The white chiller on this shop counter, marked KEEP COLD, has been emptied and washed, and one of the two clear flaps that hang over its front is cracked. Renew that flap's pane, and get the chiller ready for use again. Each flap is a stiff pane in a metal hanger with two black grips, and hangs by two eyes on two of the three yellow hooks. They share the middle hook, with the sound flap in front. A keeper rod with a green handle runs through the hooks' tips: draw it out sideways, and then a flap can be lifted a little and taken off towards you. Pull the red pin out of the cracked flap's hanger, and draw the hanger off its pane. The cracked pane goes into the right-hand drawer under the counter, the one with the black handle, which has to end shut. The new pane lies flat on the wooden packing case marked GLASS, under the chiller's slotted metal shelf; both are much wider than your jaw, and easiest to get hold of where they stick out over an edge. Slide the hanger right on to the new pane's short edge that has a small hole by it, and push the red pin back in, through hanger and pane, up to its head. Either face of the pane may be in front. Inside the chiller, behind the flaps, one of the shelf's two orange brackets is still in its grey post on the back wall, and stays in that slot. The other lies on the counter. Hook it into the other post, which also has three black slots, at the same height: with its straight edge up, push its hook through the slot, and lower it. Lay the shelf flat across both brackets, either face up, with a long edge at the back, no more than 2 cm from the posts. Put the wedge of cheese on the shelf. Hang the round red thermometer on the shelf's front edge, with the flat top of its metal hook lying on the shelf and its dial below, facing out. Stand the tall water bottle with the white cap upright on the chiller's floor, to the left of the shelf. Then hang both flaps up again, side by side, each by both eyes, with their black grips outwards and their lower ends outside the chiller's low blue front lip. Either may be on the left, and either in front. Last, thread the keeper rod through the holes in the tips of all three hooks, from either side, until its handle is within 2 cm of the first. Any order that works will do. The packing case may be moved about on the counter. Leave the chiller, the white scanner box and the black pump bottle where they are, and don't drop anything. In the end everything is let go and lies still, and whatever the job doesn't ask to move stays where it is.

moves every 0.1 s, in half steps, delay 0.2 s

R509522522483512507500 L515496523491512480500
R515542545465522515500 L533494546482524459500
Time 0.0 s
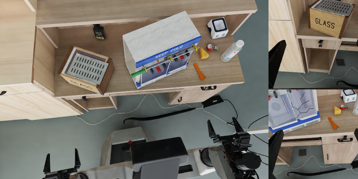C574 R592691276487518597599513511105 L429697244482514597598500519105

R528576565448534524460 L553496571472532445460
R539598573439540529460 L565498584467532440460
R547618574434540534460 L568502594464520437460
R556628580432542542460 L595500601466526438465
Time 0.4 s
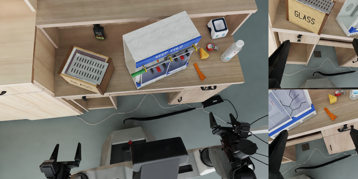C574 R596698284498535594596526493082 L436696254501528596595471507083

R564644583437544549462 L599500603469518440478
R569660588438546555477 L595498604473510443491
R575680587446546560493 L599502599476508446500
R579698588449546563500 L602504598478504446500
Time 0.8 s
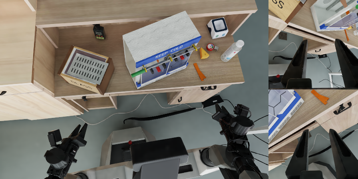C574 R602711295505557582587538468026 L451695273526540588574433509040

R584718584457548568500 L604506596480502446500
R590736583464550571500 L606506596484502447500
R592750582472552572500 L604506596487500445500
R596764582478556573500 L604506596487500445500
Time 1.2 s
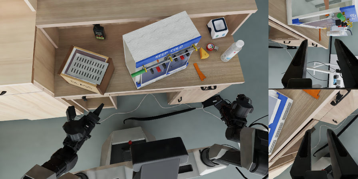C574 R608725305504569572572548450022 L470695293542538582542412520039

R598778585484556574500 L603506592491500446500
R598790585490558575500 L601504589493498446500
R596794584496558572500 L582508568493500458500
R592796582501556571500 L563506551495502469500
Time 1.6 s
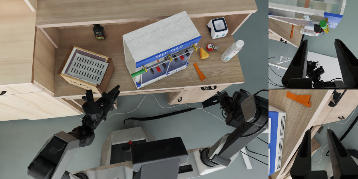C574 R617742316500572569552559438022 L488696312552526581504404529039

R576774567502548563500 L535498524499502484500
R563748551503542555500 L517494507503502494500
R542698527500530540500 L507492497
R523642506497518528500 L507496495
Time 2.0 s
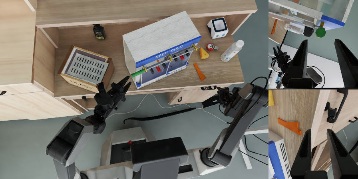C574 R627765329497570571524570432022 L498697321555519581487406532039

R504584488496506514500 L507496495
R498530489 L507496495
R498506500 L503498496
hold
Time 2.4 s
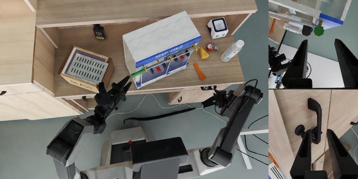C574 R631786331494570571505571430022 L498697321556518581486406531039

R497500504
hold
hold
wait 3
R500516514 L515504519
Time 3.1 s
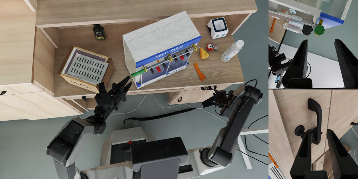C574 R631787331494569572505572431022 L498697321556518581486406531039

R499532528 L530508537
R497542534 L539514545498502500500
R493544533 L535516544
R493528519496500499477 L520508528
R497514506498500500477 L508504511
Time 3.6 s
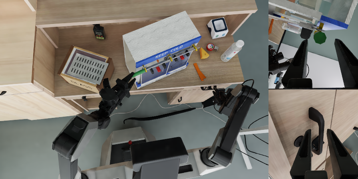C574 R632792337494569572506573432022 L504698328557518580486406531039

R498504500500500500490 L502504502
R498502500500500502490 L500504502
R498502498498500502490
R500502462490500500490 L500504502498500500461
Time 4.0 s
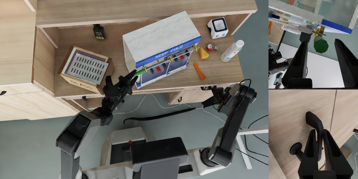C574 R632794338495569572506572431010 L505698329557518580486406531039

R504502428480502499490 L500502502498500500461
R504504389469502501491 L500502502500500502475
R507504371465502500492 L500500500500500500484
R508504365467502501492 L500500500500500500484
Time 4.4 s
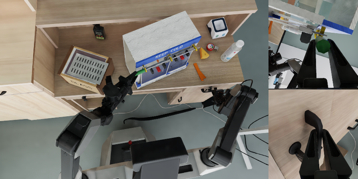C574 R632794331496574568507568427008 L506698329557518580486406531017

R508504365469502501492 L498500500500500500484
R510504364471502501492 L468500487
R510504362472504499493 L438500472
R511504360472506499493 L413502462
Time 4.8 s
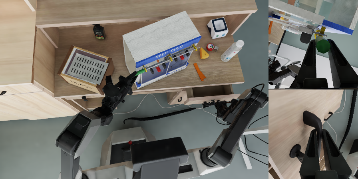C574 R633794309496584554509554416008 L505698329557518580486406531017

R510504362472506499493 L403502458
R508504378476506500493 L400502457
R507504392478508500493 L398500457
R504506440486506500517 L398500457
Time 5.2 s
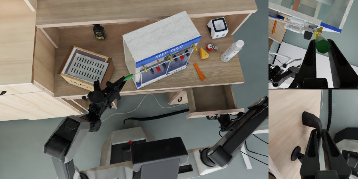C574 R635794286496591542511542410007 L490699322558518579486406532017

R502506476490506500517 L398500457
R498504498496502501514 L398500457
L398500457
L398500457
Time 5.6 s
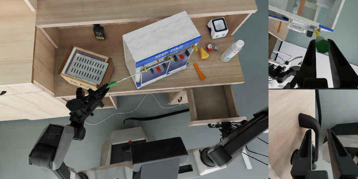C574 R636795276497594534507534406022 L471699313559518579486406532017

L397500459
L397498459
L397498459
L408498465500494502490
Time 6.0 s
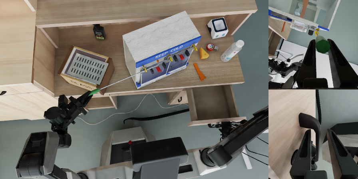C574 R636795276497594534507534406023 L453699305559518579486406532017

L418500468500494502490
L452498482
L479498495
hold
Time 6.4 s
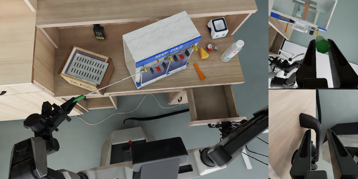C574 R636795276497594534507534406023 L437699298557519580486406532017

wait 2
R500466488 L502464498
R502432476 L502432500
R500400490511478492517 L521400518510498504490
R500384512525458484517 L543392533511494506490
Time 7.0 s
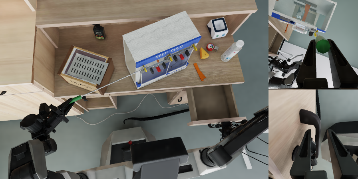C574 R635792275496594533508533406023 L435697298557520580485407534017

R491388531534444479509 L582430554513492508490
R489396541537438474500 L608462570516492511490
R484408548539438470500 L626492575515494508490
R481414554542438468500 L628500575513494508490
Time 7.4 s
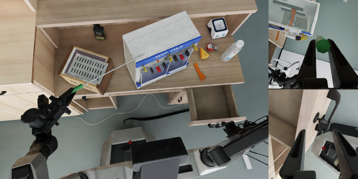C574 R632773277490589545540545420039 L444681306549517586488404526017

R474422561544438467500 L628494575515492508490
R471428566544440467500 L625494577517492509490
R466436570544438467500 L625494577517492509490
R462440571544438465500 L625496579515490508490
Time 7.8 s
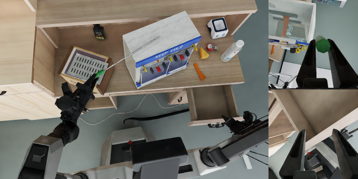C574 R627757287484576563577550460039 L466680322540512591493402516017

R458444574546438465500 L621494576515490508490
R453444577548438465500 L616496573513490506490
R447446577548440465500 L586506555510494504490
R443448574548440463500 L563516537508496503490
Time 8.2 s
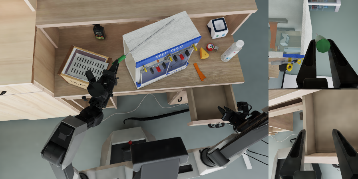C574 R620746301470560575593534510039 L488679337531505595499400505017

R438448571549442461500 L529528519
R438446571551444462500 L511534508
R434444568555448462500 L502524500500500500520
R437444567557450461500 L500510500500500500520
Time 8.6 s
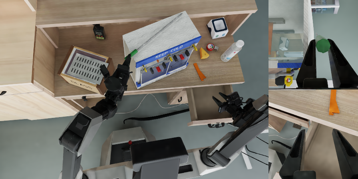C574 R610736315454545577585500552039 L498683344528502596502400502017

R435446562559452461500 L500498500500500500517
R439444563559454463500
R439444563563456464500
R439444565562458466500
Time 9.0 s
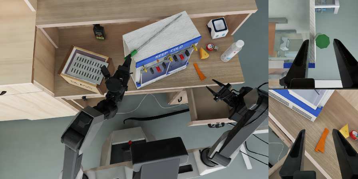C574 R599726328439530573559455567039 L498685344528502596502400502035

R439446563564460468500
R439448563566460470500
R436454560568460470500
R434456558567460472500
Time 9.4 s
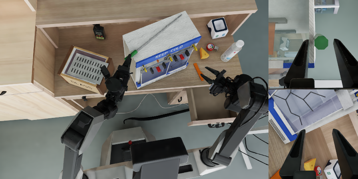C574 R588714340426517565525417550039 L498685344528502596502400502036

R440464547556464479500
R450472536545470485500
R472488520524484492500
R489500506507494497500
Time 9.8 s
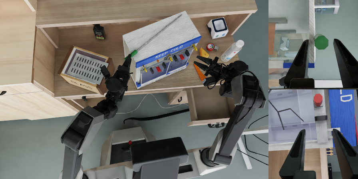C574 R576705350413506549500401513039 L498685344528502596502400502036

hold
hold
hold
hold
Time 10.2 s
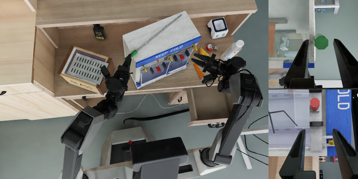C574 R574704352411505546497400507039 L498685344528502596502400502036

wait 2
L489500466502500502500
L481500432
L498506435511504534500
L519512457520508564500
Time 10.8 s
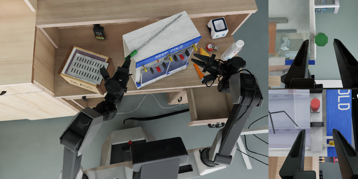C574 R574704352411505545497400506039 L497685340528502596503400501036

L529518472523508573500
L530520477523508573500
L530520480523506573500
L529520482523504573500
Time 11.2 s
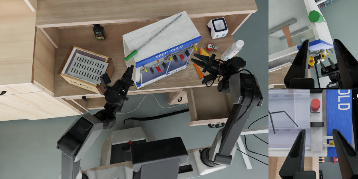C574 R574704352411505545497400506039 L499686332532502595545412487036

L531520481523504573500
L534520479523504573500
L536520479523504573500
L540522480523502573500
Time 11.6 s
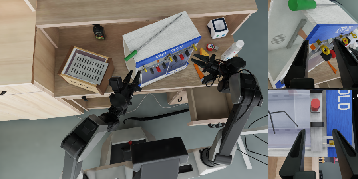C574 R574704352411505545497400506039 L505690328533504594583452473036

L542522480525502573500
L544520479525504573500
L542518478525504573500
L542518480525504571500
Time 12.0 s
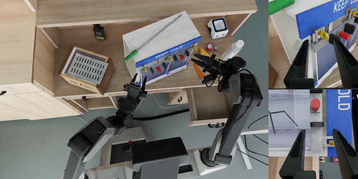C574 R574704352411505545497400506039 L511694325532506595594508468036

L541520486525502571500
L538522490525502573500
L533522497525502573500
L528520504525502571500
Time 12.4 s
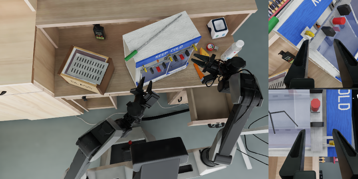C574 R574704352411505545497400506039 L519698322530506595574562473036

L520522515525498571500
L515522523523498571500
L510520524519498560500
L504516523516496549500
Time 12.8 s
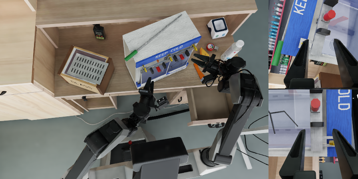C574 R574704352411505545497400506039 L524702324528505596523597489036

L502512514508496526500
L499508508501498506500
hold
hold
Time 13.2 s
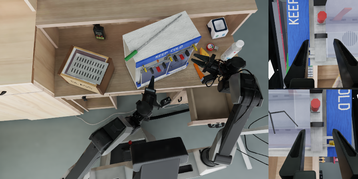C574 R574704352411505545497400506039 L525704326526504596501600495036

hold
L498500522
L500500540
L498502552
L498506550
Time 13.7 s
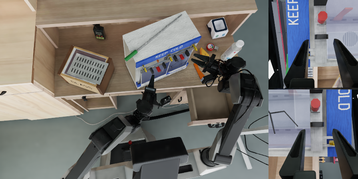C574 R574704352411505545497400506039 L525704328526504597502600495036

L499504530
L500502512
L502502500500502498464
L504504499500502498464
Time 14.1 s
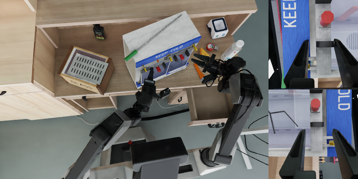C574 R574704352411505545497400506039 L524704336525504597502600495036

L504498499502502498477
L502498498502502500477
L502498498502502498477
L502488498
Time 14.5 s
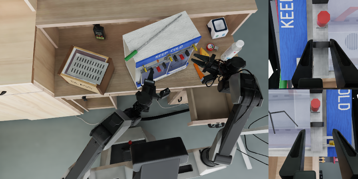C574 R574704352411505545497400506039 L524705336525505597502600495024

L503478496
L501480496
L500480498
L500482500
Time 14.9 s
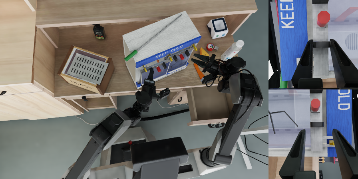C574 R574704352411505545497400506039 L524705336526506596501600494024

L500482500
L500484500
L500482500
L500484500
L500484500
L500488500
L500490500
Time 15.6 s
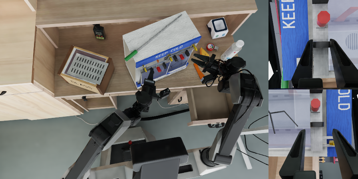C574 R574704352411505545497400506039 L524704336526505596501600494024

L500494500
L500496500
hold
hold
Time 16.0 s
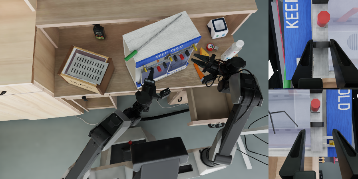C574 R574704352411505545497400506039 L524703336526504596502600495024

hold
L507502483
L516504464
L524502437496504499490
L527500421492508499490
L489486405477520490490
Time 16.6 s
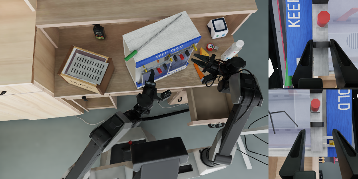C574 R574704352411505545497400506039 L526703332525504597502600495024

L452474397466530482490
L397474435474516475490
L363482480487498469490
R486502512 L345502503489488470490
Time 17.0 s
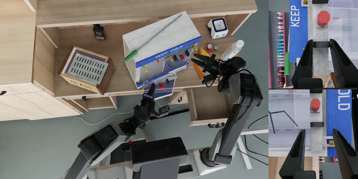C574 R574704352411505545497400506039 L523699314541514590511597479024

R470504523 L348506498488488472490
R459506528 L351492496491484470490
R457508526 L351486496491480470490
R473506516 L352488500488474472490
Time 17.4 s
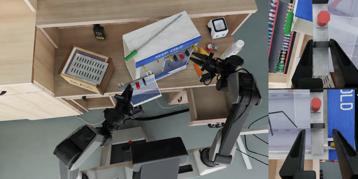C574 R571705355411505546497400507039 L496697312538512592534590474024

R489502506 L351490504488470472490
R498500502500502500461 L353494509486466471490
R500500502500502500461 L350500512482464473490
R500500500500500500474 L351504516480460474490
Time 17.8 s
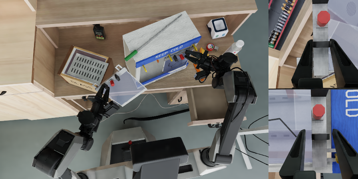C574 R566706357411505545497400507032 L469693313525511596558578477024

R500498502500500500477 L351504518480458472490
R500500500500500500477 L353504521478454470490
R500500500500500500477 L351506520475454470490
R503490494 L351504518473452467490
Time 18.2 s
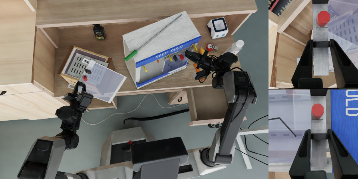C574 R566706357411505545497400507024 L441693316501521598577562485024

R504478488 L351502516473450465490
R504480490 L352498514474448463490
R501482494 L352496513472446461490
R500486500 L350494510474444459490
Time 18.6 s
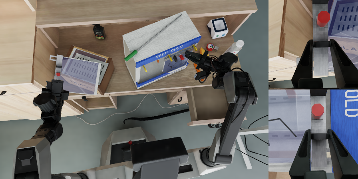C574 R566705356411507545498400509024 L410695319475545586593537507024

R500486500 L351492508476442460490
R502488500 L351494506482442463490
R502490500 L351496504485440465490
R500494502 L353506492489440468490
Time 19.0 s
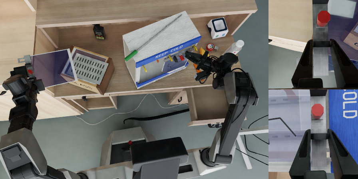C574 R566705356411506545497400509024 L386693320463564567592517535024

L357514485491442470490
L388526480493454479490
L420536481494466485490
L460544485495484491490
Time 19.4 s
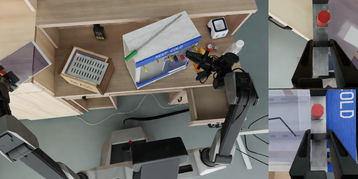C574 R566704356411506545497400507024 L360693319455576547574502567024

L487548492497494495490
L501534492498498498517
L503516492498498498517
L503506494498500498515
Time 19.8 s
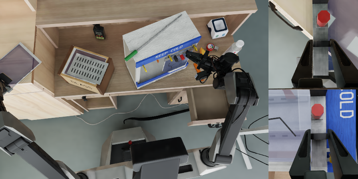C574 R566703356411506545497400507024 L352700317453578542566500575024

L504522490493500495500
L504534488489500492500
L504534488489500492500
L504524490493498495500
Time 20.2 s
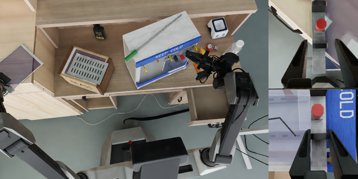C574 R566703356411506545497400507024 L352697318452576544566499575040

L501512494
L501506496
hold
hold
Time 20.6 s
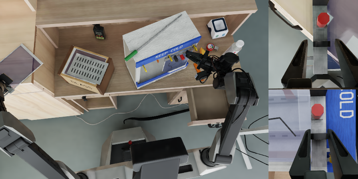C574 R566703356411506545497400507024 L352700317453578542566500575040

R508502485 L521476485500500498494
R515502472 L539450472500500498494
R524502451 L587450478503494482500
R530500440496502499490 L627470490505490468500
R499504421482492501490 L651496496500490460500
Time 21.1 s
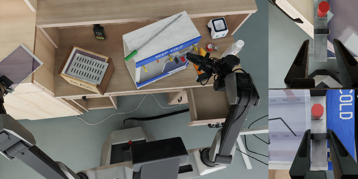C574 R568704352411506544497400507024 L357696313455580540565498576035

R467508405471482503490 L653506494499490457500
R418510406453478501490 L651504494498490459500
R386514413442478497490 L651500494498488459500
R389502433449482492490 L651500494498488459500
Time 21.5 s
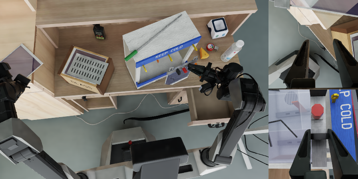C574 R567707338409512539497403523024 L385695312474589538553480582035

R408492453461486488490 L651500496496490461500
R424492469466492486490 L651500494494490461500
R428494470466492486490 L653500496495490459500
R403492462448496481490 L651500494494490461500
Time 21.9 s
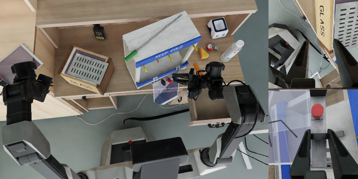C574 R548710327408532524487418556024 L417695311500594535533467588035

R379486456431502477490 L651498492492492460500
R364476450428506480490 L651496492490492460500
R366474450430510483490 L649496494490490460500
R392486454442508484490 L651496496490490460500
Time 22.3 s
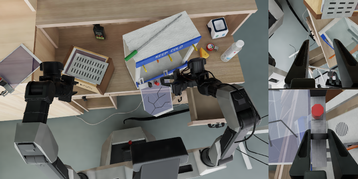C574 R532710323415551513481448583024 L443695310521593531516465592035

R416494458454504486490 L651498496488490462500
R454502472473502492490 L652498498488492462500
R480504487490498498490 L652496498488492462500
R497506491 L636502496487494466500
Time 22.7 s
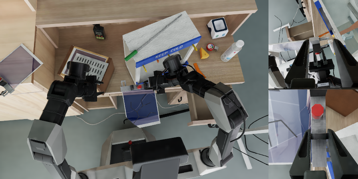C574 R514707316421561499485482597024 L472693310543586528496471596035

R501504494 L623508494488496472500
R501502494 L585526502492500485500
R501502494 L558540507497504493500
R501502496 L527530506
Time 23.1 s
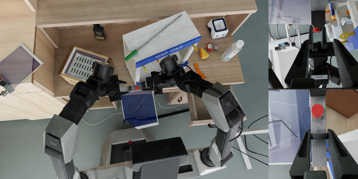C574 R512707315421561498484483597024 L497694309560576524485481597035

R501504496 L510514502
hold
L502496502
L502496500
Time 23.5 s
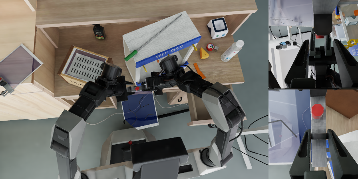C574 R512708314421561497484484597024 L502699310561576522486483597035

L502498500
hold
hold
hold
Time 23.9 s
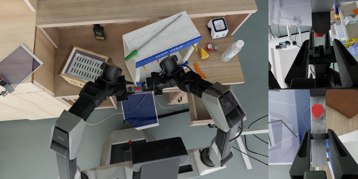C574 R512708314421561496484485598024 L502699311561576523486482597035

L512512504500498500500
L521526507
L525534506500498500500
L523540506
L514526502
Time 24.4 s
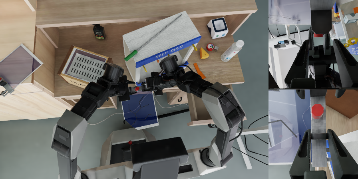C574 R512708314421561496484485598024 L504700311562575524485482597035

L504512501
L500506502500498502466
L499502504502498502466
L500502502502498502479
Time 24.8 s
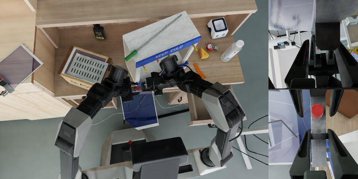C574 R512708314421561496484485597024 L507704312562575523484483597028

L500500502500500500486
L498500500500500500487
L498502500500500500486
L502488498
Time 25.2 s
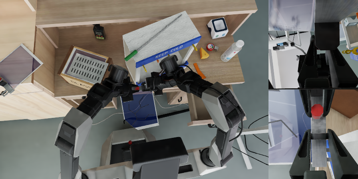C574 R512708314421561497484485598024 L507705312561575524484482597014

L507474497
L509462495
L513456494
L509468495
L504486499
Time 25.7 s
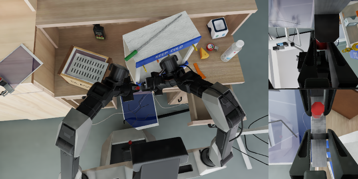C574 R512707314421561497484485597024 L508701311560576524484483597014

hold
hold
hold
hold
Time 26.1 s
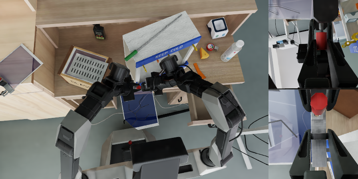C574 R512708314421561497484485598024 L508698311561575524484482597014

L489496468
L478490436
L440474448512506504490
L410462481526512504490
L413470539547518510490
L433478574563528514490
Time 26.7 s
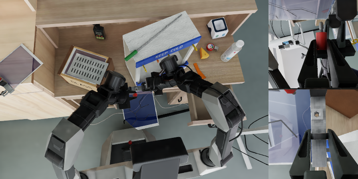C574 R512708314421561497484485598024 L502695303561575525489477597014

L460502597566536517490
L471522605562540516490
L485554607558546517490
L491580606556550517490
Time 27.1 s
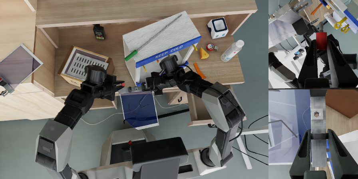C574 R512708314421561497484485598024 L491692316562567541515439577014

L500614585549550520490
L503634567545550523490
L510644536540550531490
L513646520539546535490
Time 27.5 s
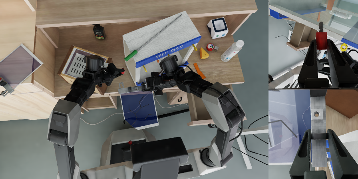C574 R512708314421561497484485598024 L490708334569559541548420536014

L510640500539542545490
L506632489540540551490
L505616479540540553490
L501604480540538555490
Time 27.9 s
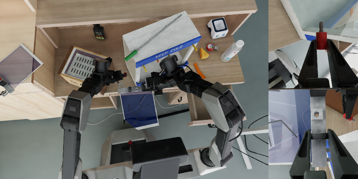C574 R512708314421561497484485598024 L491735338564567538575434492014

L491594482537538557490
L486586484537538559490
L485570490529528547490
L492560489519520535490
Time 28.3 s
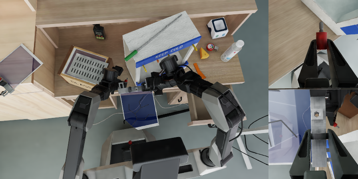C574 R512708314421561497484485598024 L490755336545577544586476455014

L495550495511512518490
L501544496503504505490
L498526498500500500519
L498510500500500500519
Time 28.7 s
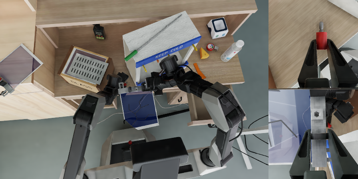C574 R512708314421561497484485598024 L488766334535580549582500443014

L500498502502500500515
hold
hold
hold
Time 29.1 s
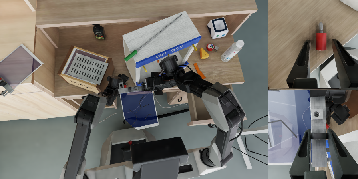C574 R512708314421561497484485598024 L488769334535580548582500442031

hold
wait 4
L492472489506508503500
L485446477512516504500
L485434469531536509500
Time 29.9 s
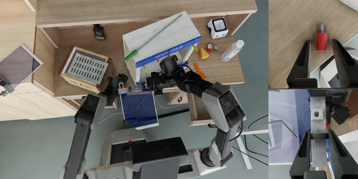C574 R512708314421561497484485598024 L488768333534580549581501441031

L483442465544554513500
L480458450548556516500
L477462444548556514500
L475454439549556512500
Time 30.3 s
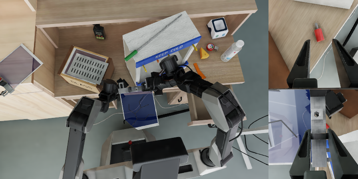C574 R512708314421561497484485598024 L486756328544570557559525423031

L469444440549554510500
L466430436551554508500
L463420431552554506500
L463406425554554505500
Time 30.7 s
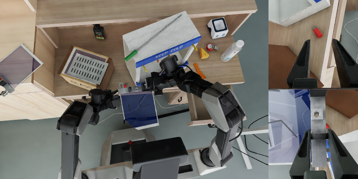C574 R512708314421561497484485598024 L483746317563553557521558422031

L468396424556552505500
L484398424558550505500
L498404427558548505500
L523422433560546506500
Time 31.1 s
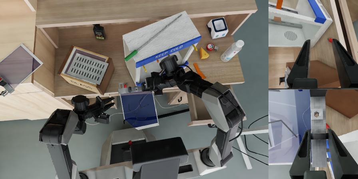C574 R512708314421561497484485598024 L477727302582535545490586450031

L538432441562546506500
L546452451552540504500
L545464463542532503500
L528482478522518502500
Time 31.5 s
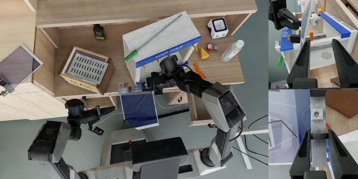C574 R512708314421561497484485598024 L483711288593523527476597501031

L511494492504508499500
hold
hold
hold
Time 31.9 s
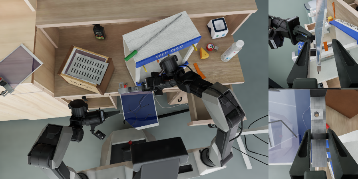C574 R512708314421561497484485598024 L486709286595521522475596514031

hold
L520506503
L539512506502502498500
L550516506505504497500
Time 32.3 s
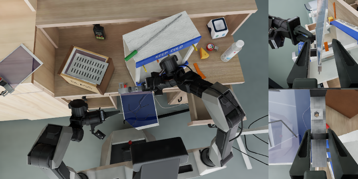C574 R512708314421561497484485598024 L487709286595521522476596513031

L548518506
L530512503
L512504500
L502498502502500500469
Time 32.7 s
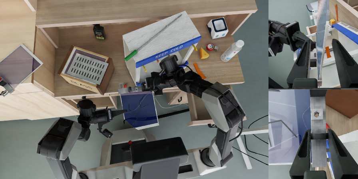C574 R512708314421561497484485598024 L495712287596519520478596515031

L500498502502500500469
L500498502502500500482
hold
hold
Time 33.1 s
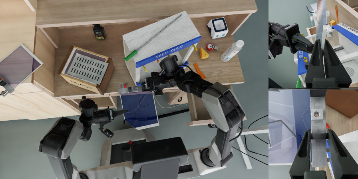C574 R512708314421561496484485598024 L495712287596519520478596516003

hold
L503502482
L508506463
L511510447
L511512443
L506508462
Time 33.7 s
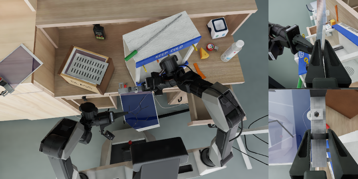C574 R512708314421561496484485598024 L496712284596519522477596516003

L503500482
L502494498
L502494498
L502494498
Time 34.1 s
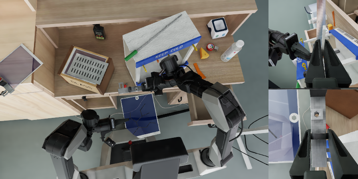C574 R512707314421561496484485598024 L497715278596521521476596514003

L502496498
L500496498
hold
hold
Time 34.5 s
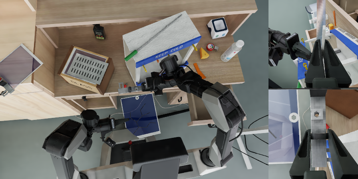C574 R512707314421561496484485598024 L497714278596520521477596515003

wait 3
R519474505498504502490
R537450510497510504490
R562412518497518508490
R577390523494522509490
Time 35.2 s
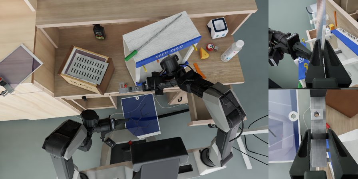C574 R514706314421561497485486598024 L497714278596520520477596515003

R591386539493532505490
R594394556493538503490
R595416574490548496490 L498474498485498492498
R595436588487556492490 L497446493470496483498
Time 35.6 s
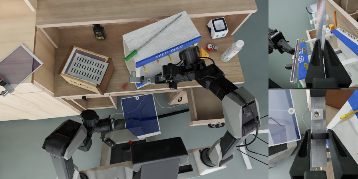C574 R528689319420559506502493600024 L497714278596520520477596515003

R597456599487562490490 L492412489459496477498
R597472603487566490490 L490394486450496474498
R601488603485570490490 L488378488448496469498
R601496601487572490490 L485374490448494469498
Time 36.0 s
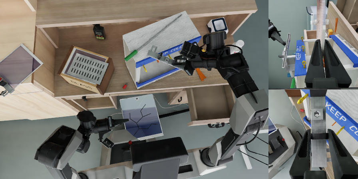C574 R549675338433566534546501589024 L496700275598511518492598483003

R602510598489570492490 L484382489450496474498
R599520591489566492490 L484386487454496474498
R576532571491548494490 L487412492467496480498
R550538555494532497490 L489436494480498487498
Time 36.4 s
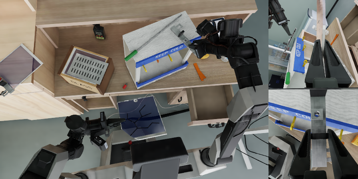C574 R566674354456572554579503561024 L494679272598500518510586449003

R523544534494516499490 L494470501489498494498
R504540525 L497490506
R498524512498502500517 L499500506
R500512502498502500517 L499502506
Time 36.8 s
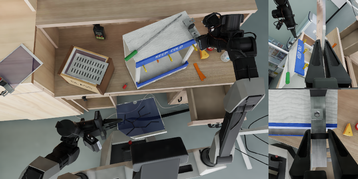C574 R574680364469574559590502544024 L492669271598494519517577438003

R500504498500500500514 L501502506
L501502506
R500502498 L499500504
hold
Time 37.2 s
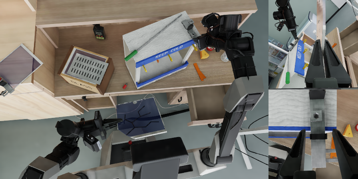C574 R574682365469574560590502543039 L492669271598494519517577438003

hold
R500504498
hold
hold
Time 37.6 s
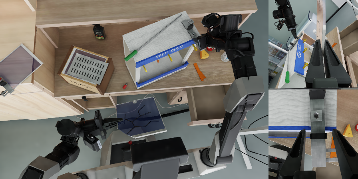C574 R574682365469574560590502543039 L492669271598494520517576438003

hold
hold
R507476481500498500493
R515454460502496500493
R486442425514470502495
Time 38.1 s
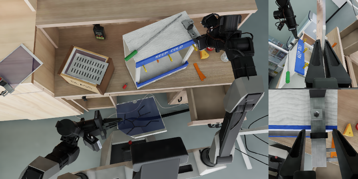C574 R574683364469575559590503544038 L492669271598494520517577438003

R458440398523444506500
R441454377529434509500
R437458378537436510500
R435470378541438513500
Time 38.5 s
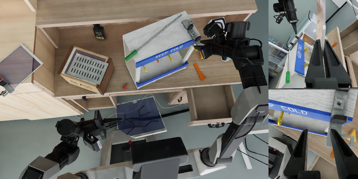C574 R569675351452569555575500566032 L492669271598494520517577438003

R430474381542440515500
R432480382544442515500
R434482382544442517500
R436486380545442520500
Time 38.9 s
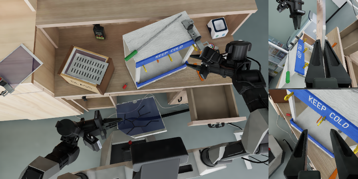C574 R556671330424549544541483590032 L492669271598494520517577438003

R440490383545442521500
R440496383545444521500
R442498385545444521500
R442500383545444523500
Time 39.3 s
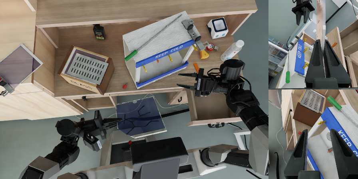C574 R543668308406526521508456589032 L492669271598494520517577438003

R443500387545444525500
R456502406535454520500
R467504426524464514500
R482502461511480508500
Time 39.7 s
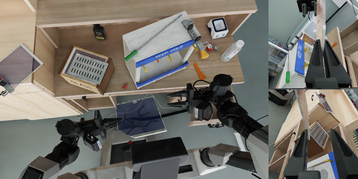C574 R533667288401508491488429569032 L492669271598494520517577438003

R492504485502492502500
R498504498
hold
hold
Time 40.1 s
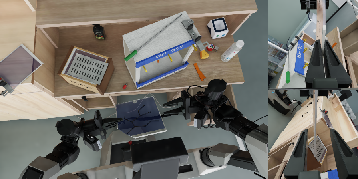C574 R530667281402505480484423561032 L492669271598494520517577438003

R481504493
R464506486498498502500
R455508480
R455512479498496502500
R472508485
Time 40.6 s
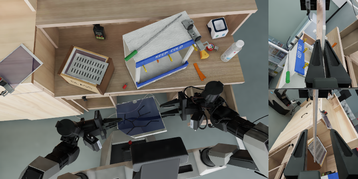C574 R525667280402504480485422561032 L492669271598494520517577438003

R489506492
R498502500500500500467
R498500500500500500467
R498502500500500500481
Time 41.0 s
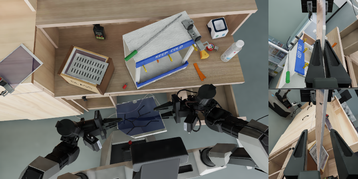C574 R521668277402503478484423561026 L492669271598494520517577438003

R500500500
hold
hold
hold
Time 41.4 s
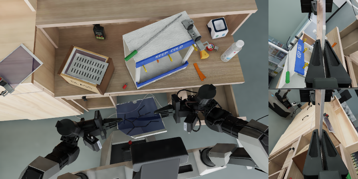C574 R521668277402503478484423562003 L492669271598494519517577438003

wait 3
L500500500500500498528
L500500502500500498528
L502508498498502502520
R500496500 L502512498495502503500
R500492500 L500508498
R500494500 L500504498
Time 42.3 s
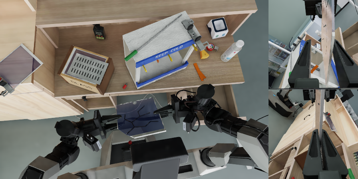C574 R521670277402504478483424563003 L492668272598493520518578439029

R500496500
R500496500 L468508499496498499540
L434510497494496501540
L425528549473470502540
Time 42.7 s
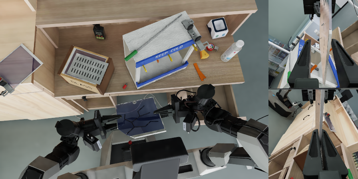C574 R521669277402503478483424562003 L492668271598493519517577438036

L436542597453448503540
R533506509500504498498 L441558616443440503531
R564512518500508498498 L441556616445440503516
R589548537498528489498 L438554618447440502500
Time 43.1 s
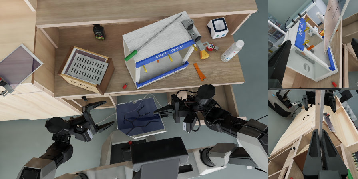C574 R521669277403503478483423562003 L479675283591501542532562428095

R596582546497544481498 L438552618449440502500
R602604545494552477498 L438554618449438500500
R602604543496554477498 L441554616452438498500
R604602545498556475498 L443558612454438499500
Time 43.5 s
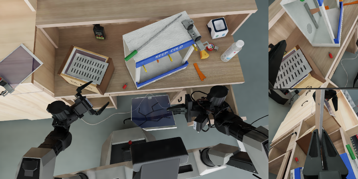C574 R539682284401513499490425565003 L465687309561528574568531433104

R604604545496554475498 L446562609453438501500
R609602542494554475498 L448564607456436499500
R613602539490554474498 L446564607458436499500
R619600529486554475498 L444568608465434500500
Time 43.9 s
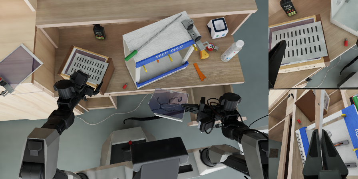C574 R556698291408527529498423564003 L453698328528551581591513460104

R622596524483554477498 L442570610471430501500
R623594518479554478498 L443574604480430499500
R625592514479552478498 L443576602488432500500
R623594514480546476498 L453566577496446501500
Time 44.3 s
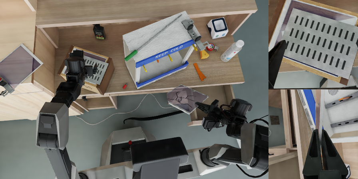C574 R578716297430544556506425566003 L440712347490569572599507507104

R621596516480540474498 L460554556500454502500
R612600520480530472498 L479532529502476502500
R607604525481524469498 L494510511502494502500
R598608532481518465498 L498494502
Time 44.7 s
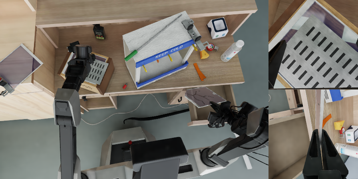C574 R602732302459562568509429570003 L432724360466572561591508541104

R590612535483512465498 L498492502
R568614541488508472498 L498494502
R551618547492506476498 L498494502
R516616551495502491498 L498496500
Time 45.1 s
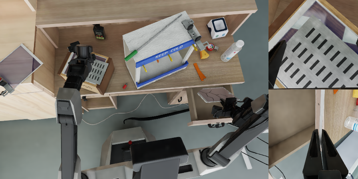C574 R623749311488574566498433574003 L432725361465572560590509542104

R491612553500500502498
R482596546
R484582536499498504498
R489564529
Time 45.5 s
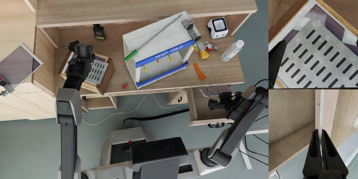C574 R628767323497573568494432573003 L431724361465571561590508542104

R492554527
R494536511
R496518501
R498530488493500503522
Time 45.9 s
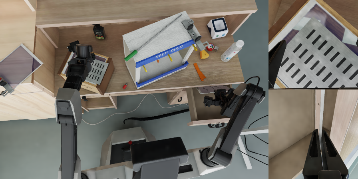C574 R627777330496573569494431572003 L431724361465571561590509542104

R499548482489500502522
R497566479488500502522
R497572479488502502508
R497572483489502502500
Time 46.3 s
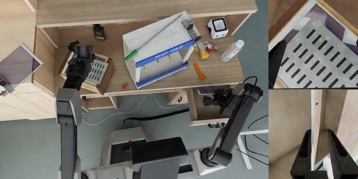C574 R627781330495573568494432573024 L431724361465571561590509542104

R494572487491500503500
R494570487494500501500
R496568487
R493542479491500503500
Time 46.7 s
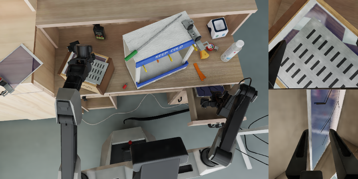C574 R627793329496576565494435576029 L431724361465571561590509542104

R494516473489498502500
R499500469488500500500
R501496470488500500500
R500496478490500500500
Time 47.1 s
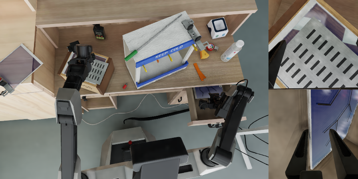C574 R627799327495578562494438578030 L431724361465571561590509542104

R500500486494502501500
R498506486496502501500
R498508486493502503500
R499510484493502503500
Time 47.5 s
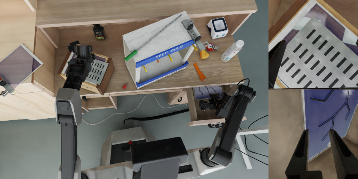C574 R627797326496579561492439579030 L431724361465571561590509542104

R498510486495502503500
R500506490
R497506491
R499504496
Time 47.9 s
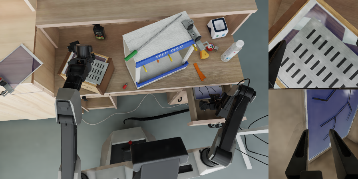C574 R627797325496580559493440580030 L431724361465571561590509542104

hold
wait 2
R500466486 L500518500498500498500
R501432472 L500538500496498497500
R506386461 L500540500
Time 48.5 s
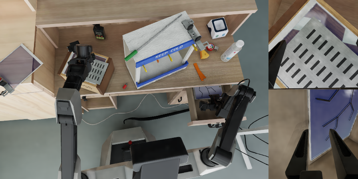C574 R626797323495581558494441581030 L431724361465571561590509542104

R513358459 L502534500
R529376432503504492470 L502522500
R543406408502506490470 L500520500
R550444376493510491483 L493516479491500494500
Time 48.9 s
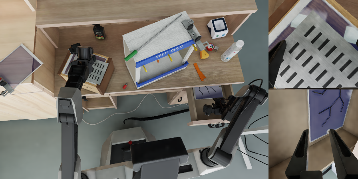C574 R626780313494582557494443582023 L431730361464572560590509543104

R553462363487512492500 L485516457480500489500
R557498361481516493500 L479514444474500488500
R560524366477518492500 L477514442472500487500
R532574390473510502500 L477516442472500487500
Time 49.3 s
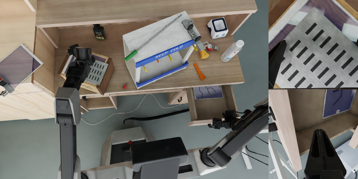C574 R634770290500585552491448585000 L430730358469576557590506543105

R506610412472502510500 L477516442471500489500
R483618455480494513500 L486514461481500493500
R472606485486496514500 L493512479490500498500
R476576522492496509500 L501494494499500504500
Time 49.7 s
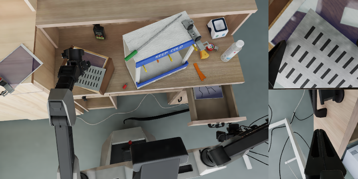C574 R640783272502592538493462592000 L426731349475586545591504542105

R480552545499496504500 L504474499505500507500
R488524575508494499500 L506462503509500508500
R489510595514494500500 L509454508513502506500
R491498628525490498500 L509468508510502504500
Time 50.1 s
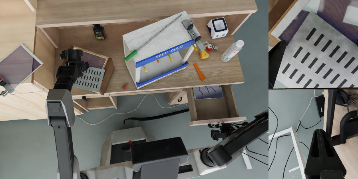C574 R637796275497594533496467594000 L425729348472585544590507543105

R493494645529490497500 L506488503
R494492651531490497500 L504500501
R493490653533490495500 L504502501
R493488653535492496500 L504500501
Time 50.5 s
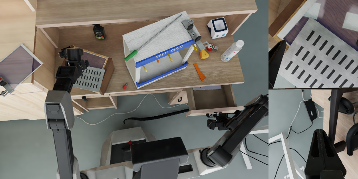C574 R635798294496591542498458591000 L426724348471582549590507543105

R492486653535494496500 L504500501
R493486641533494495500
R493486629531494495500
R496486599523496496500
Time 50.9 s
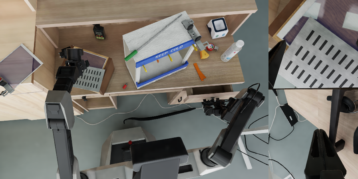C574 R633799318495582557497443582000 L426724348471582549590507542105

R498486575517496497500
R498488561512498498500
R499488559512498498500
R499486544511498496500
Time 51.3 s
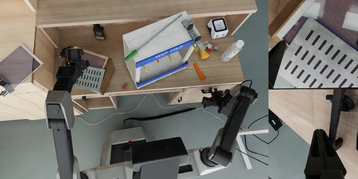C574 R632799333494576565496435576000 L426724348471582549590507542105

R499484530509498495500
R501486520507498497500
R501486518506498499500
R501486518506498499500
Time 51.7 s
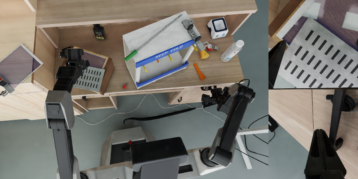C574 R632799337495575566496434575000 L426724348471582549590507542105

R501486518507498497500
R501486516507498497500
R502486514506498499500
R502488512506498499500
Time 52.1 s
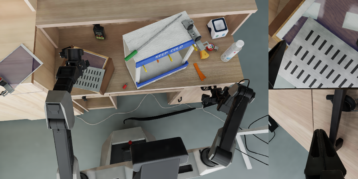C574 R632799337495575566496433575000 L426724348471582549590507542105

R502488512
R505476483
R506466450
R510434437498524514536
R509416433489548533536
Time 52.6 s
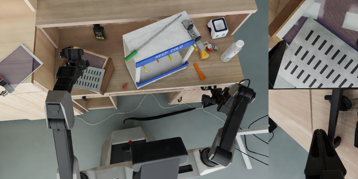C574 R631795335493571570494430571000 L426724348471582549590507542105

R492400450481558543527
R478390474478560547507
R451392514474554546500
R430396543472548546500
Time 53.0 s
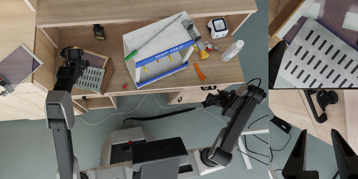C574 R631777328498576565540441570035 L426724348471582549590507542105

R420418578473546544500
R420438596469548544500
R418468604467546539500
R418492604466546537500
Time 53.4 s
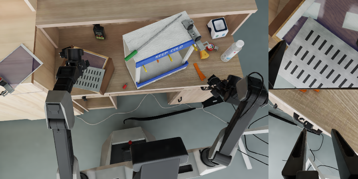C574 R620762338493584554575469558035 L426724348471582549590507542105

R433510578472534526500
R451528543473522516500
R475536502477512506500
R494534487486504502500
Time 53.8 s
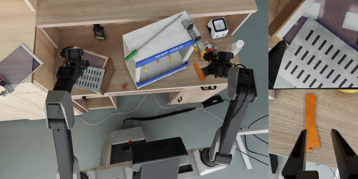C574 R605755359487588545593495537035 L426724348471582549590507542105

R504532476488502500500
R506530475488502500500
R506528475488502500500
R506528475488502500500
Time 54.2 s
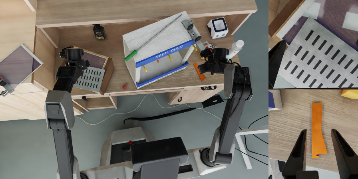C574 R602756361486589543594498535035 L426724348471582549590507542105

R507522481490502498500
R504514488494502499500
R503506494
hold
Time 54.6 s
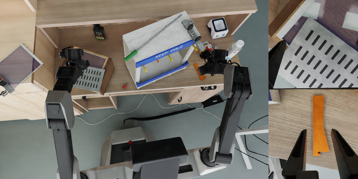C574 R603759359486591539594500534035 L426724348471582549590507542105

hold
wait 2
R499518508 L532498493501500496500
R496538514 L561494486501500494500
R493552517498500500500 L604492472500502490460
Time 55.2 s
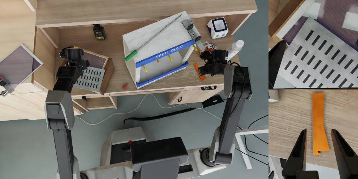C574 R603760358486591539594500534035 L427724348471582549590506543105

R492554515 L623486465502502486460
R494542509 L634490459500506486460
R493532503 L633496457500508486460
R496516501498500500464 L631502456503508484466
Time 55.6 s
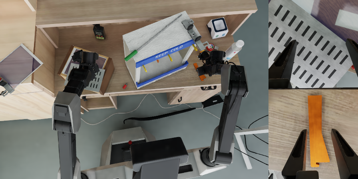C574 R604767361487592538595500532035 L446723343477584549590499543067

R496508501498500500464 L631504454503508482481
R496508497498500500478 L631506452503508480494
R497508495498500502481 L631508452505508479500
R496506497498500500481 L632510450508510477500
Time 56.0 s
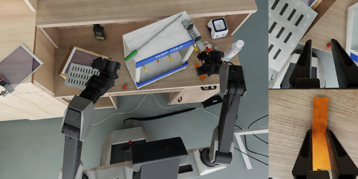C574 R604769362487591538595500532019 L471724335489585552591488540027

R496506497500500500481 L630512448508510477500
R497478483 L630512446508510473500
R499448471 L630512448509510471500
R468434446496500526490 L631512452509514469500
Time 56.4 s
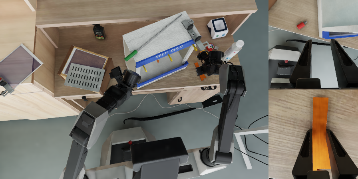C574 R603769362487591538595500532019 L496726326505582557589471535027

R437426437498504548490 L635512457509516469500
R414428433496506552490 L629518464509516469500
R400428439494508548490 L629518468507518469500
R386424453497506544490 L599516478506516475500
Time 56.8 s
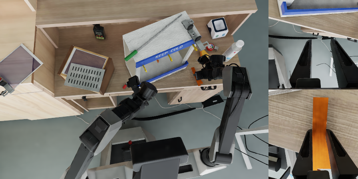C574 R594762349468589533593523530019 L522727319527574562583449525027

R373424459499504542490 L576512484505512483500
R370426467499502542490 L537502494502506490500
R368428466497500542490 L514496500
R369430469494500538490 L502496502
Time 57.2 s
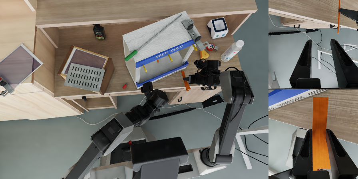C574 R573751340444577531583552520019 L540731314543567561577437515027

R373430469493498533490 L500496502
R399440475496496526490 L500496502
R424452480497496520490
R459470487498498510490
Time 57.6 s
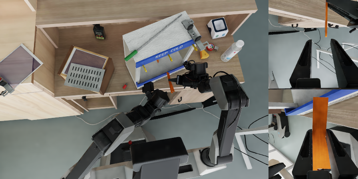C574 R549740334428563528568572513019 L541731314544566560576437515027

R485482495
R496486501
R499488504
R499488504
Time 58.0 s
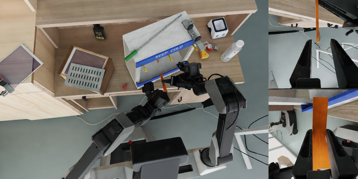C574 R542737331424559525563577512019 L541730314544566560576436515027

R499488504
R500492502
R500494502
hold
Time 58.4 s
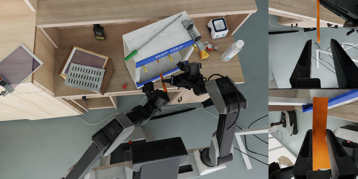C574 R542736332423559526563577512019 L541730314544566560576436515027

hold
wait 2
L510514514499502496500
L520528530497504493500
L518540539495502493500
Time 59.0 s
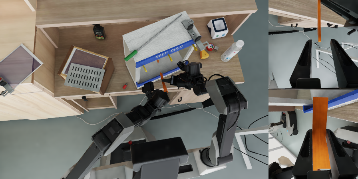C574 R541735332423559526563577513019 L542730314546566560575435514027

L516544539495502493500
L508528524
L500514510
L498504500500500502473
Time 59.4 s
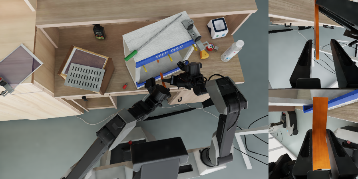C574 R541735332423559526563577513019 L546736321551564558571431514027

L498500500500500502473
L500500500500500502486
hold
hold
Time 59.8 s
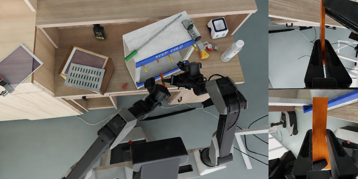C574 R541735332423559526563577513019 L545737321550565557572432515004

hold
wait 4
R500500500500498500519
R500500500500498500519
R500502500500500500516
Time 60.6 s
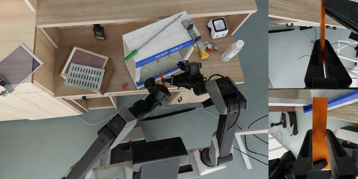C574 R541735332423559526563577513020 L545737321550565557572432515004

hold
hold
hold
hold
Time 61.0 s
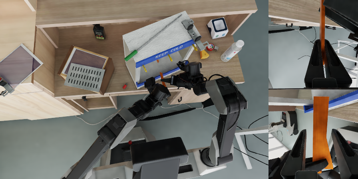C574 R541735332423558526562577513037 L545737321550565557572432515004

R526482490
R550464482
R536462475524482502500
R511470471546464503500
R490488462554456503489 L484508497506524513497
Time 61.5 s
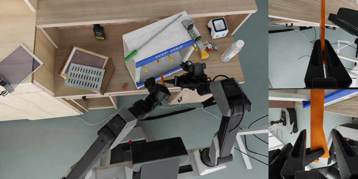C574 R546732329423558525563576517037 L545737321550565557572432515004

R480498458554456503489 L468516497512546524497
R476502458556456505493 L450522496515556533497
R475504455556454505500 L442526493517562535497
R475508453556456505500 L444522483517566535497
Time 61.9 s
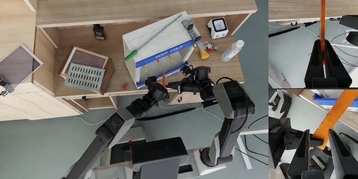C574 R544729322413546521546557568027 L542739320555568548581443487004

R475506455556458507500 L442518481517566535497
R471508455557458509500 L438510480520568530497
R466510458557460509500 L436502482520568526497
R467510466547466508500 L425494486523568520497
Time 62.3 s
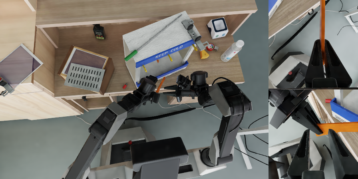C574 R540729316408536512523527594027 L533742316557575532576466445004

R470510473538474506500 L421486487524570516497
R482506485518486503500 L415484488526570512497
R493506491504494501500 L415482486527570508497
L428486484521556505497
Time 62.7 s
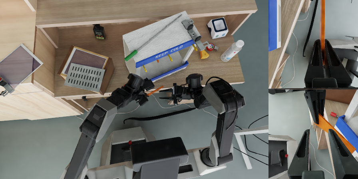C574 R534730311405530503502495600027 L519741313559579516539490408004

L442488484517544505497
L467494489510524504497
L489498494
L498502498
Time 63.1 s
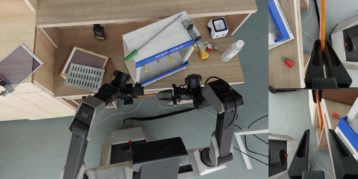C574 R534730310405530502500495600026 L507738311560580507502507400004

hold
L499502496
L499502496
hold
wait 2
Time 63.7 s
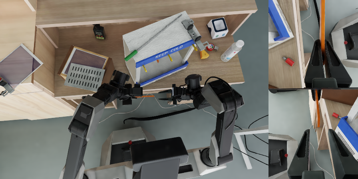C574 R534730310405530502500495600026 L506738310560580506501507400004

R478502500
R453506501504500499500
R442510497507498497500
R442512495507498497500
R464508496
R485504495
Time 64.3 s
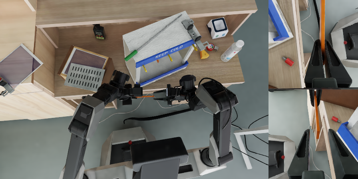C574 R526731310405531503501491600026 L506738310560580506501507400004

R498502500498500500473
R499500504498500500473
R499500504500500500486
hold
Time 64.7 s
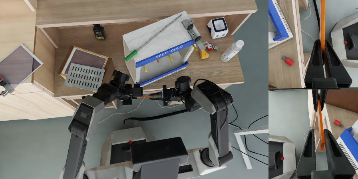C574 R523732309405531502499490600009 L506738310560580505500506400004

hold
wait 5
L500500500500500500523
L500500500500500500523
L500500500500500500517
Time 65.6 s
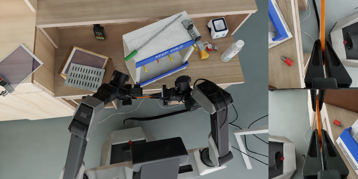C574 R523732309405531502499490600004 L506738310560580505500506400009

hold
hold
hold
hold
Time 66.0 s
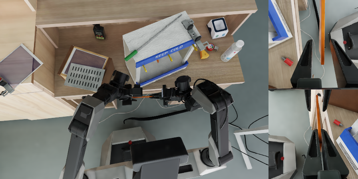C574 R523732309405531502499491600004 L506738310560580505500506400025

L480476499
L462452498500500498500
L420448507512506488500
L388460518524510480500
R525496520497518495497 L361478518530506478500
R548492542495536491497 L360484514536504477500
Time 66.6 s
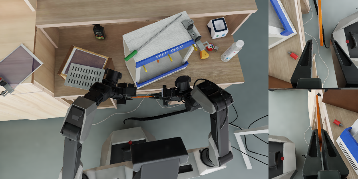C574 R523732309405531502499491600004 L497730310565576507495513401025

R578488569494556489497 L363486510542500478500
R593488586494568487497 L363488510546496479500
R600492597494574489497 L361498508549492484500
R597494599495574491497 L359506506553488486500
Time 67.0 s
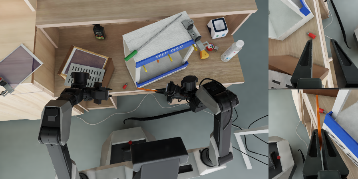C574 R533732319412538527527494596004 L471726313577560523494542409025

R593488600500572498497 L360514504558486491500
R587480601506570503497 L360520502561486496500
R578464606514566512497 L363526506562486502500
R572458605519560519497 L365528510563486508500
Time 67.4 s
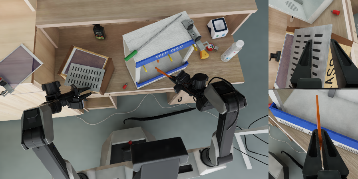C574 R554730342443543570576495565004 L442725316579534550504579439025

R554462590521546518497 L370530517561490514500
R540472575520534515497 L375534522556492519500
R509492556513516510497 L401528522542494517500
R489508545507506505497 L428522517530496515500
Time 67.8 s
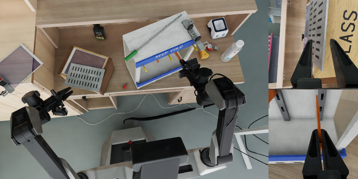C574 R565722358464528589593498538004 L420729319574517565501597474025

R486512524 L464514508515498507500
R492510509 L488506502506498503500
R496506499
hold
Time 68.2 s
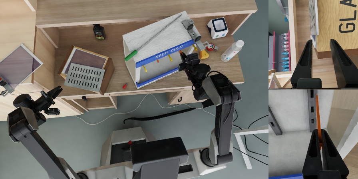C574 R565722366469522593595499532004 L408732321571511569493599491025

hold
hold
R489498504504500501497
R483498507506500501497
R480500513
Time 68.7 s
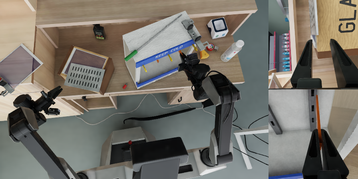C574 R565722366469522593595500532004 L408732321571511569493599492025

R481504515502498500497
R490502513
R495504505
hold
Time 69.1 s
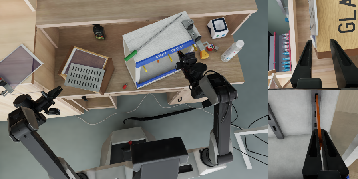C574 R562721368469518593595499532004 L408732321571511569493599492025

hold
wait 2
R499504504
R497508508
R494506511
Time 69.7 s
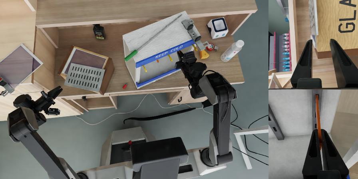C574 R561722369468518593595499532004 L408732321571511569493599492025

R494504513
R493500515
R500500500
R500500500500500500497
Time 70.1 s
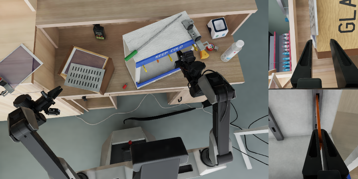C574 R561723370468519593595499532004 L408732321571511569493599492025

R500500498
hold
hold
R500508498
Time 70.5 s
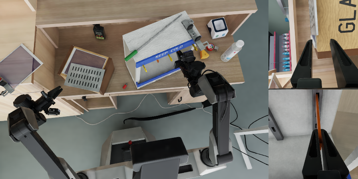C574 R561723371468519593595499532004 L408732321571511569493599492025

R500514498
R500516500
R500520498
R500524498
R500520502
R500512502
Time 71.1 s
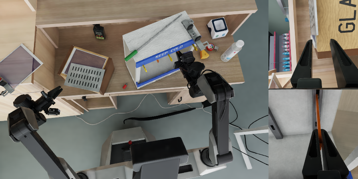C574 R561725370468519593595499532004 L408732321571511569493599492025

R499504504
R497498506
R497498506
R500500500500500500497
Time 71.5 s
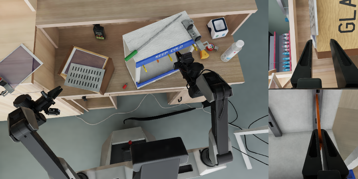C574 R561728370469520593595499532004 L408732321571511569493599492025

hold
R500500498
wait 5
R503496492
R507494483
R510482487
R511468498
R508460503
R506458503
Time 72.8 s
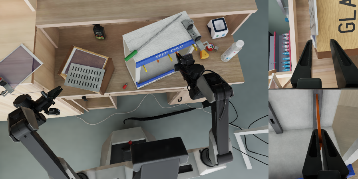C574 R561727368468522592595499533004 L408732321571511569493599492025

R501474508
R494490511
R495500507
R499504504
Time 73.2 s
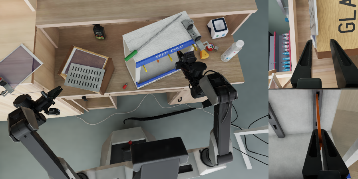C574 R561721369468520593594499533004 L408732321571511569493599492025

R502504502
hold
hold
hold
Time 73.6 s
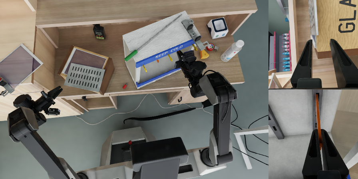C574 R561722370468520593595499533004 L408732321571511569493599492025

hold
R504502503
R507502505
R508502503
R504502503
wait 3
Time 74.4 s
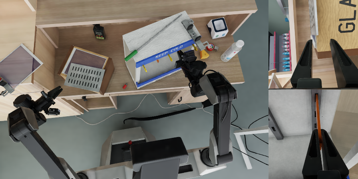C574 R562722370468520593594499533004 L408732321571511569493599492025

hold
R500502502
R500504502
R500504502
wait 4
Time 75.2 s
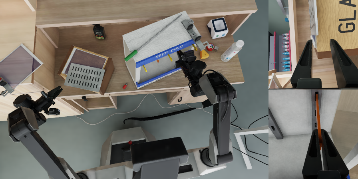C574 R561723370468521592594500533004 L408732321571511569493599492025

R497500506
R496500510
R494498513
R494500513
R494498513
R494500513
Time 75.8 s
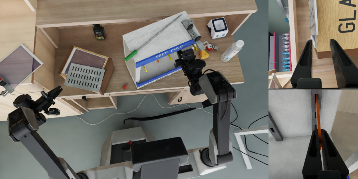C574 R561723372468521592594500533004 L408732321571511569493599492025

R500500500
R500500500
R500502498
hold
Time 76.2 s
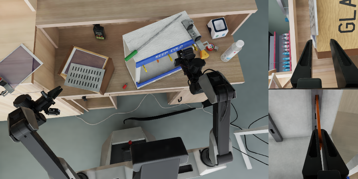C574 R561723373468521592594500533004 L408732321571511569493599492025

hold
hold
R502506500
R502512500
R500514500
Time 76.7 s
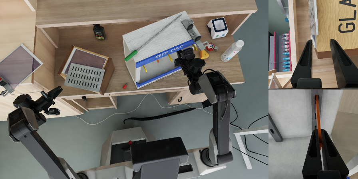C574 R561723373468520592594500533004 L408732321571511569493599492025

R500520498
R501524496
R503526494
R503524494494500499497
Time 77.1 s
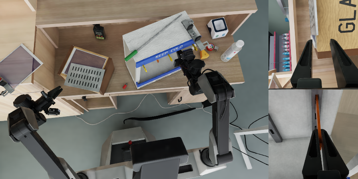C574 R561724373468518593594499533004 L408732321571511569493599492025

R500512500
R498512502
R495512505
R500500500500500500497
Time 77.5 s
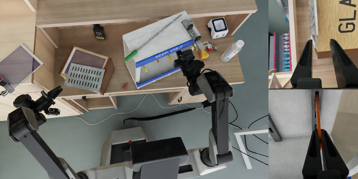C574 R561725373468518593594499533004 L408732321571511569493599492025

hold
R500500498
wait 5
R500500500500500500521
R500500500500500500521
R500502500500500500516
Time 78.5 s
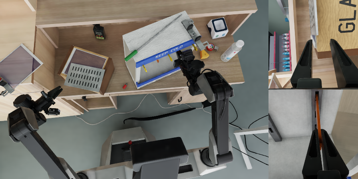C574 R561725373468519593594499533006 L408732321571511569493599492025

hold
hold
hold
hold
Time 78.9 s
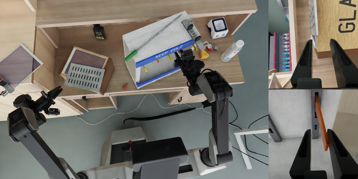C574 R561725373468518593595499533023 L408732321571511569493599492025

R511494469494500497500
R520488438488500496500
R548494417482514497540
R571502410478530498540
R605518442478532500539
R625522480482528499519
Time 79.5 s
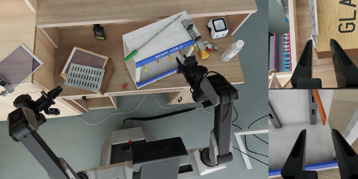C574 R567727361475529592596500526046 L408732321571511569493599492025

R649520516486528500508
R651524529488524500500
R654518535492526501500
R655522533492526499500
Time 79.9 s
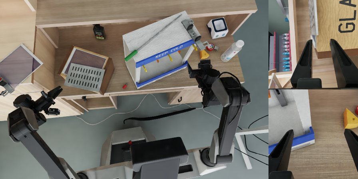C574 R589732357491542590600502509075 L408732321571511569493599492025

R651530531492528499500
R651530531494530499500
R645534532494526499500
R643534531494524499500
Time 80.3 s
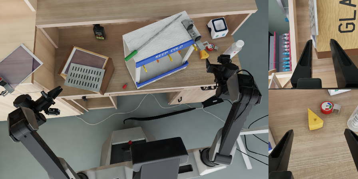C574 R617736364506546589600502492075 L408732321571511569493599492025

R616526525496518499500
R589520516498514500500
R545512507500506500500
R518506503
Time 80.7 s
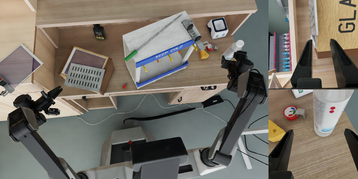C574 R641741369519548585597501477075 L408732321571511569493599492025

hold
hold
hold
R501510520
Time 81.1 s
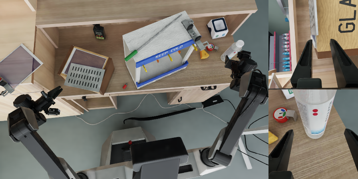C574 R645742369521549585597501475075 L408732321571511569493599492025

R504524537498498500500
R506536548
R504540549496498499500
R505540545
R503538541496496499500
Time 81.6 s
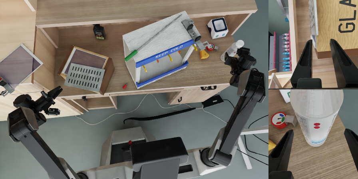C574 R647746378520549585597501476075 L408732321571511569493599492025

R502526523
R501514508
R498504502500500500460
R498500502500500500460
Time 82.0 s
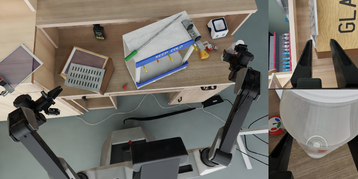C574 R648750383520550584597500477075 L408732321571511569493599492025

R498500502500500500460
R500500500500500500460
R500500500500500500460
R500500500500500500460
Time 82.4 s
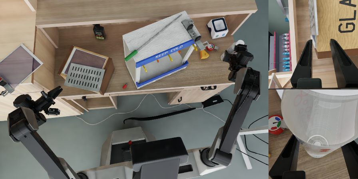C574 R648751383519550584597500477055 L408732321571511569493599492025

R493472491
R487444480
R445436467502492498490
R408432465507486495490
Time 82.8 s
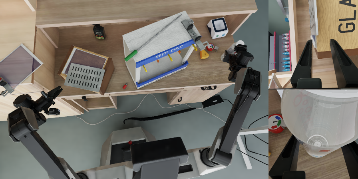C574 R646750380519554582597501477055 L408732321571511569493599492025

R382430465511480494490
R376430464513480494490
R381434458513480494490
R381438456513478494490
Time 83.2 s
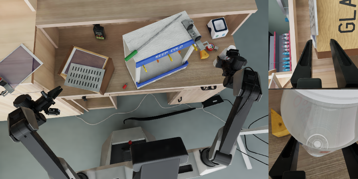C574 R627746370511555583599500487055 L408732321571511569493599492025

R379440456513478494490
R379442456513478496490
R375444458512474498490
R375444458514472498490
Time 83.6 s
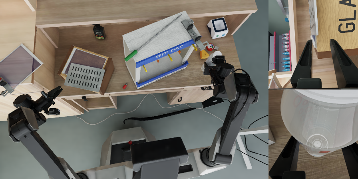C574 R608742360503554584600497498055 L408732321571511569493599492025

R376444456514472498490
R376446454512470500490
R374448451512466502490
R376446450514466502490
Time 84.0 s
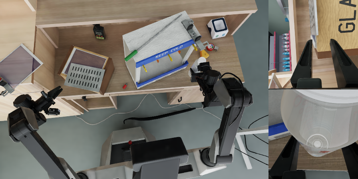C574 R586737350489552585599496515055 L408732321571511569493599492025

R376446450514464504490
R375448447511462506490
R374448449511462508490
R373450449509460509490
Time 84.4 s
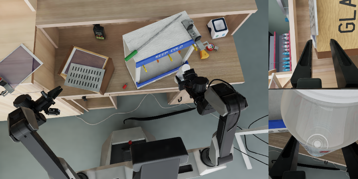C574 R563733339470551581593496537055 L408732321571511569493599492025

R373450449509460509490
R376448450510460512490
R399450461510468512490
R422458471509476509490
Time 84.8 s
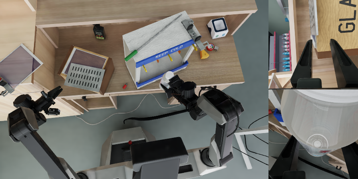C574 R541729329450550570581499559055 L408732321571511569493599492025

R455466489509488508490
R480468501509494508490
R493472507507498507490
R494472509507500507490
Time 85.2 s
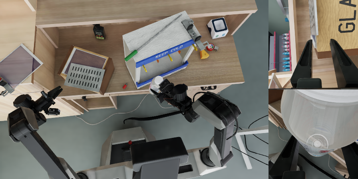C574 R529726323439548563572501569055 L408732321571511569493599492025

R494472509507500505490
R494472509509500506490
R497478508507502505490
R499488504
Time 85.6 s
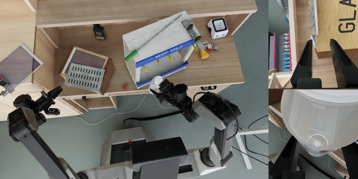C574 R529725323438547563572501570055 L408732321571511569493599492025

hold
hold
hold
hold
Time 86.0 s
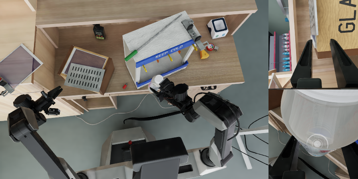C574 R528723324438544565572500569055 L408732321571511569493599492025

R490502527505500505490
R479502555511500510490
R472512572514500514490
R478528575514500512490
R479544568509500509490
R482552562507500507490
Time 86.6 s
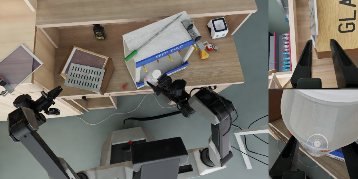C574 R523721333434533567571500570055 L408732321571511569493599492025

R481558552502500502490
R483562544
R480560537489500490490
R476554535482500483490
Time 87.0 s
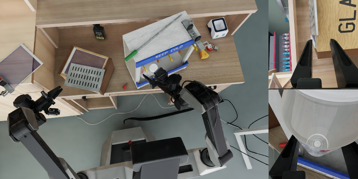C574 R519730345433527569571500570055 L408732321571511569493599492025

R476538535479500478490
R474522534479500478490
R479516527484500483490
R483510518489500490490
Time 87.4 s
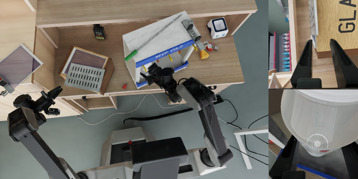C574 R516739351437544564572500570055 L408732321571511569493599492025

R491508509495500495490
R496508501
R498504500500500500518
R498502500500498500518
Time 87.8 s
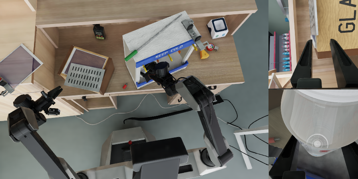C574 R514741353441552561572500569055 L408732321571511569493599492025

R498500500500498500516
R503520492493500495500
R503524492493500495500
R503516494
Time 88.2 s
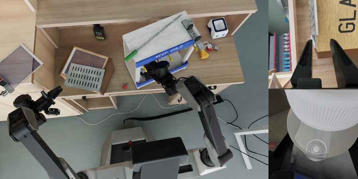C574 R513738355440549563572499569071 L408732321571511569493599492025

R503510496
R502506498
R500504500
hold
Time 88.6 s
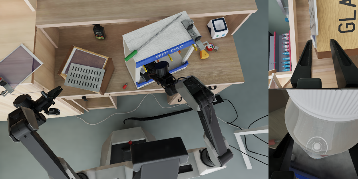C574 R514740354440551562572500570071 L408732321571511569493599492025

hold
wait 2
R522494477 L514500514
R544490454 L530500529
R560484429 L543500537502504500500
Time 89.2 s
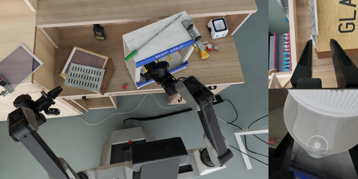C574 R514741353441552561572500570071 L408732322571511570493599492025

R562474417 L545502538
R589488452502508500500 L530492527502502500484
R615504492500514500500 L518482515502502500484
R639520529498522498500 L505476507500500500491
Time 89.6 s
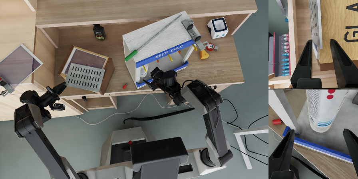C574 R524740340440552561572500570071 L415732328572511569493599492022

R646528540497526495500 L501468504
R645526546495528495500 L499476504502500502490
R645530544489526492500 L500488502502500502490
R647530546487526492500
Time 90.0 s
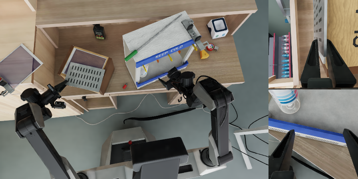C574 R548742344449553568580500560071 L416728329572511568493599492007

R646526550487526492500
R644528552485526492500
R642530551483526493500
R636532561483526493500 L507476493
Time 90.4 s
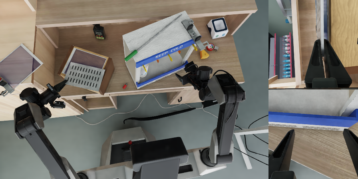C574 R574748352463562569588500547071 L416727329572511568493599492003

R633534568485526495500 L515452484
R623536577490526496500 L552454476500504500497
R617540580492526497500 L590470472500510500497
R589538561494522497500 L619492465498514500497
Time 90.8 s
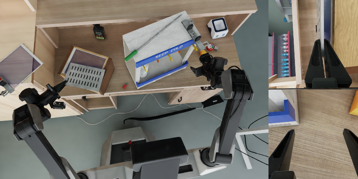C574 R598754364476571566595501533071 L418724327571512569493599490003

R568532545496518499500 L626500462496516501497
R535522520498510500500 L624494457498518502497
R515512507 L625488455500520500497
R502506498 L623484455502520500497
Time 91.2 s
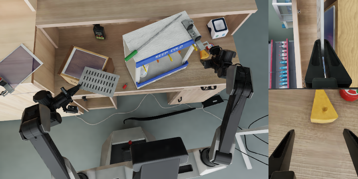C574 R614759375486573567598500520071 L438723321576515564492599487003

L623482455500520500497
L624478457502520500497
L626474460502522498497
L628474462502518498497
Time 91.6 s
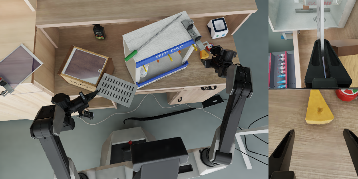C574 R615759376487573567598500519071 L461723313582517555489598486003

L627474468504514501497
L628474474506508501497
L629474478506502499497
L631474489508490499497
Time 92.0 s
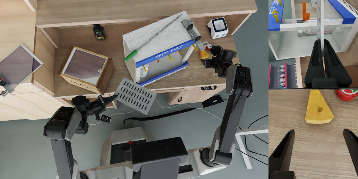C574 R615760376487573567598500519071 L485721307586519548486598486003

L634476497508482499497
L634474510511468498498
L633472517513458496498
L626474524517450493497
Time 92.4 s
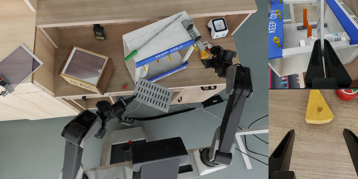C574 R615760376487573567598500519071 L507720307577522560484598485003

L621472530520446489497
L618474533521444485498
L620476534521444483497
L606478523519454481497
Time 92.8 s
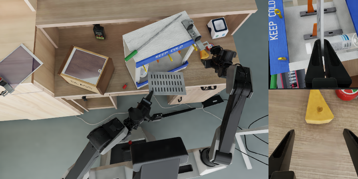C574 R615760376487573567598500519071 L528719314547515587488599489003

L589480514517460481497
L552480506513480484497
L524478500508496489497
L506474501505500493497
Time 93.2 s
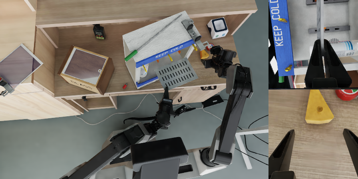C574 R615760376487573567598500519071 L544719318517505598496600496003

L501472504506500491497
L499476504504500490497
L499476504504500490497
L500478502503500494497
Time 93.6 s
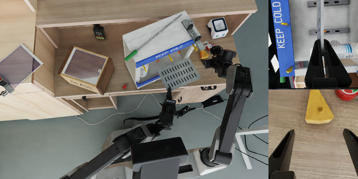C574 R615760376487573567598500519071 L547719318517503598497600497003

L500486502
L500494500
hold
hold
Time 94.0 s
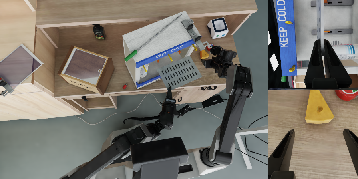C574 R615760376487573567598500519071 L546717318517502599499600499003

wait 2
R497518518
R496536536498498502500
R493550543
R490556539
R491540521
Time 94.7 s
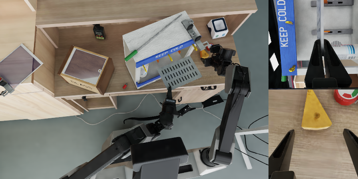C574 R615763381487573567598500519071 L546717318517501599499600499003

R495522505
R498506500498498500460
R499498504500498500460
R500498502500500500460
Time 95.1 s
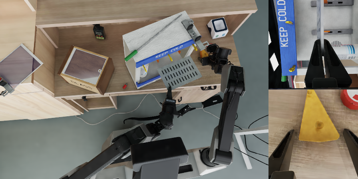C574 R614769383486574566598501519065 L546716318517501599500600499003

R500498500500500500460
R498500500500498500460
R500500500500498500460
R499466492
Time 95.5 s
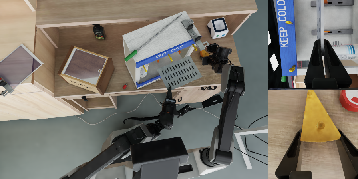C574 R614768384486574566598501519045 L546716318517501599500600499003

R501434482
R490390464501506494490
R479362452502512490490
R468352436504516488490
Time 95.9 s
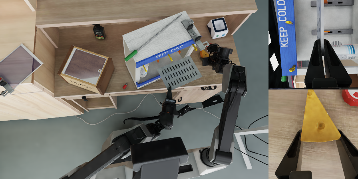C574 R614764380487576564598501519045 L546716318517501599500600499003

R461350431506514489490
R462356423509514493490
R464358421511514496490
R456362420513508496490
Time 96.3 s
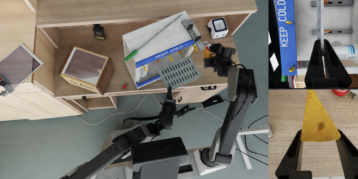C574 R609742367500577564600494508045 L546716318517501599500600499003

R446364420512500498490
R426380421510490500490
R412392421508482501490
R386422431505468505490
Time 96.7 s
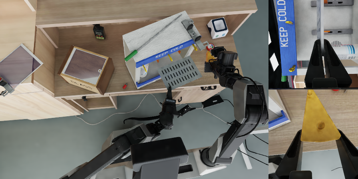C574 R601720351504575566600492503045 L546716318517501599500600499003

R370446442503458507490
R359478457500454510490
R358500465498452512490
R385510473499462508490
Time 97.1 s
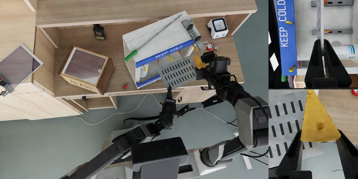C574 R580708339488573567597495523045 L546716318517501599500600499003

R412514480499472506490
R453512488497486504490
R483508495498494502490
R496502499
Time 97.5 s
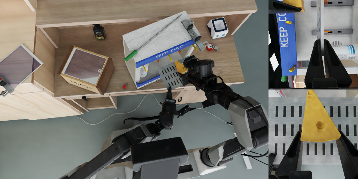C574 R560709335470573562590501544045 L546716318517501599500600499003

hold
hold
R500518498496506499490
R499534496492512501490
R499540496492508501490
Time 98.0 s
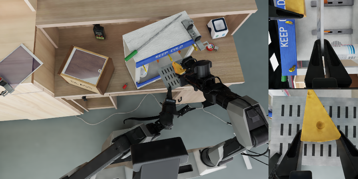C574 R559710335469573561590501545045 L546716318517501599500600499003

R497534495496502499490
R498518498498502500526
R498508498498502500526
R500500500500500500522
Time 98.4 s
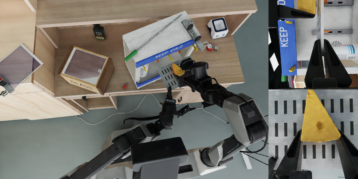C574 R559715334471575560591503540046 L546716318517501599500600499003

hold
hold
hold
hold
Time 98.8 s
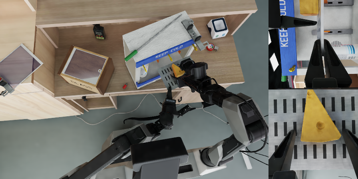C574 R559716334471575559592503540069 L546716318517501599500600499003

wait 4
R509472483
R518444464
R549420488511524510523
R578412521521548522523
R604448559523560520513 L487500530
R615486579520560515500 L474500559
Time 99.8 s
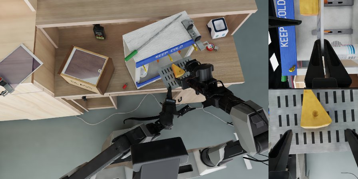C574 R564707331474573563595507531084 L546716318517501599500600499003

R614532587511550506500 L456500586500496498497
R609564589504542499500 L450500595
R602588585499532496500 L452502594
R594600584495524495500 L455502590
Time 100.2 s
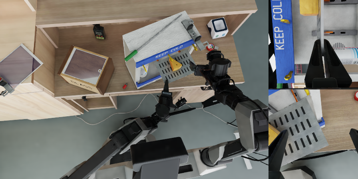C574 R583703346493561579599514498091 L542716329518501598500600499003

R588612581489518492500 L461504579
R582616580487514492500 L467508568
R574622581487512492500 L476514551
R570624580487510490500 L481520540
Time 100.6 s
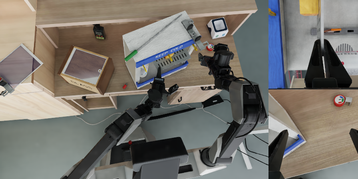C574 R600718362507562578598510483091 L534717345517501599500600499003

R566628580490508488500 L491526521
R566630580492508489500 L496528510
R565632571494510487500 L500518502502500500522
R564632565496510487500 L502508500502500500522
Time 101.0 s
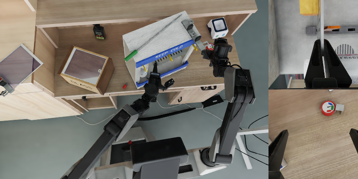C574 R614739381517563576597502476091 L530722352516501599501600499003

R551614547497508491500 L500508500498500502516
R542594529497506493500 L500516500
R523560510497504495500 L500518500495500505500
R510528502 L500518498
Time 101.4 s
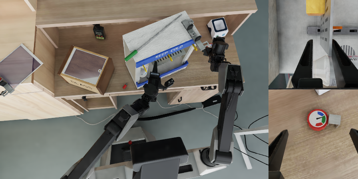C574 R623756391525562575596496472091 L530720352516499599503600501024

R502508498 L500516498
L500514500
L500512500
L500508500
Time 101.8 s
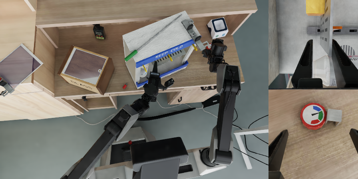C574 R625761391526563573595494470091 L531720352517499599502600500024

L500506500
hold
hold
hold
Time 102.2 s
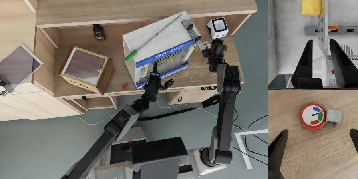C574 R625761391527563573595494470091 L531721352517500599501600500024

hold
R509514520504510499500 L493498466
R516530537507520497500 L488496435
R518546541507524497500 L458486410490486486516
R515564535504522499500 L429476403480472472516
R501552518500510500500 L401464413481466469509
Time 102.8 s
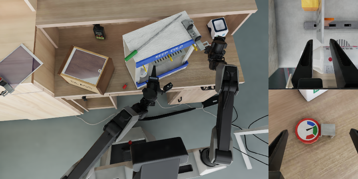C574 R629760397536557574592493461091 L528722345514501599503600498027

R496538501 L389458423482464471500
R497522493496500501460 L378464440484464471500
R498506500500500500460 L372464451486464471500
R498502500500500500460 L363466468488464472500
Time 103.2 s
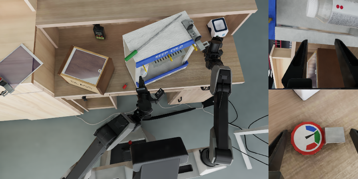C574 R630768400541557571589493454085 L509716329492513599528595489039

R498502500500500500460 L357466481490464472500
R498500500500500500460 L355470493493464470500
R498502500500500500460 L354472499493464470500
R494470485 L354476503493464470500
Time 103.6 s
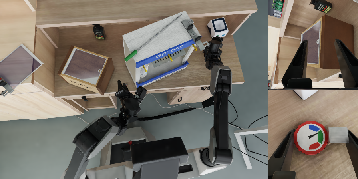C574 R630768400541557571589493454069 L484711323473525593551586492039

R491440470500496498490 L354474503493462470500
R469436481509470479490 L354476503493462470500
R447444502518446462490 L356476503493462470500
R435468489517438458490 L354474501495462471500
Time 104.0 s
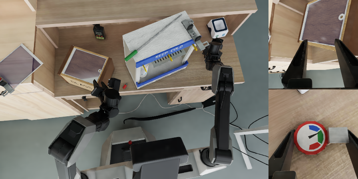C574 R629764396540556573590490458069 L456708323457538582569573502039

R434486471509436457490 L354474499495460471500
R440476458507436459490 L355472495497458469500
R445456455508434461490 L355470493499458469500
R446444443508432463490 L356468491501460470500
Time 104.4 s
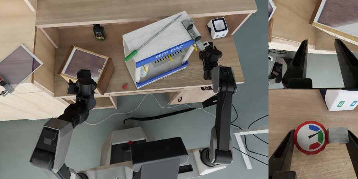C574 R614757393512538592592460504069 L426704322447554565581554521039

R452442433510432465490 L356468491501460470500
R452440423513434468490 L353470492503460468500
R451440417517434470490 L353470494507460469500
R443442414521432471490 L354476490509460469500
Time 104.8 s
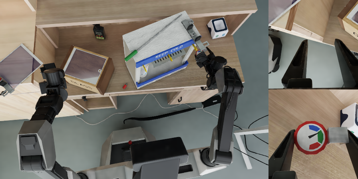C574 R602750382478534591570440540069 L402700321446566552584538540039

R441444413527434472490 L354478489511462469500
R432446422536436475490 L357480481513464472500
R425452427540438478490 L360482475514466474500
R413462439544438481490 L391486474513474480500
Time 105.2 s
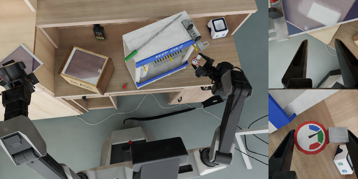C574 R589741366442529576531421553069 L376696319450575543577516561039

R405466448545438483490 L416490478510480485500
R389470458547438487490 L458496487505490493500
R384470463548438492490 L482496497
R399476472541448497490
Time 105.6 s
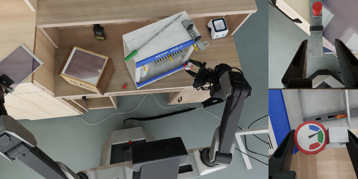C574 R570733353415517549497404527069 L355694314453578541567501575039

R421484477530460501490
R458494487514480500490
R485502495502494500490
hold
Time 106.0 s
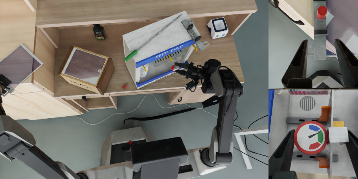C574 R555729349405510528491400504069 L355694314453578541567501575039

hold
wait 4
R492498511504496503490 L492516509
R483496519507490505490 L483532516
R480498523505492505490 L479546519500500502500
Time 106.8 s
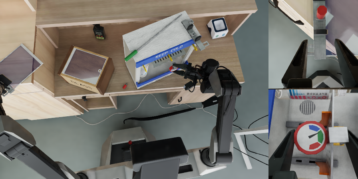C574 R553729349404509526491400503069 L355694314453578542567500574039

R482504521 L481550517
R484504522 L489530508
R486502522500500502490 L495512503
R486502522 L498502500498500500461
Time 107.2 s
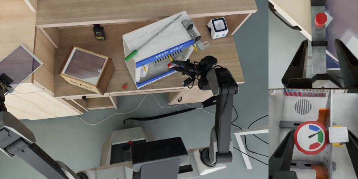C574 R551728353403506523493400499069 L352701318453577542567500574039

R486504522499498504490 L498500500498500500461
R490508515 L498500500500500502475
R493516507 L498500500500500502477
R496514501 L500500500500500500477
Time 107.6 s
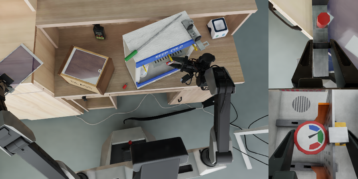C574 R549728358403504523495400499069 L352701318453578542567501574024

R498506500 L500500500500500500477
R498502500500500500523 L511472494500504500490
R498500500500500500523 L522444487498510500490
R498500500500500500520 L576446496495536503490
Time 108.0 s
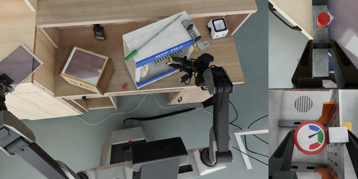C574 R549730358403504523495400499070 L352701318453578542567501574024

L619454513498558510490
R517500497 L651468516500570512490
R534498493 L657480509500570514490
R550498490 L648486500503564521490
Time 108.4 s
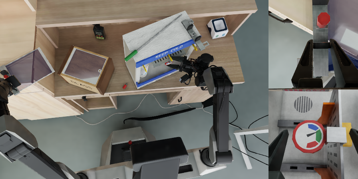C574 R548730358403504522496400499091 L368697317464580547585508552024

R562498490 L648490498504564525490
R567498489 L651496496505562529490
R567498489 L649502496507560534490
R546498493 L649508494508560536490
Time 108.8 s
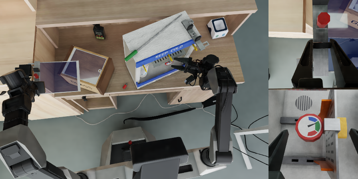C574 R556730356402504521496400499091 L396697317477578559597522508024

R523500498 L650514490509558534490
R506500499 L648520486511556534490
L647522483511554534490
L647524479511554532490
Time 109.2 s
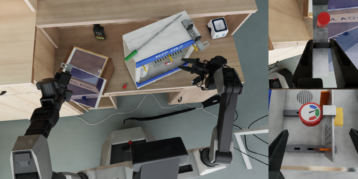C574 R564730355403504523495400499091 L424702315484572568584546471024

L648524477511554530490
L647524479512554528490
L649524482514552529490
L651516492518548525490
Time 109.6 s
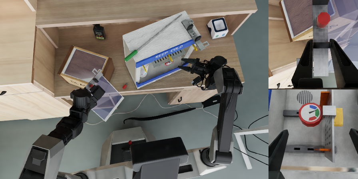C574 R564730355403504523495400499091 L451708311494566575554565447024

L654508499523546522490
L654496511528540517490
L653488521530536513490
L651476533536528506490
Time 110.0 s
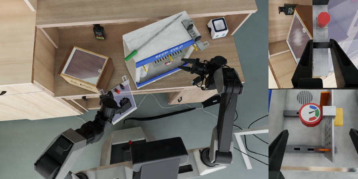C574 R564729355403504523495400499091 L479713309507558581521579442024

L650468538538522502490
L647458542541516497490
L647452544544514491490
L629450541543508487490
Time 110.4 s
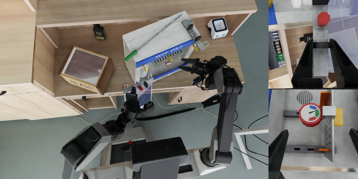C574 R564729355403504523495400499091 L507712315519541589503590457024

L610454536541504486490
L554466541528502490490
L508472548515500492490
L488472537509498493490
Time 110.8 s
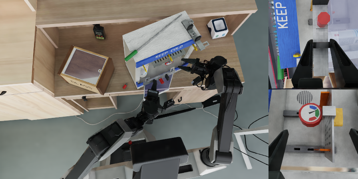C574 R564729355403504523495400499091 L529707322526518595503598480024

L488470522507496493490
L499472508505498493490
L504472501505500493490
L504472501505500493490
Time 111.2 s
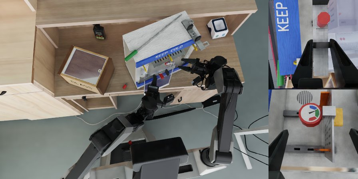C574 R564729355403504523495400499091 L528707328525516596503598483024

L502474500505500493490
L502476500505500495490
L502482500
L502490500
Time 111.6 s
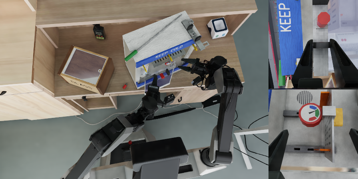C574 R564729355403504523495400499091 L529706328525514596505599484024

hold
hold
hold
L495498505
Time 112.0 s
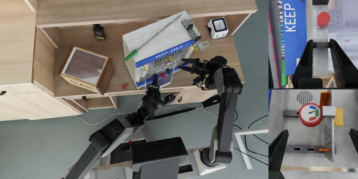C574 R564729355403504523495400499091 L529704328526513596506599485024

L492496509500500498490
L492496511
L492496513
L489498516
L490500515
L490502515
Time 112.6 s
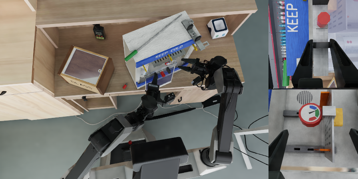C574 R564729355403504523495400499091 L529703329526512596507599486024

L492504515
L492504513
L492506515
L491506517
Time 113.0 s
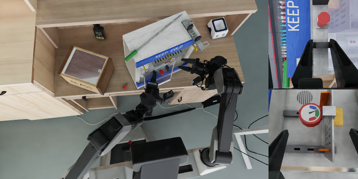C574 R564729355403504523495400499091 L527702331526512596507599486024

L492506515
L492506515
L492504515
L492506513
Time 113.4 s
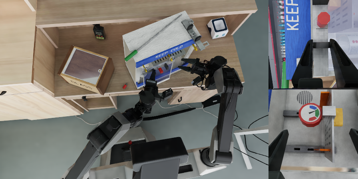C574 R564729355403504523495400499091 L526702333526512596507599486024

L492506515
L492506515
L492504515
L494506509
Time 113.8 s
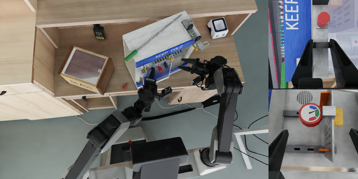C574 R564729355403504523495400499091 L525702336526512596507599486024

L497506506
L498508502
L498506502
L498506502
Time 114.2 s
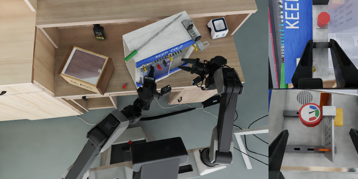C574 R564729355403504523495400499091 L525702337526512596507599486024

L498506502
L498506502
L500506502
L500504500
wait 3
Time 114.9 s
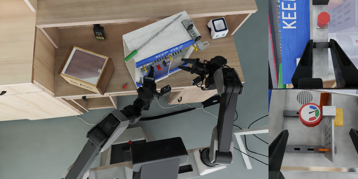C574 R564729355403504523495400499091 L525703337526513596506599485024

R518484499479512505500 L498504502504500501490
R536468500458522509500 L497510504506500501490
R551450498449530514460 L495516503508498503490
R561440498445536517460 L495520503506498503490
R560436492445538517462 L498512502504500501517
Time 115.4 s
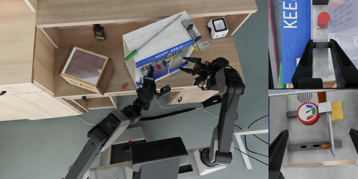C574 R567727354405505530502402521084 L524703337526510596507599488024

R557432489445538517482 L498506502502500500517
R549422484446540518493 L498506500500500502515
R541412482449544516500 L498516500495500505500
R530404477449546514500 L489516468495500503500
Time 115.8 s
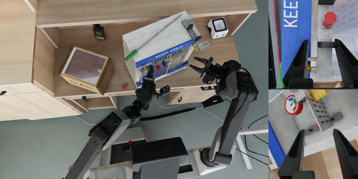C574 R578718353414511551525422558041 L524703338526506596508599492039

R523398471451546512500 L478512436
R513390472454546509500 L433508438490490476540
R504388472455548505500 L402506456486482449540
R496394487469536503500 L368520491479472440540
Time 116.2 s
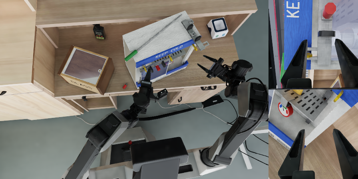C574 R585706349433529569554455571041 L520702332525505597513599492047

R486406498481524503500 L356534513475470439533
R489428506479522503500 L361548542473468443521
R489440508475522502500 L370558562470466449508
R482444523477520502500 L378568578467464456500
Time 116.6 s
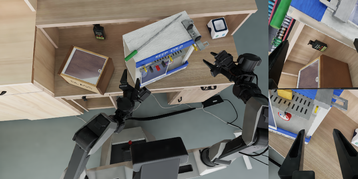C574 R586691346451546574574476563041 L497702331511507599558580487100

R476448537479518505500 L381566582466460458500
R471458544479516505500 L380556580466454458500
R472468546475516504500 L376554575466450460500
R466478547475516504500 L370542574472440461500
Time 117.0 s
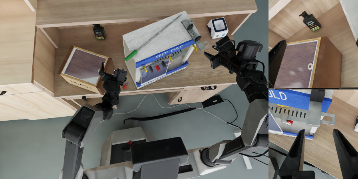C574 R583679351462558572584490553041 L471713347489529595588546495104

R461488550477516504500 L369538572475434464500
R472502536485508504500 L373540569481436467500
R485510520 L374544565487438468500
R497512506 L396544544491452478500
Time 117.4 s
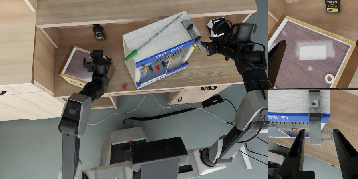C574 R578674358467566568590499544041 L450717360467547582594522526104

R500506502 L417544525492464485500
L456534509493482493500
L484524499494494499500
L497520493494498501500
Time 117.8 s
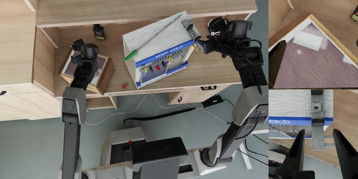C574 R577676359467568566589500545041 L431722368453556568585508552104

L501520492493500503500
L501520492491500503500
L501520492492500501500
L503514494
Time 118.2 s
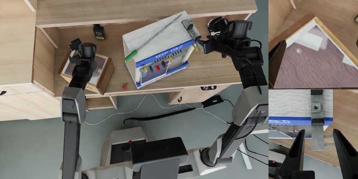C574 R577676359467568566590500544041 L430722368452556567584508554104

L503510496
L502504498
hold
hold
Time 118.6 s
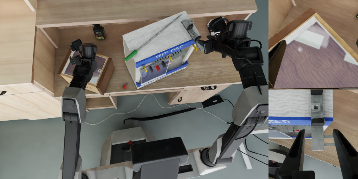C574 R577676359467568566590500544041 L430724368452557566584509554104

hold
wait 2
L500520500
L500540498498500500500
L499540496
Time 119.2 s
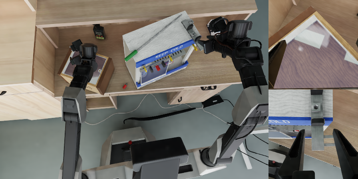C574 R577676359467568566590500544041 L430724368452558566584509554104

L498530498
L498516500
L498512500
L495514491492500497500
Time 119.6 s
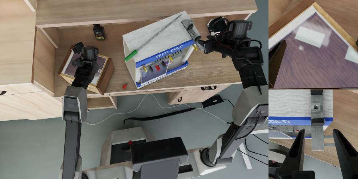C574 R577676359467568566590500544041 L430730367452558565584510554104

L493516483487500492500
L490516474484502489500
L485516467481500491500
L482516461477500490500
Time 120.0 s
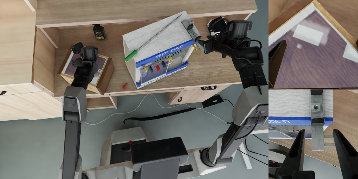C574 R577676359467568566590500544041 L431731366454561564584507553104

L480516458477500490500
L487502480488500498500
L496486501499500506500
L501488506
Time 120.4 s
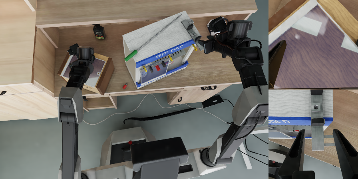C574 R577676359467568566590500544041 L429731361459570558585507552104

L501496504
hold
hold
hold
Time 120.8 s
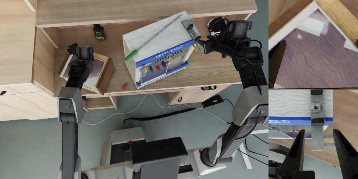C574 R577676359467568566590500544041 L428730361457569558585509553104

hold
L501498504504500503500
L503496509505500505500
L503506507
L502514502500500500500
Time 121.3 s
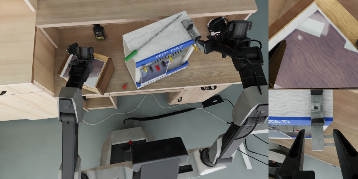C574 R577676359467568566590500544041 L428729362456568558584509553104

L500522500
L500522500498500498500
L494518487493500495500
L488516474485500492500
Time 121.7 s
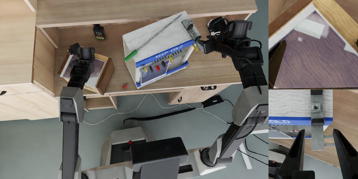C574 R577676359467568566590500544041 L428731363455567559584509553104

L488516464482500489500
L482516461482500489500
L480516460479500491500
L480516458479498491500
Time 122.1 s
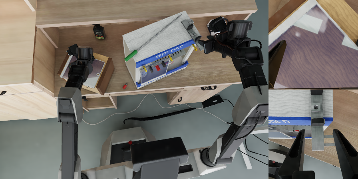C574 R577676359467568566590500544041 L428731360460572556585506552104

L484514471485498493500
L489514482490500498500
L495488495501500506500
L498462502508500511500
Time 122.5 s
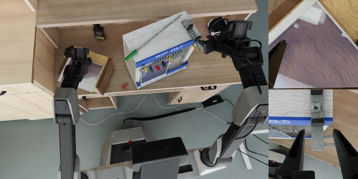C574 R577676359467568566590500544041 L426731355464579550585506552105

L499462492518496503500
L499470484526496490500
L495482471525494486500
L493488468525494486500
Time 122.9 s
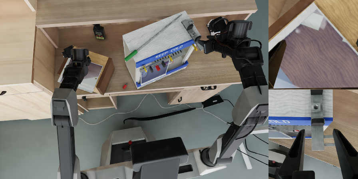C574 R577676359467568566590500544041 L426727354461573556585504553105

L491490458526496480460
L488492447527498474460
L485490441527498472460
L485490441529498472464
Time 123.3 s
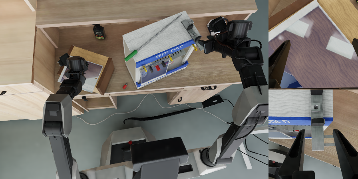C574 R577676359467568566590500544041 L426724348469566568583484554082

L488486423535502457476
L489482405541504444489
L489494395535502435500
L497512396526502429500
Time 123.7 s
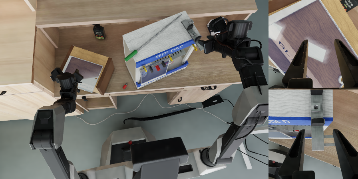C574 R577676359467568566590500544041 L425721337487554583574449544038

L510540414506504426500
L519558430494508426500
L523556455488510437500
L520550467486508449500
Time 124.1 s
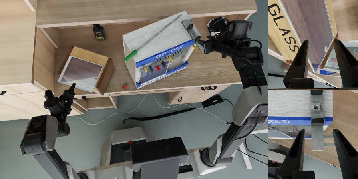C574 R577676359467568566590500544041 L428723320515540590538413532036

L509526483492504474500
L499510492497500493500
hold
hold
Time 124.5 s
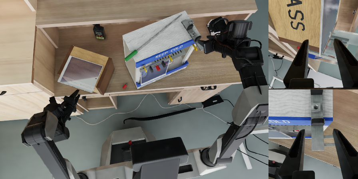C574 R577676359467568566590500544041 L431731315530540587513408538036

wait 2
R494514513494500497500 L506502525504500499500
R488530524489500494500 L514506551506498499500
R483542532485498492500 L520510564506498499500
R478550533481498493500 L525510561504500499500
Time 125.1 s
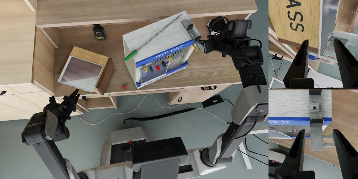C574 R577676360469569565590500544041 L431731317529539587512408537036

R484534524488498496500 L515488535507500497482
R492522515 L508464513511500496482
R497512504498500500460 L502452502513500496479
R500502500500500500460 L500444502515500496487
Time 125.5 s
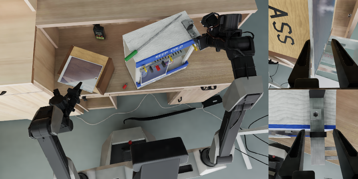C574 R574682365471575559590500544041 L434731326529535589511406533025

R500500500500500500473 L502464500511500498486
R498500500500500500477 L502480502506500499493
R498500500500500500477
R498500500500498500477
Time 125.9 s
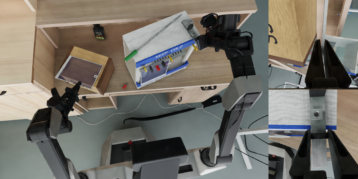C574 R574683365471576559590500544024 L434723326529528591508404526003

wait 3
R490474484513492508490
R483450469526484516490
R438442447515456519490 L501470496
R394438440503432517490 L502442490500502502498
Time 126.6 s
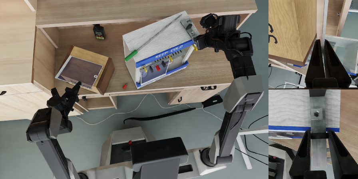C574 R572683364466572560588502548024 L434723326529528591508404526003

R376462437502422514490 L513414470514510525498
R371498431502418512490 L524398453531520546498
R378522415498424512490 L533400436540528555498
R383522410502430512490 L540408426543530560498
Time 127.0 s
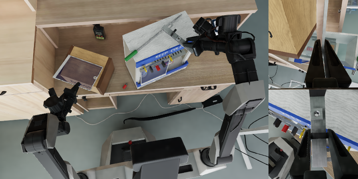C574 R553672351434564540556507582024 L435714322530529591520405524003

R398532394502440512490 L541412424547530560498
R407540386502448512490 L541412424549530559498
R424560382505458507490 L542416426554530557498
R431572386511464506490 L544422426556532556498
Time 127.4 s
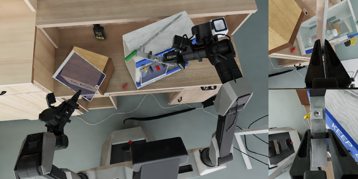C574 R532679334418557506514509599024 L443699308540520590560421491003

R441596413522474500490 L550434429556534552498
R445610440531480495490 L551442433554532551498
R455594466529486495490 L552458440555534549498
R464576482523490496490 L556468442557536548498
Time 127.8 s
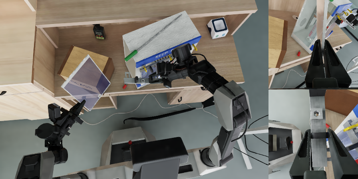C574 R518696318417556496493497600024 L452686294555507583578459452003

R481540495512494498490 L557488450555536547498
R492518497 L558498455555536547498
R498502500 L557510463557536546498
L558520469556536543498
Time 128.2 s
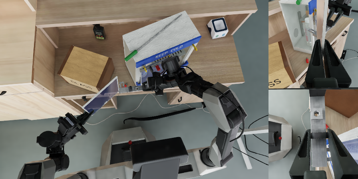C574 R513708315420559498487485598024 L463683283573502568568510427003

L558534477556536541498
L558540481556536540498
L556546491561534538498
L558550495561534536498
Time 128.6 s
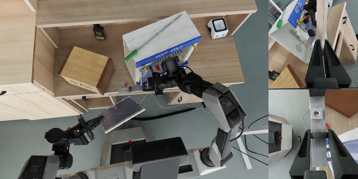C574 R513709315420559498486485598024 L474688277587504549537559429003

L557556501561532534498
L556558505562530532498
L556560507564530531498
L555562509564530531498
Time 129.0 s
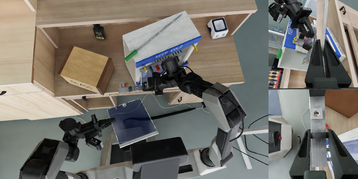C574 R513708315419559498486484598024 L484698276594511532503592460003

L547554520557526525498
L540546529549524520498
L519518546529514511498
L503496555508504501498
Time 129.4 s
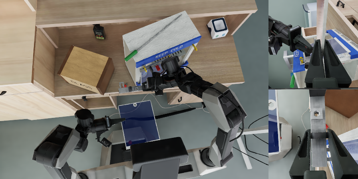C574 R513708315419559498486484598024 L494710278596520520478598504003

L498484540
L497490520
hold
L502496500
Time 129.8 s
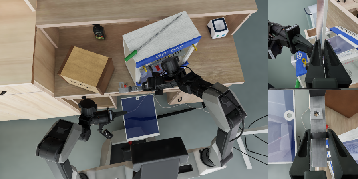C574 R513708315419559498486484598024 L495712285596522518476596512003

L502496500
L502496500
L502496502
hold
hold
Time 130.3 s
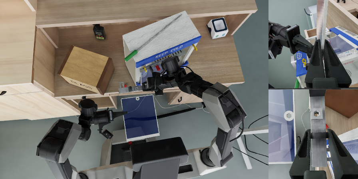C574 R513708315419559498486484598024 L495711285596521518476596512003

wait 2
L499502506502496498498
L498506510505492497498
L497508516502494498498
L497506518
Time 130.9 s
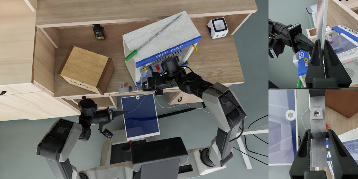C574 R513708315419559498486484598024 L495711287596519519478596515003

L496500514
L497498506
hold
hold
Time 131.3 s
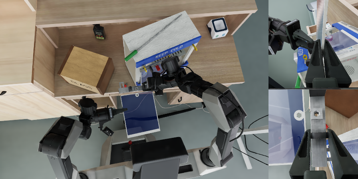C574 R513708315419559498486484598024 L495711289596519521478596515003

L497500506
L496500512
L496498514
L498498514
L498498514
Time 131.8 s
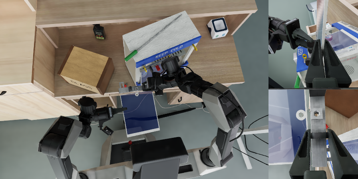C574 R513708315419559498486484598024 L494711290596519521478596515003

L498498514
L496498514500502500498
L495496515498502502498
L493496515
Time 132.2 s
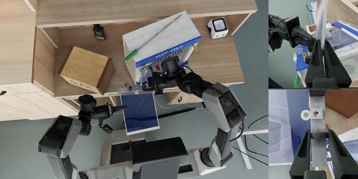C574 R513708315419559498486484598024 L494711292596519520478596515003

L495494515
L495496515498502500498
L496498514
L496498514
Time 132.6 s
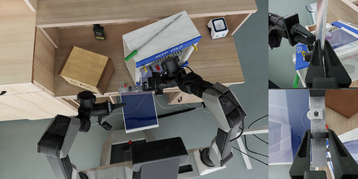C574 R513708315419559498486484598024 L493710295596520519478596514003

L496498514
L496498514
L496498510
L497498508
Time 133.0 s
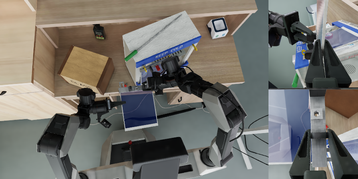C574 R513708315419559499487484598024 L493710297597519517478597513003

L497500506
L497500506
L497500506
L497500506
L497498506
L497498504
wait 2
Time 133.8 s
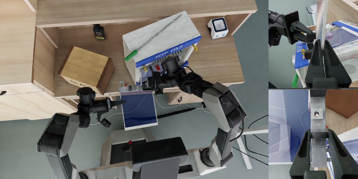C574 R513708315419559499487483598024 L493709297597519517478597513003

hold
L500500502502500502526
L500500502502500502526
L500500498498502500519
R500492510 L503510492494502501500
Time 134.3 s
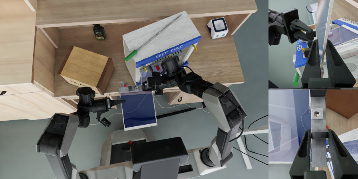C574 R513709313420560496485485598024 L492708299596519519478596516025

R500492510 L503510492
R501494506 L503508494
R499494504 L501504496
R500496502 L469496493
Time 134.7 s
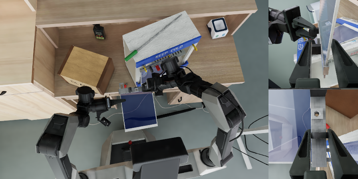C574 R512709314420560497485485598024 L492708299596520519477596515028

L437488488
L424506504476482500506
L432530517451468502506
L451558527439462504500
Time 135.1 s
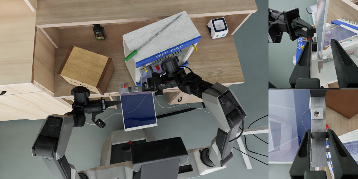C574 R512708314419559498485484598024 L484708297596521520477597508030

L464572533435458504500
L482584536437456504500
L492590537441456505500
L508594538443454503500
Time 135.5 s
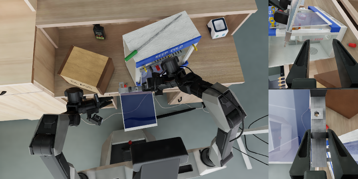C574 R512708314419559498485484598024 L476719303588533533479591463033

L522598540443452503500
L532592540447452502500
L538584541449450500500
L538572541452448496500
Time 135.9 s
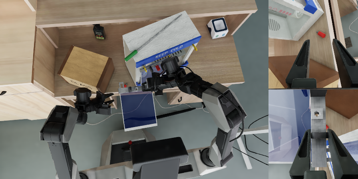C574 R512708314419559498485484598024 L477738311573552544499565424033

L538562541452446494500
L532552540455444493500
L528542541459442489500
L519534544463440488500
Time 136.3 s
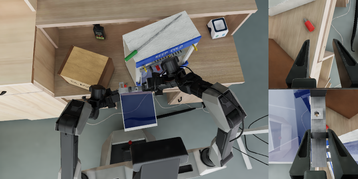C574 R512708314419559498485484598024 L482753319556567549535534413033

L513530543463440488500
L508522538471448489500
L505514531479458493500
L503506517490478496500
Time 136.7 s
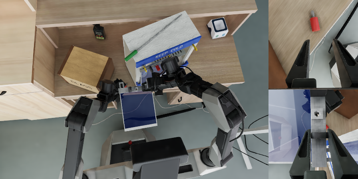C574 R512708314419559498485484598024 L484760327540577550572507431033

L503500507
hold
hold
L509516508
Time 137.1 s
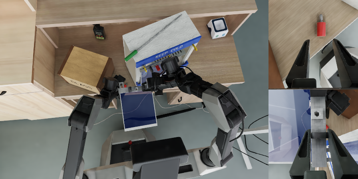C574 R512708314419559498485484598024 L485761330536579550582500442033

L516530517
L519544519498500500500
L521544522
L512526512
L507510505
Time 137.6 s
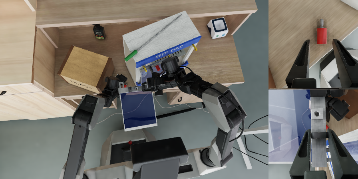C574 R512708314419559498485484598024 L487767333536579550582500442033

L502502498500498500467
L500500498500498500467
L502500498500500500480
L500500498500500500487
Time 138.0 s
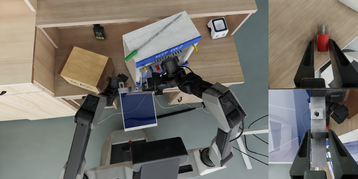C574 R512708314419559498485484598024 L488769334535579551582500443017

L502500498500500500487
L500500498500500500487
L498468500498500498490
L492436501497498495490
L498406512488478476490
L503396519476462458490
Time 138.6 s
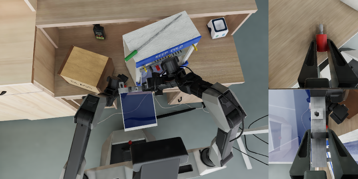C574 R512708314419559498485484598024 L488767333535580549582499443014

L500398522471456451490
L496398524470456450490
L495392521465456452490
L495386521463456453490
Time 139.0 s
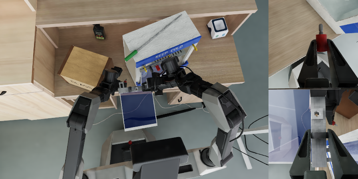C574 R512708314419559498485484598024 L490747335548576544588460474014

L497380518464454458490
L502380512462454459490
L512384498459454463490
L518390491458452469490
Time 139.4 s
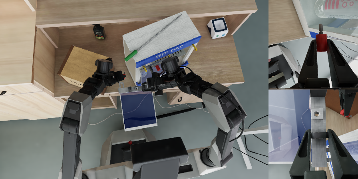C574 R512708314419559498485484598024 L490729337556573540575435513014

L530400475458452473490
L545408463457452475490
L551424447455452477490
L550434439453454476490
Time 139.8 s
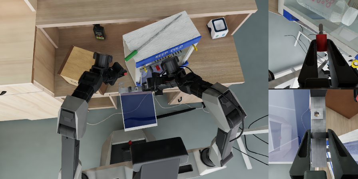C574 R512708314419559498485484598024 L493710333558573537546434559014

L552446429451456476490
L550452427449458476490
L544464426451462476490
L538474429453464478490
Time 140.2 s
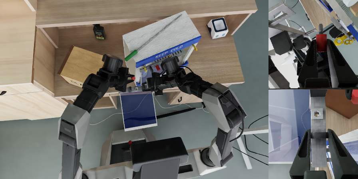C574 R512708314419559498485484598024 L504697320559575530504460592014

L519504458472480487490
L502528486491496494490
L493526503
L491514503
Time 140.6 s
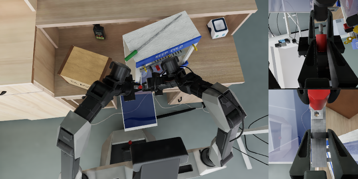C574 R512708314419559498485484598024 L510696310562575524486481597014

hold
L499494504
L499496504
L498496502
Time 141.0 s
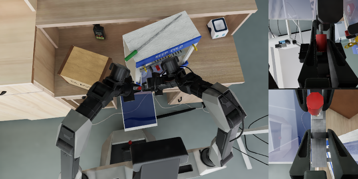C574 R512708314419559498485484598024 L509699310562575522486483597014

hold
hold
hold
hold
hold
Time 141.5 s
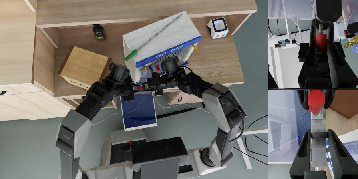C574 R512708314419559498485484598024 L509699311562575523486482597014

L497504504
L497508506
L495516505
L496520501
L496518499
L498510500
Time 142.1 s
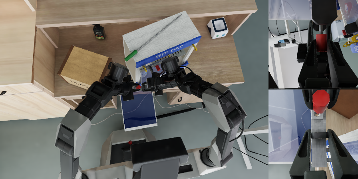C574 R512708314419559498485484598024 L508699312563574524486481597014

hold
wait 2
L500506500
L500508498
L498512500
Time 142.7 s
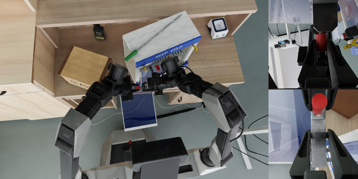C574 R512708314419559498485484598024 L508701312563574523486482597014

L498514500
L498510502
L498512500
L498514502
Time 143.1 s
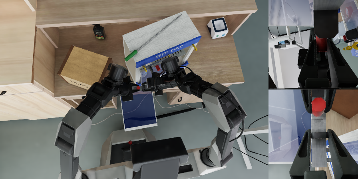C574 R512708314419559498485484598024 L507703312563574523486482597014

L498512500
L496512499
L496516501
L496514499
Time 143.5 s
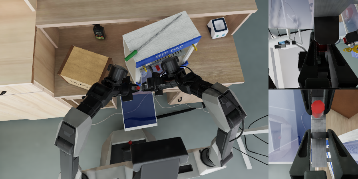C574 R512708314420559498486484598024 L507704312563574523486481597014

L496516499
L496516501
L496514499
L496512499
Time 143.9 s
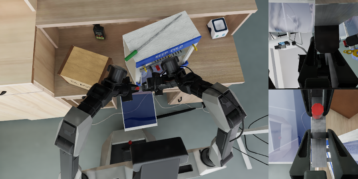C574 R513708314420559498486484598024 L507706312563574523486481597014

L496510499
L496510499
L496510499
L496510499
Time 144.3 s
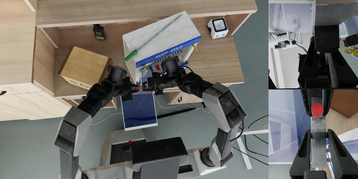C574 R513709315420560498486484598024 L507706313564573524486481597014

L496508499
L496508499
L496506499
L496506499
L496506499498500502517
L496506499498500502517
L498502500500500502514
L504490499
L506488499
L506490499
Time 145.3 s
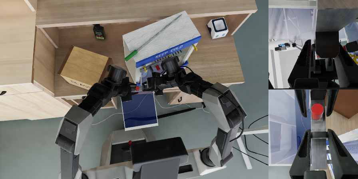C574 R513708315419559498486484598024 L506709313562575522486483597030

L504492501
L483472493
L464450486
R533502507508500515490 L462440500524496504508
R563502512515498533490 L468448521547494508508
R610504522527500543490 L481460529563492514505
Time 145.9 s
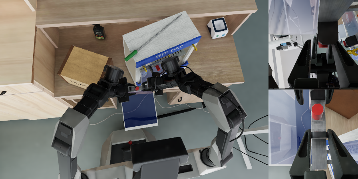C574 R512708314418557498485482597024 L502703311561575525486479597031

R635502528539500547490 L484470536568490517500
R645500546551506535490 L497472532568492517500
R641498557559512524490 L497476532568490519500
R633500568563518508490 L497476530568488519500
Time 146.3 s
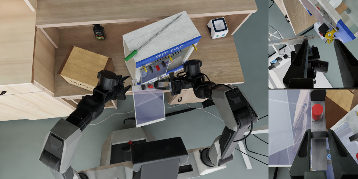C574 R530706318404529503489455589024 L497694319551562560485438577037

R630506572565522496490 L496476528566486519500
R622504570567522489490 L495478532566486519500
R617502566569522487490 L496484538564484520500
R602502559563518486490 L496498536550484516500
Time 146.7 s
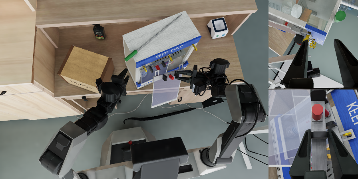C574 R554704330404517522499418557024 L495687327536531588491407536037

R589508551555514487490 L499504532539486512500
R543512547528508492490 L499504518521492507500
R506512550511506498490 L501504506506498503500
R489510531
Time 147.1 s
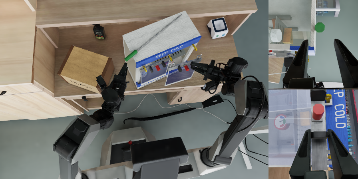C574 R572702341408512538494402518024 L494686334525504597501400504037

R492510513 L500496500
R499508506
R501506504
R502506502
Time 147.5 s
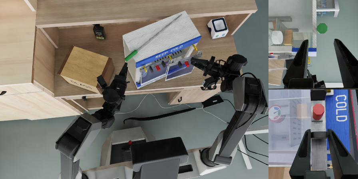C574 R572703346409511539494401515024 L494686334524503597501400503037

R502506502
R502504502
hold
hold
hold
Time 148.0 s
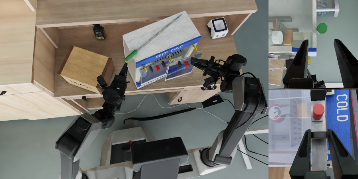C574 R571703346409512540494401515024 L494686334524503597502400503037

R497502506500490502490
R494500509501482504490
R496500512504482503490
R496500512502488500490
R494498511500490502490
R494494509502492502490
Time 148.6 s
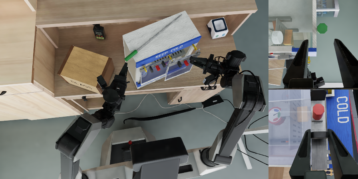C574 R571704348406510532494401515024 L494686334524503597502400503037

R494498509
R492498511
R492498509
R492498511
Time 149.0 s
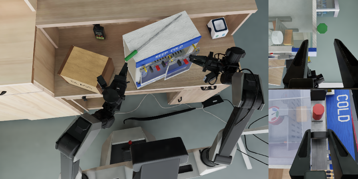C574 R570704350405510529494401515024 L494686334524503597502400503037

R492498511
R492498509
R492498509
R492496513
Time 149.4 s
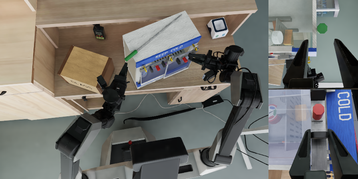C574 R569704352405510529494401515024 L494686334524503597502400503037

R492496511
R495498505
hold
hold
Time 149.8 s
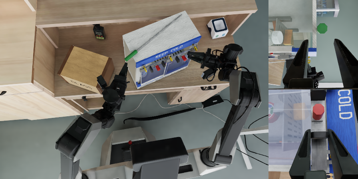C574 R568703354405509529494401514024 L494686334524503597502400503037

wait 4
R498502500504500501490 L506498523500502498500
R498508500508500503490 L513498547
R496516499510498504490 L515500557502504500500
R498522500510498504490 L513502557
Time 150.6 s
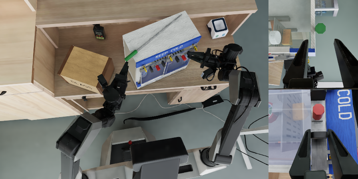C574 R568703354404508528495401512024 L495685336525502597501400502037

R498518500504500503517 L506502535
R500514498500500500517 L502502512
R500508498498500500514
R502506500
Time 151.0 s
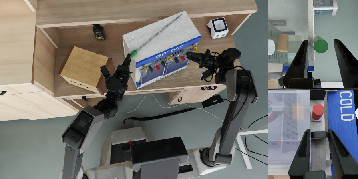C574 R567705355404505528497400507031 L498685344527501596501400501037

R502506500
R502506500
R502506498
R532504489 L500502502500500500463
R562500482 L500502502500500500463
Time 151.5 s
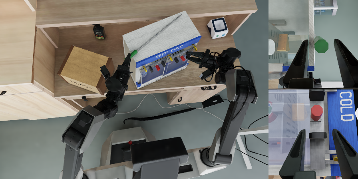C574 R567705355404505528497400506039 L498685344527501596501400501037

R552496442517508493461 L500500500500500500476
R526490405537512484461 L500498500500500500485
R480482375547512475475 L500498500500500498485
R452474371551512470495 L500498500500500498485
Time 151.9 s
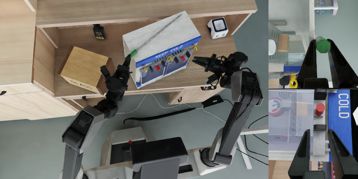C574 R575706347405506530493400498015 L498685345527501596501400501016

R441472365550506464500 L493470495
R443474365551504462500 L487440492
R455474391539502470500 L455446454496500499490
R465478417530498477500 L426466421494498497490
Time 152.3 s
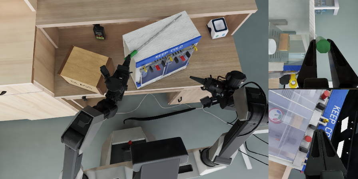C574 R567705323410516541469411466000 L497684344527503596502400503016

R480486458516498486500 L408496402491502494490
R491490480507498497500 L409510400491510491490
R497496495 L405514399490522486490
L403516401488532484490
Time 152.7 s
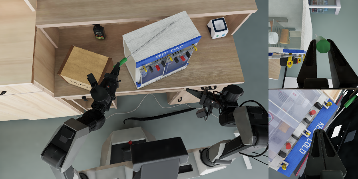C574 R562702310413521544457423452000 L485679330530506595499400507016

L396524406489532492490
L395534412490530498490
L390550426489518508490
L387558437492508515490
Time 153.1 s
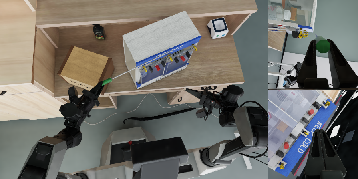C574 R562702310412521544457424451000 L468683310554510583494402516016

L384562451488496510490
L378564464486486502490
L388546478482484483490
L397532487479486466490
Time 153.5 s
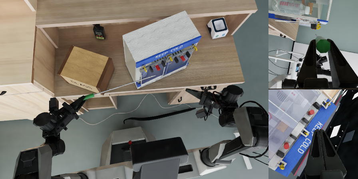C574 R562702310413521544457424451000 L447694298559519578502402522016

L457514505490490476490
L509508520497494493490
L531500511
L516500503
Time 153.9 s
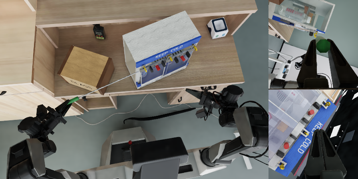C574 R562702310413521544457424451000 L433699297555518581485406531016

hold
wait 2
L506496501
L512494500
L512494498
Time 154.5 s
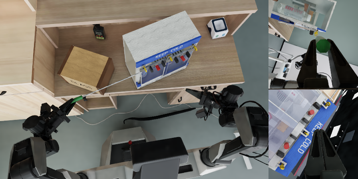C574 R562702310413521544457424451000 L436700298556518581485406531016

L506496499
hold
hold
L508498501
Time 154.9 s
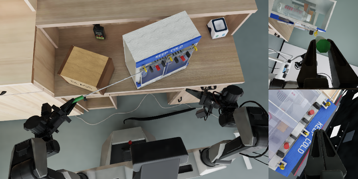C574 R562702310413521544457424451000 L438699298556518581485406531016

L514496504500498500490
L512496502
L512498502
L514498504
L512498502
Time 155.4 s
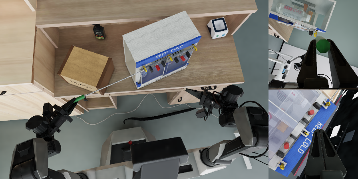C574 R562702310413521544457424451000 L439699298555518581485406531016

L512498504
L513498506
L512498504
L512500504
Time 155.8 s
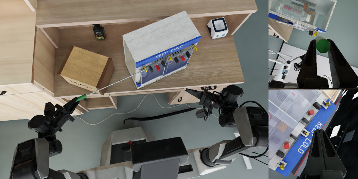C574 R562702310413521544457424451000 L441699299555518581485406532016

L511500506
L510500504
L506500503
hold
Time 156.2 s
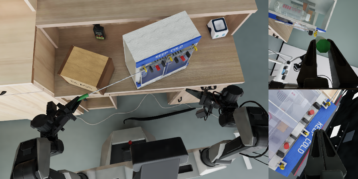C574 R562702310413521544457424451000 L443698300555518581485406531016

hold
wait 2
L532500515
L564498531
L591498539
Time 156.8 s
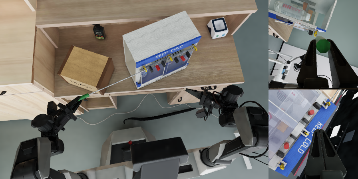C574 R562702310413521544457424451000 L445698300555518581485406531016

L600496543
L593496539
L582496533
L548498518
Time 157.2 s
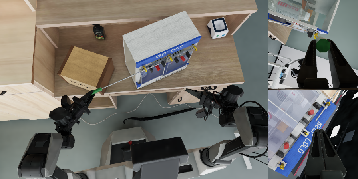C574 R562702310413521544457424451000 L462698309554519582485406531016

L521498505
L506498499
hold
hold
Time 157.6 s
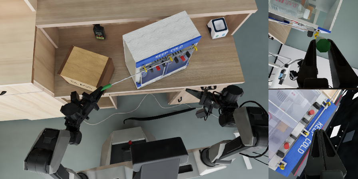C574 R562702310413521544457424451000 L468698311555519582485406531016

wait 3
L506500501
L512500502500498500490
L514500502
L514502504
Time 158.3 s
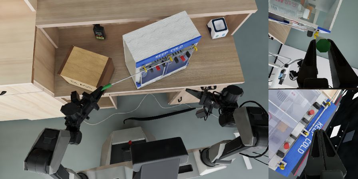C574 R562702310413521544457424451000 L468698311555519582485406531016

L515502507
L513500506
L513500506
L513502506
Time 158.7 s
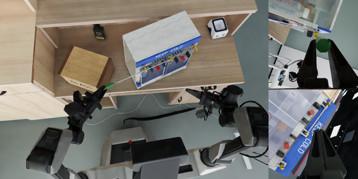C574 R562702310413521544457424451000 L471698312554519582485406531016

L513502506
L508502503
hold
hold
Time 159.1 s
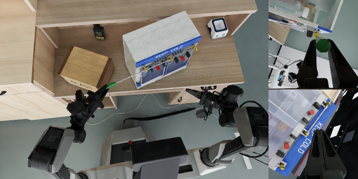C574 R562702310413521544457424451000 L473698313554519582485406531016

hold
L532500515
L564500531
L591498541
L596498544
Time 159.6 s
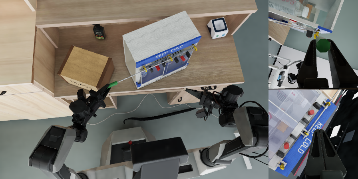C574 R562702310413521544457424451000 L477698315554519582485406531016

L589498541
L577498535
L543498521
L515498508
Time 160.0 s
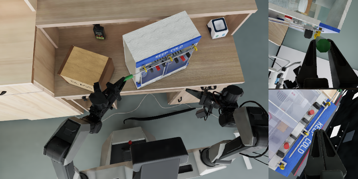C574 R562702310413521544457424451000 L494698323554519582485406531016

hold
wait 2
L504500503
L509502506
L509500506
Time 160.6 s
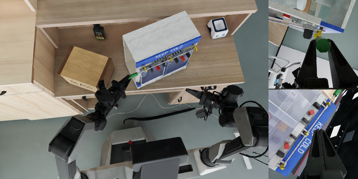C574 R562702310413521544457424451000 L498698325554519582485406531016

L509500506
L511500506
L510500504
L510500504
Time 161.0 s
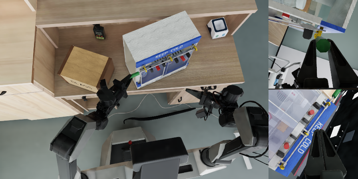C574 R562702310413521544457424451000 L500698326555519582485406531016

L511502506
L509500506
L509498506
L511500506
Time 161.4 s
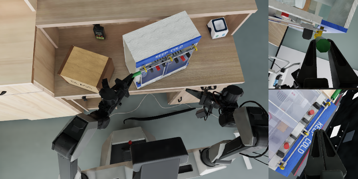C574 R562702310413521544457424451000 L502698326555519582485406531016

L509500506
L511500506
L511500506
L510500504
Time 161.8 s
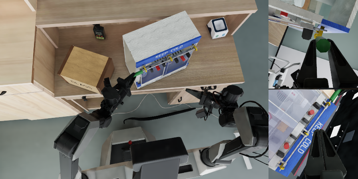C574 R562702310413521544457424451000 L504698327555519582485406531016

L504500503
hold
hold
hold
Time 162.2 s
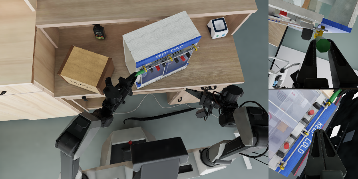C574 R562702310413521544457424451000 L505698328555519582485406531016

L500500500500500500523
L500500500500500500523
L498502500500500500519
L498502500
hold
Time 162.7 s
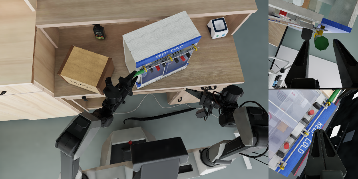C574 R562702310413521544457424451000 L505698328555519582485406531036

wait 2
L487498482
L474492463
L464488448
L461486441
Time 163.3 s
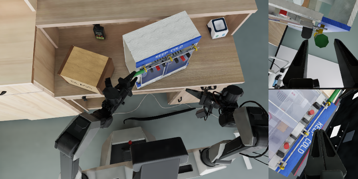C574 R562702310413521544457424451000 L504698326555518582485406531038

L462490447
L467492454
L480494474
L491498491
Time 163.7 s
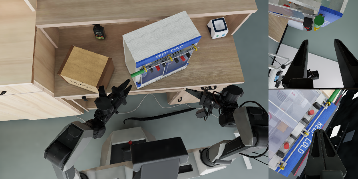C574 R562702310413521544457424451000 L498695316555518581485406531038

hold
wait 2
R502500500500500500540
R500500500500500500540
R500500500500500500532
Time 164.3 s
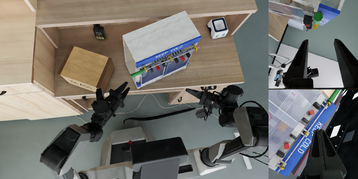C574 R562702310413521544457424451010 L496694314555518582485406531038

R500500500500500500512
hold
hold
hold
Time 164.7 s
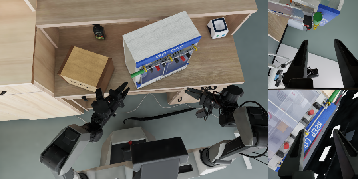C574 R562702310413521544457424451041 L496694314555518582485406531038

hold
hold
hold
hold
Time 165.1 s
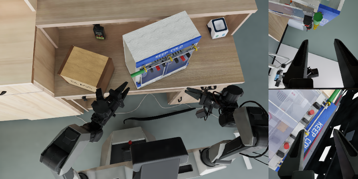C574 R562702310413521544457424451041 L496695314555518582485406531038

hold
hold
hold
hold
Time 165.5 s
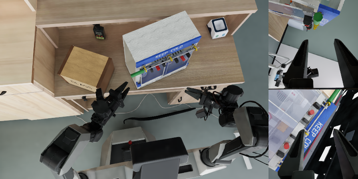C574 R562702310413521544457424451041 L496695314555518582485406531038

hold
hold
hold
hold
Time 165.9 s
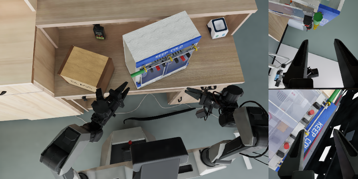C574 R562702310413521544457424451041 L496695314555518582485406531038

done
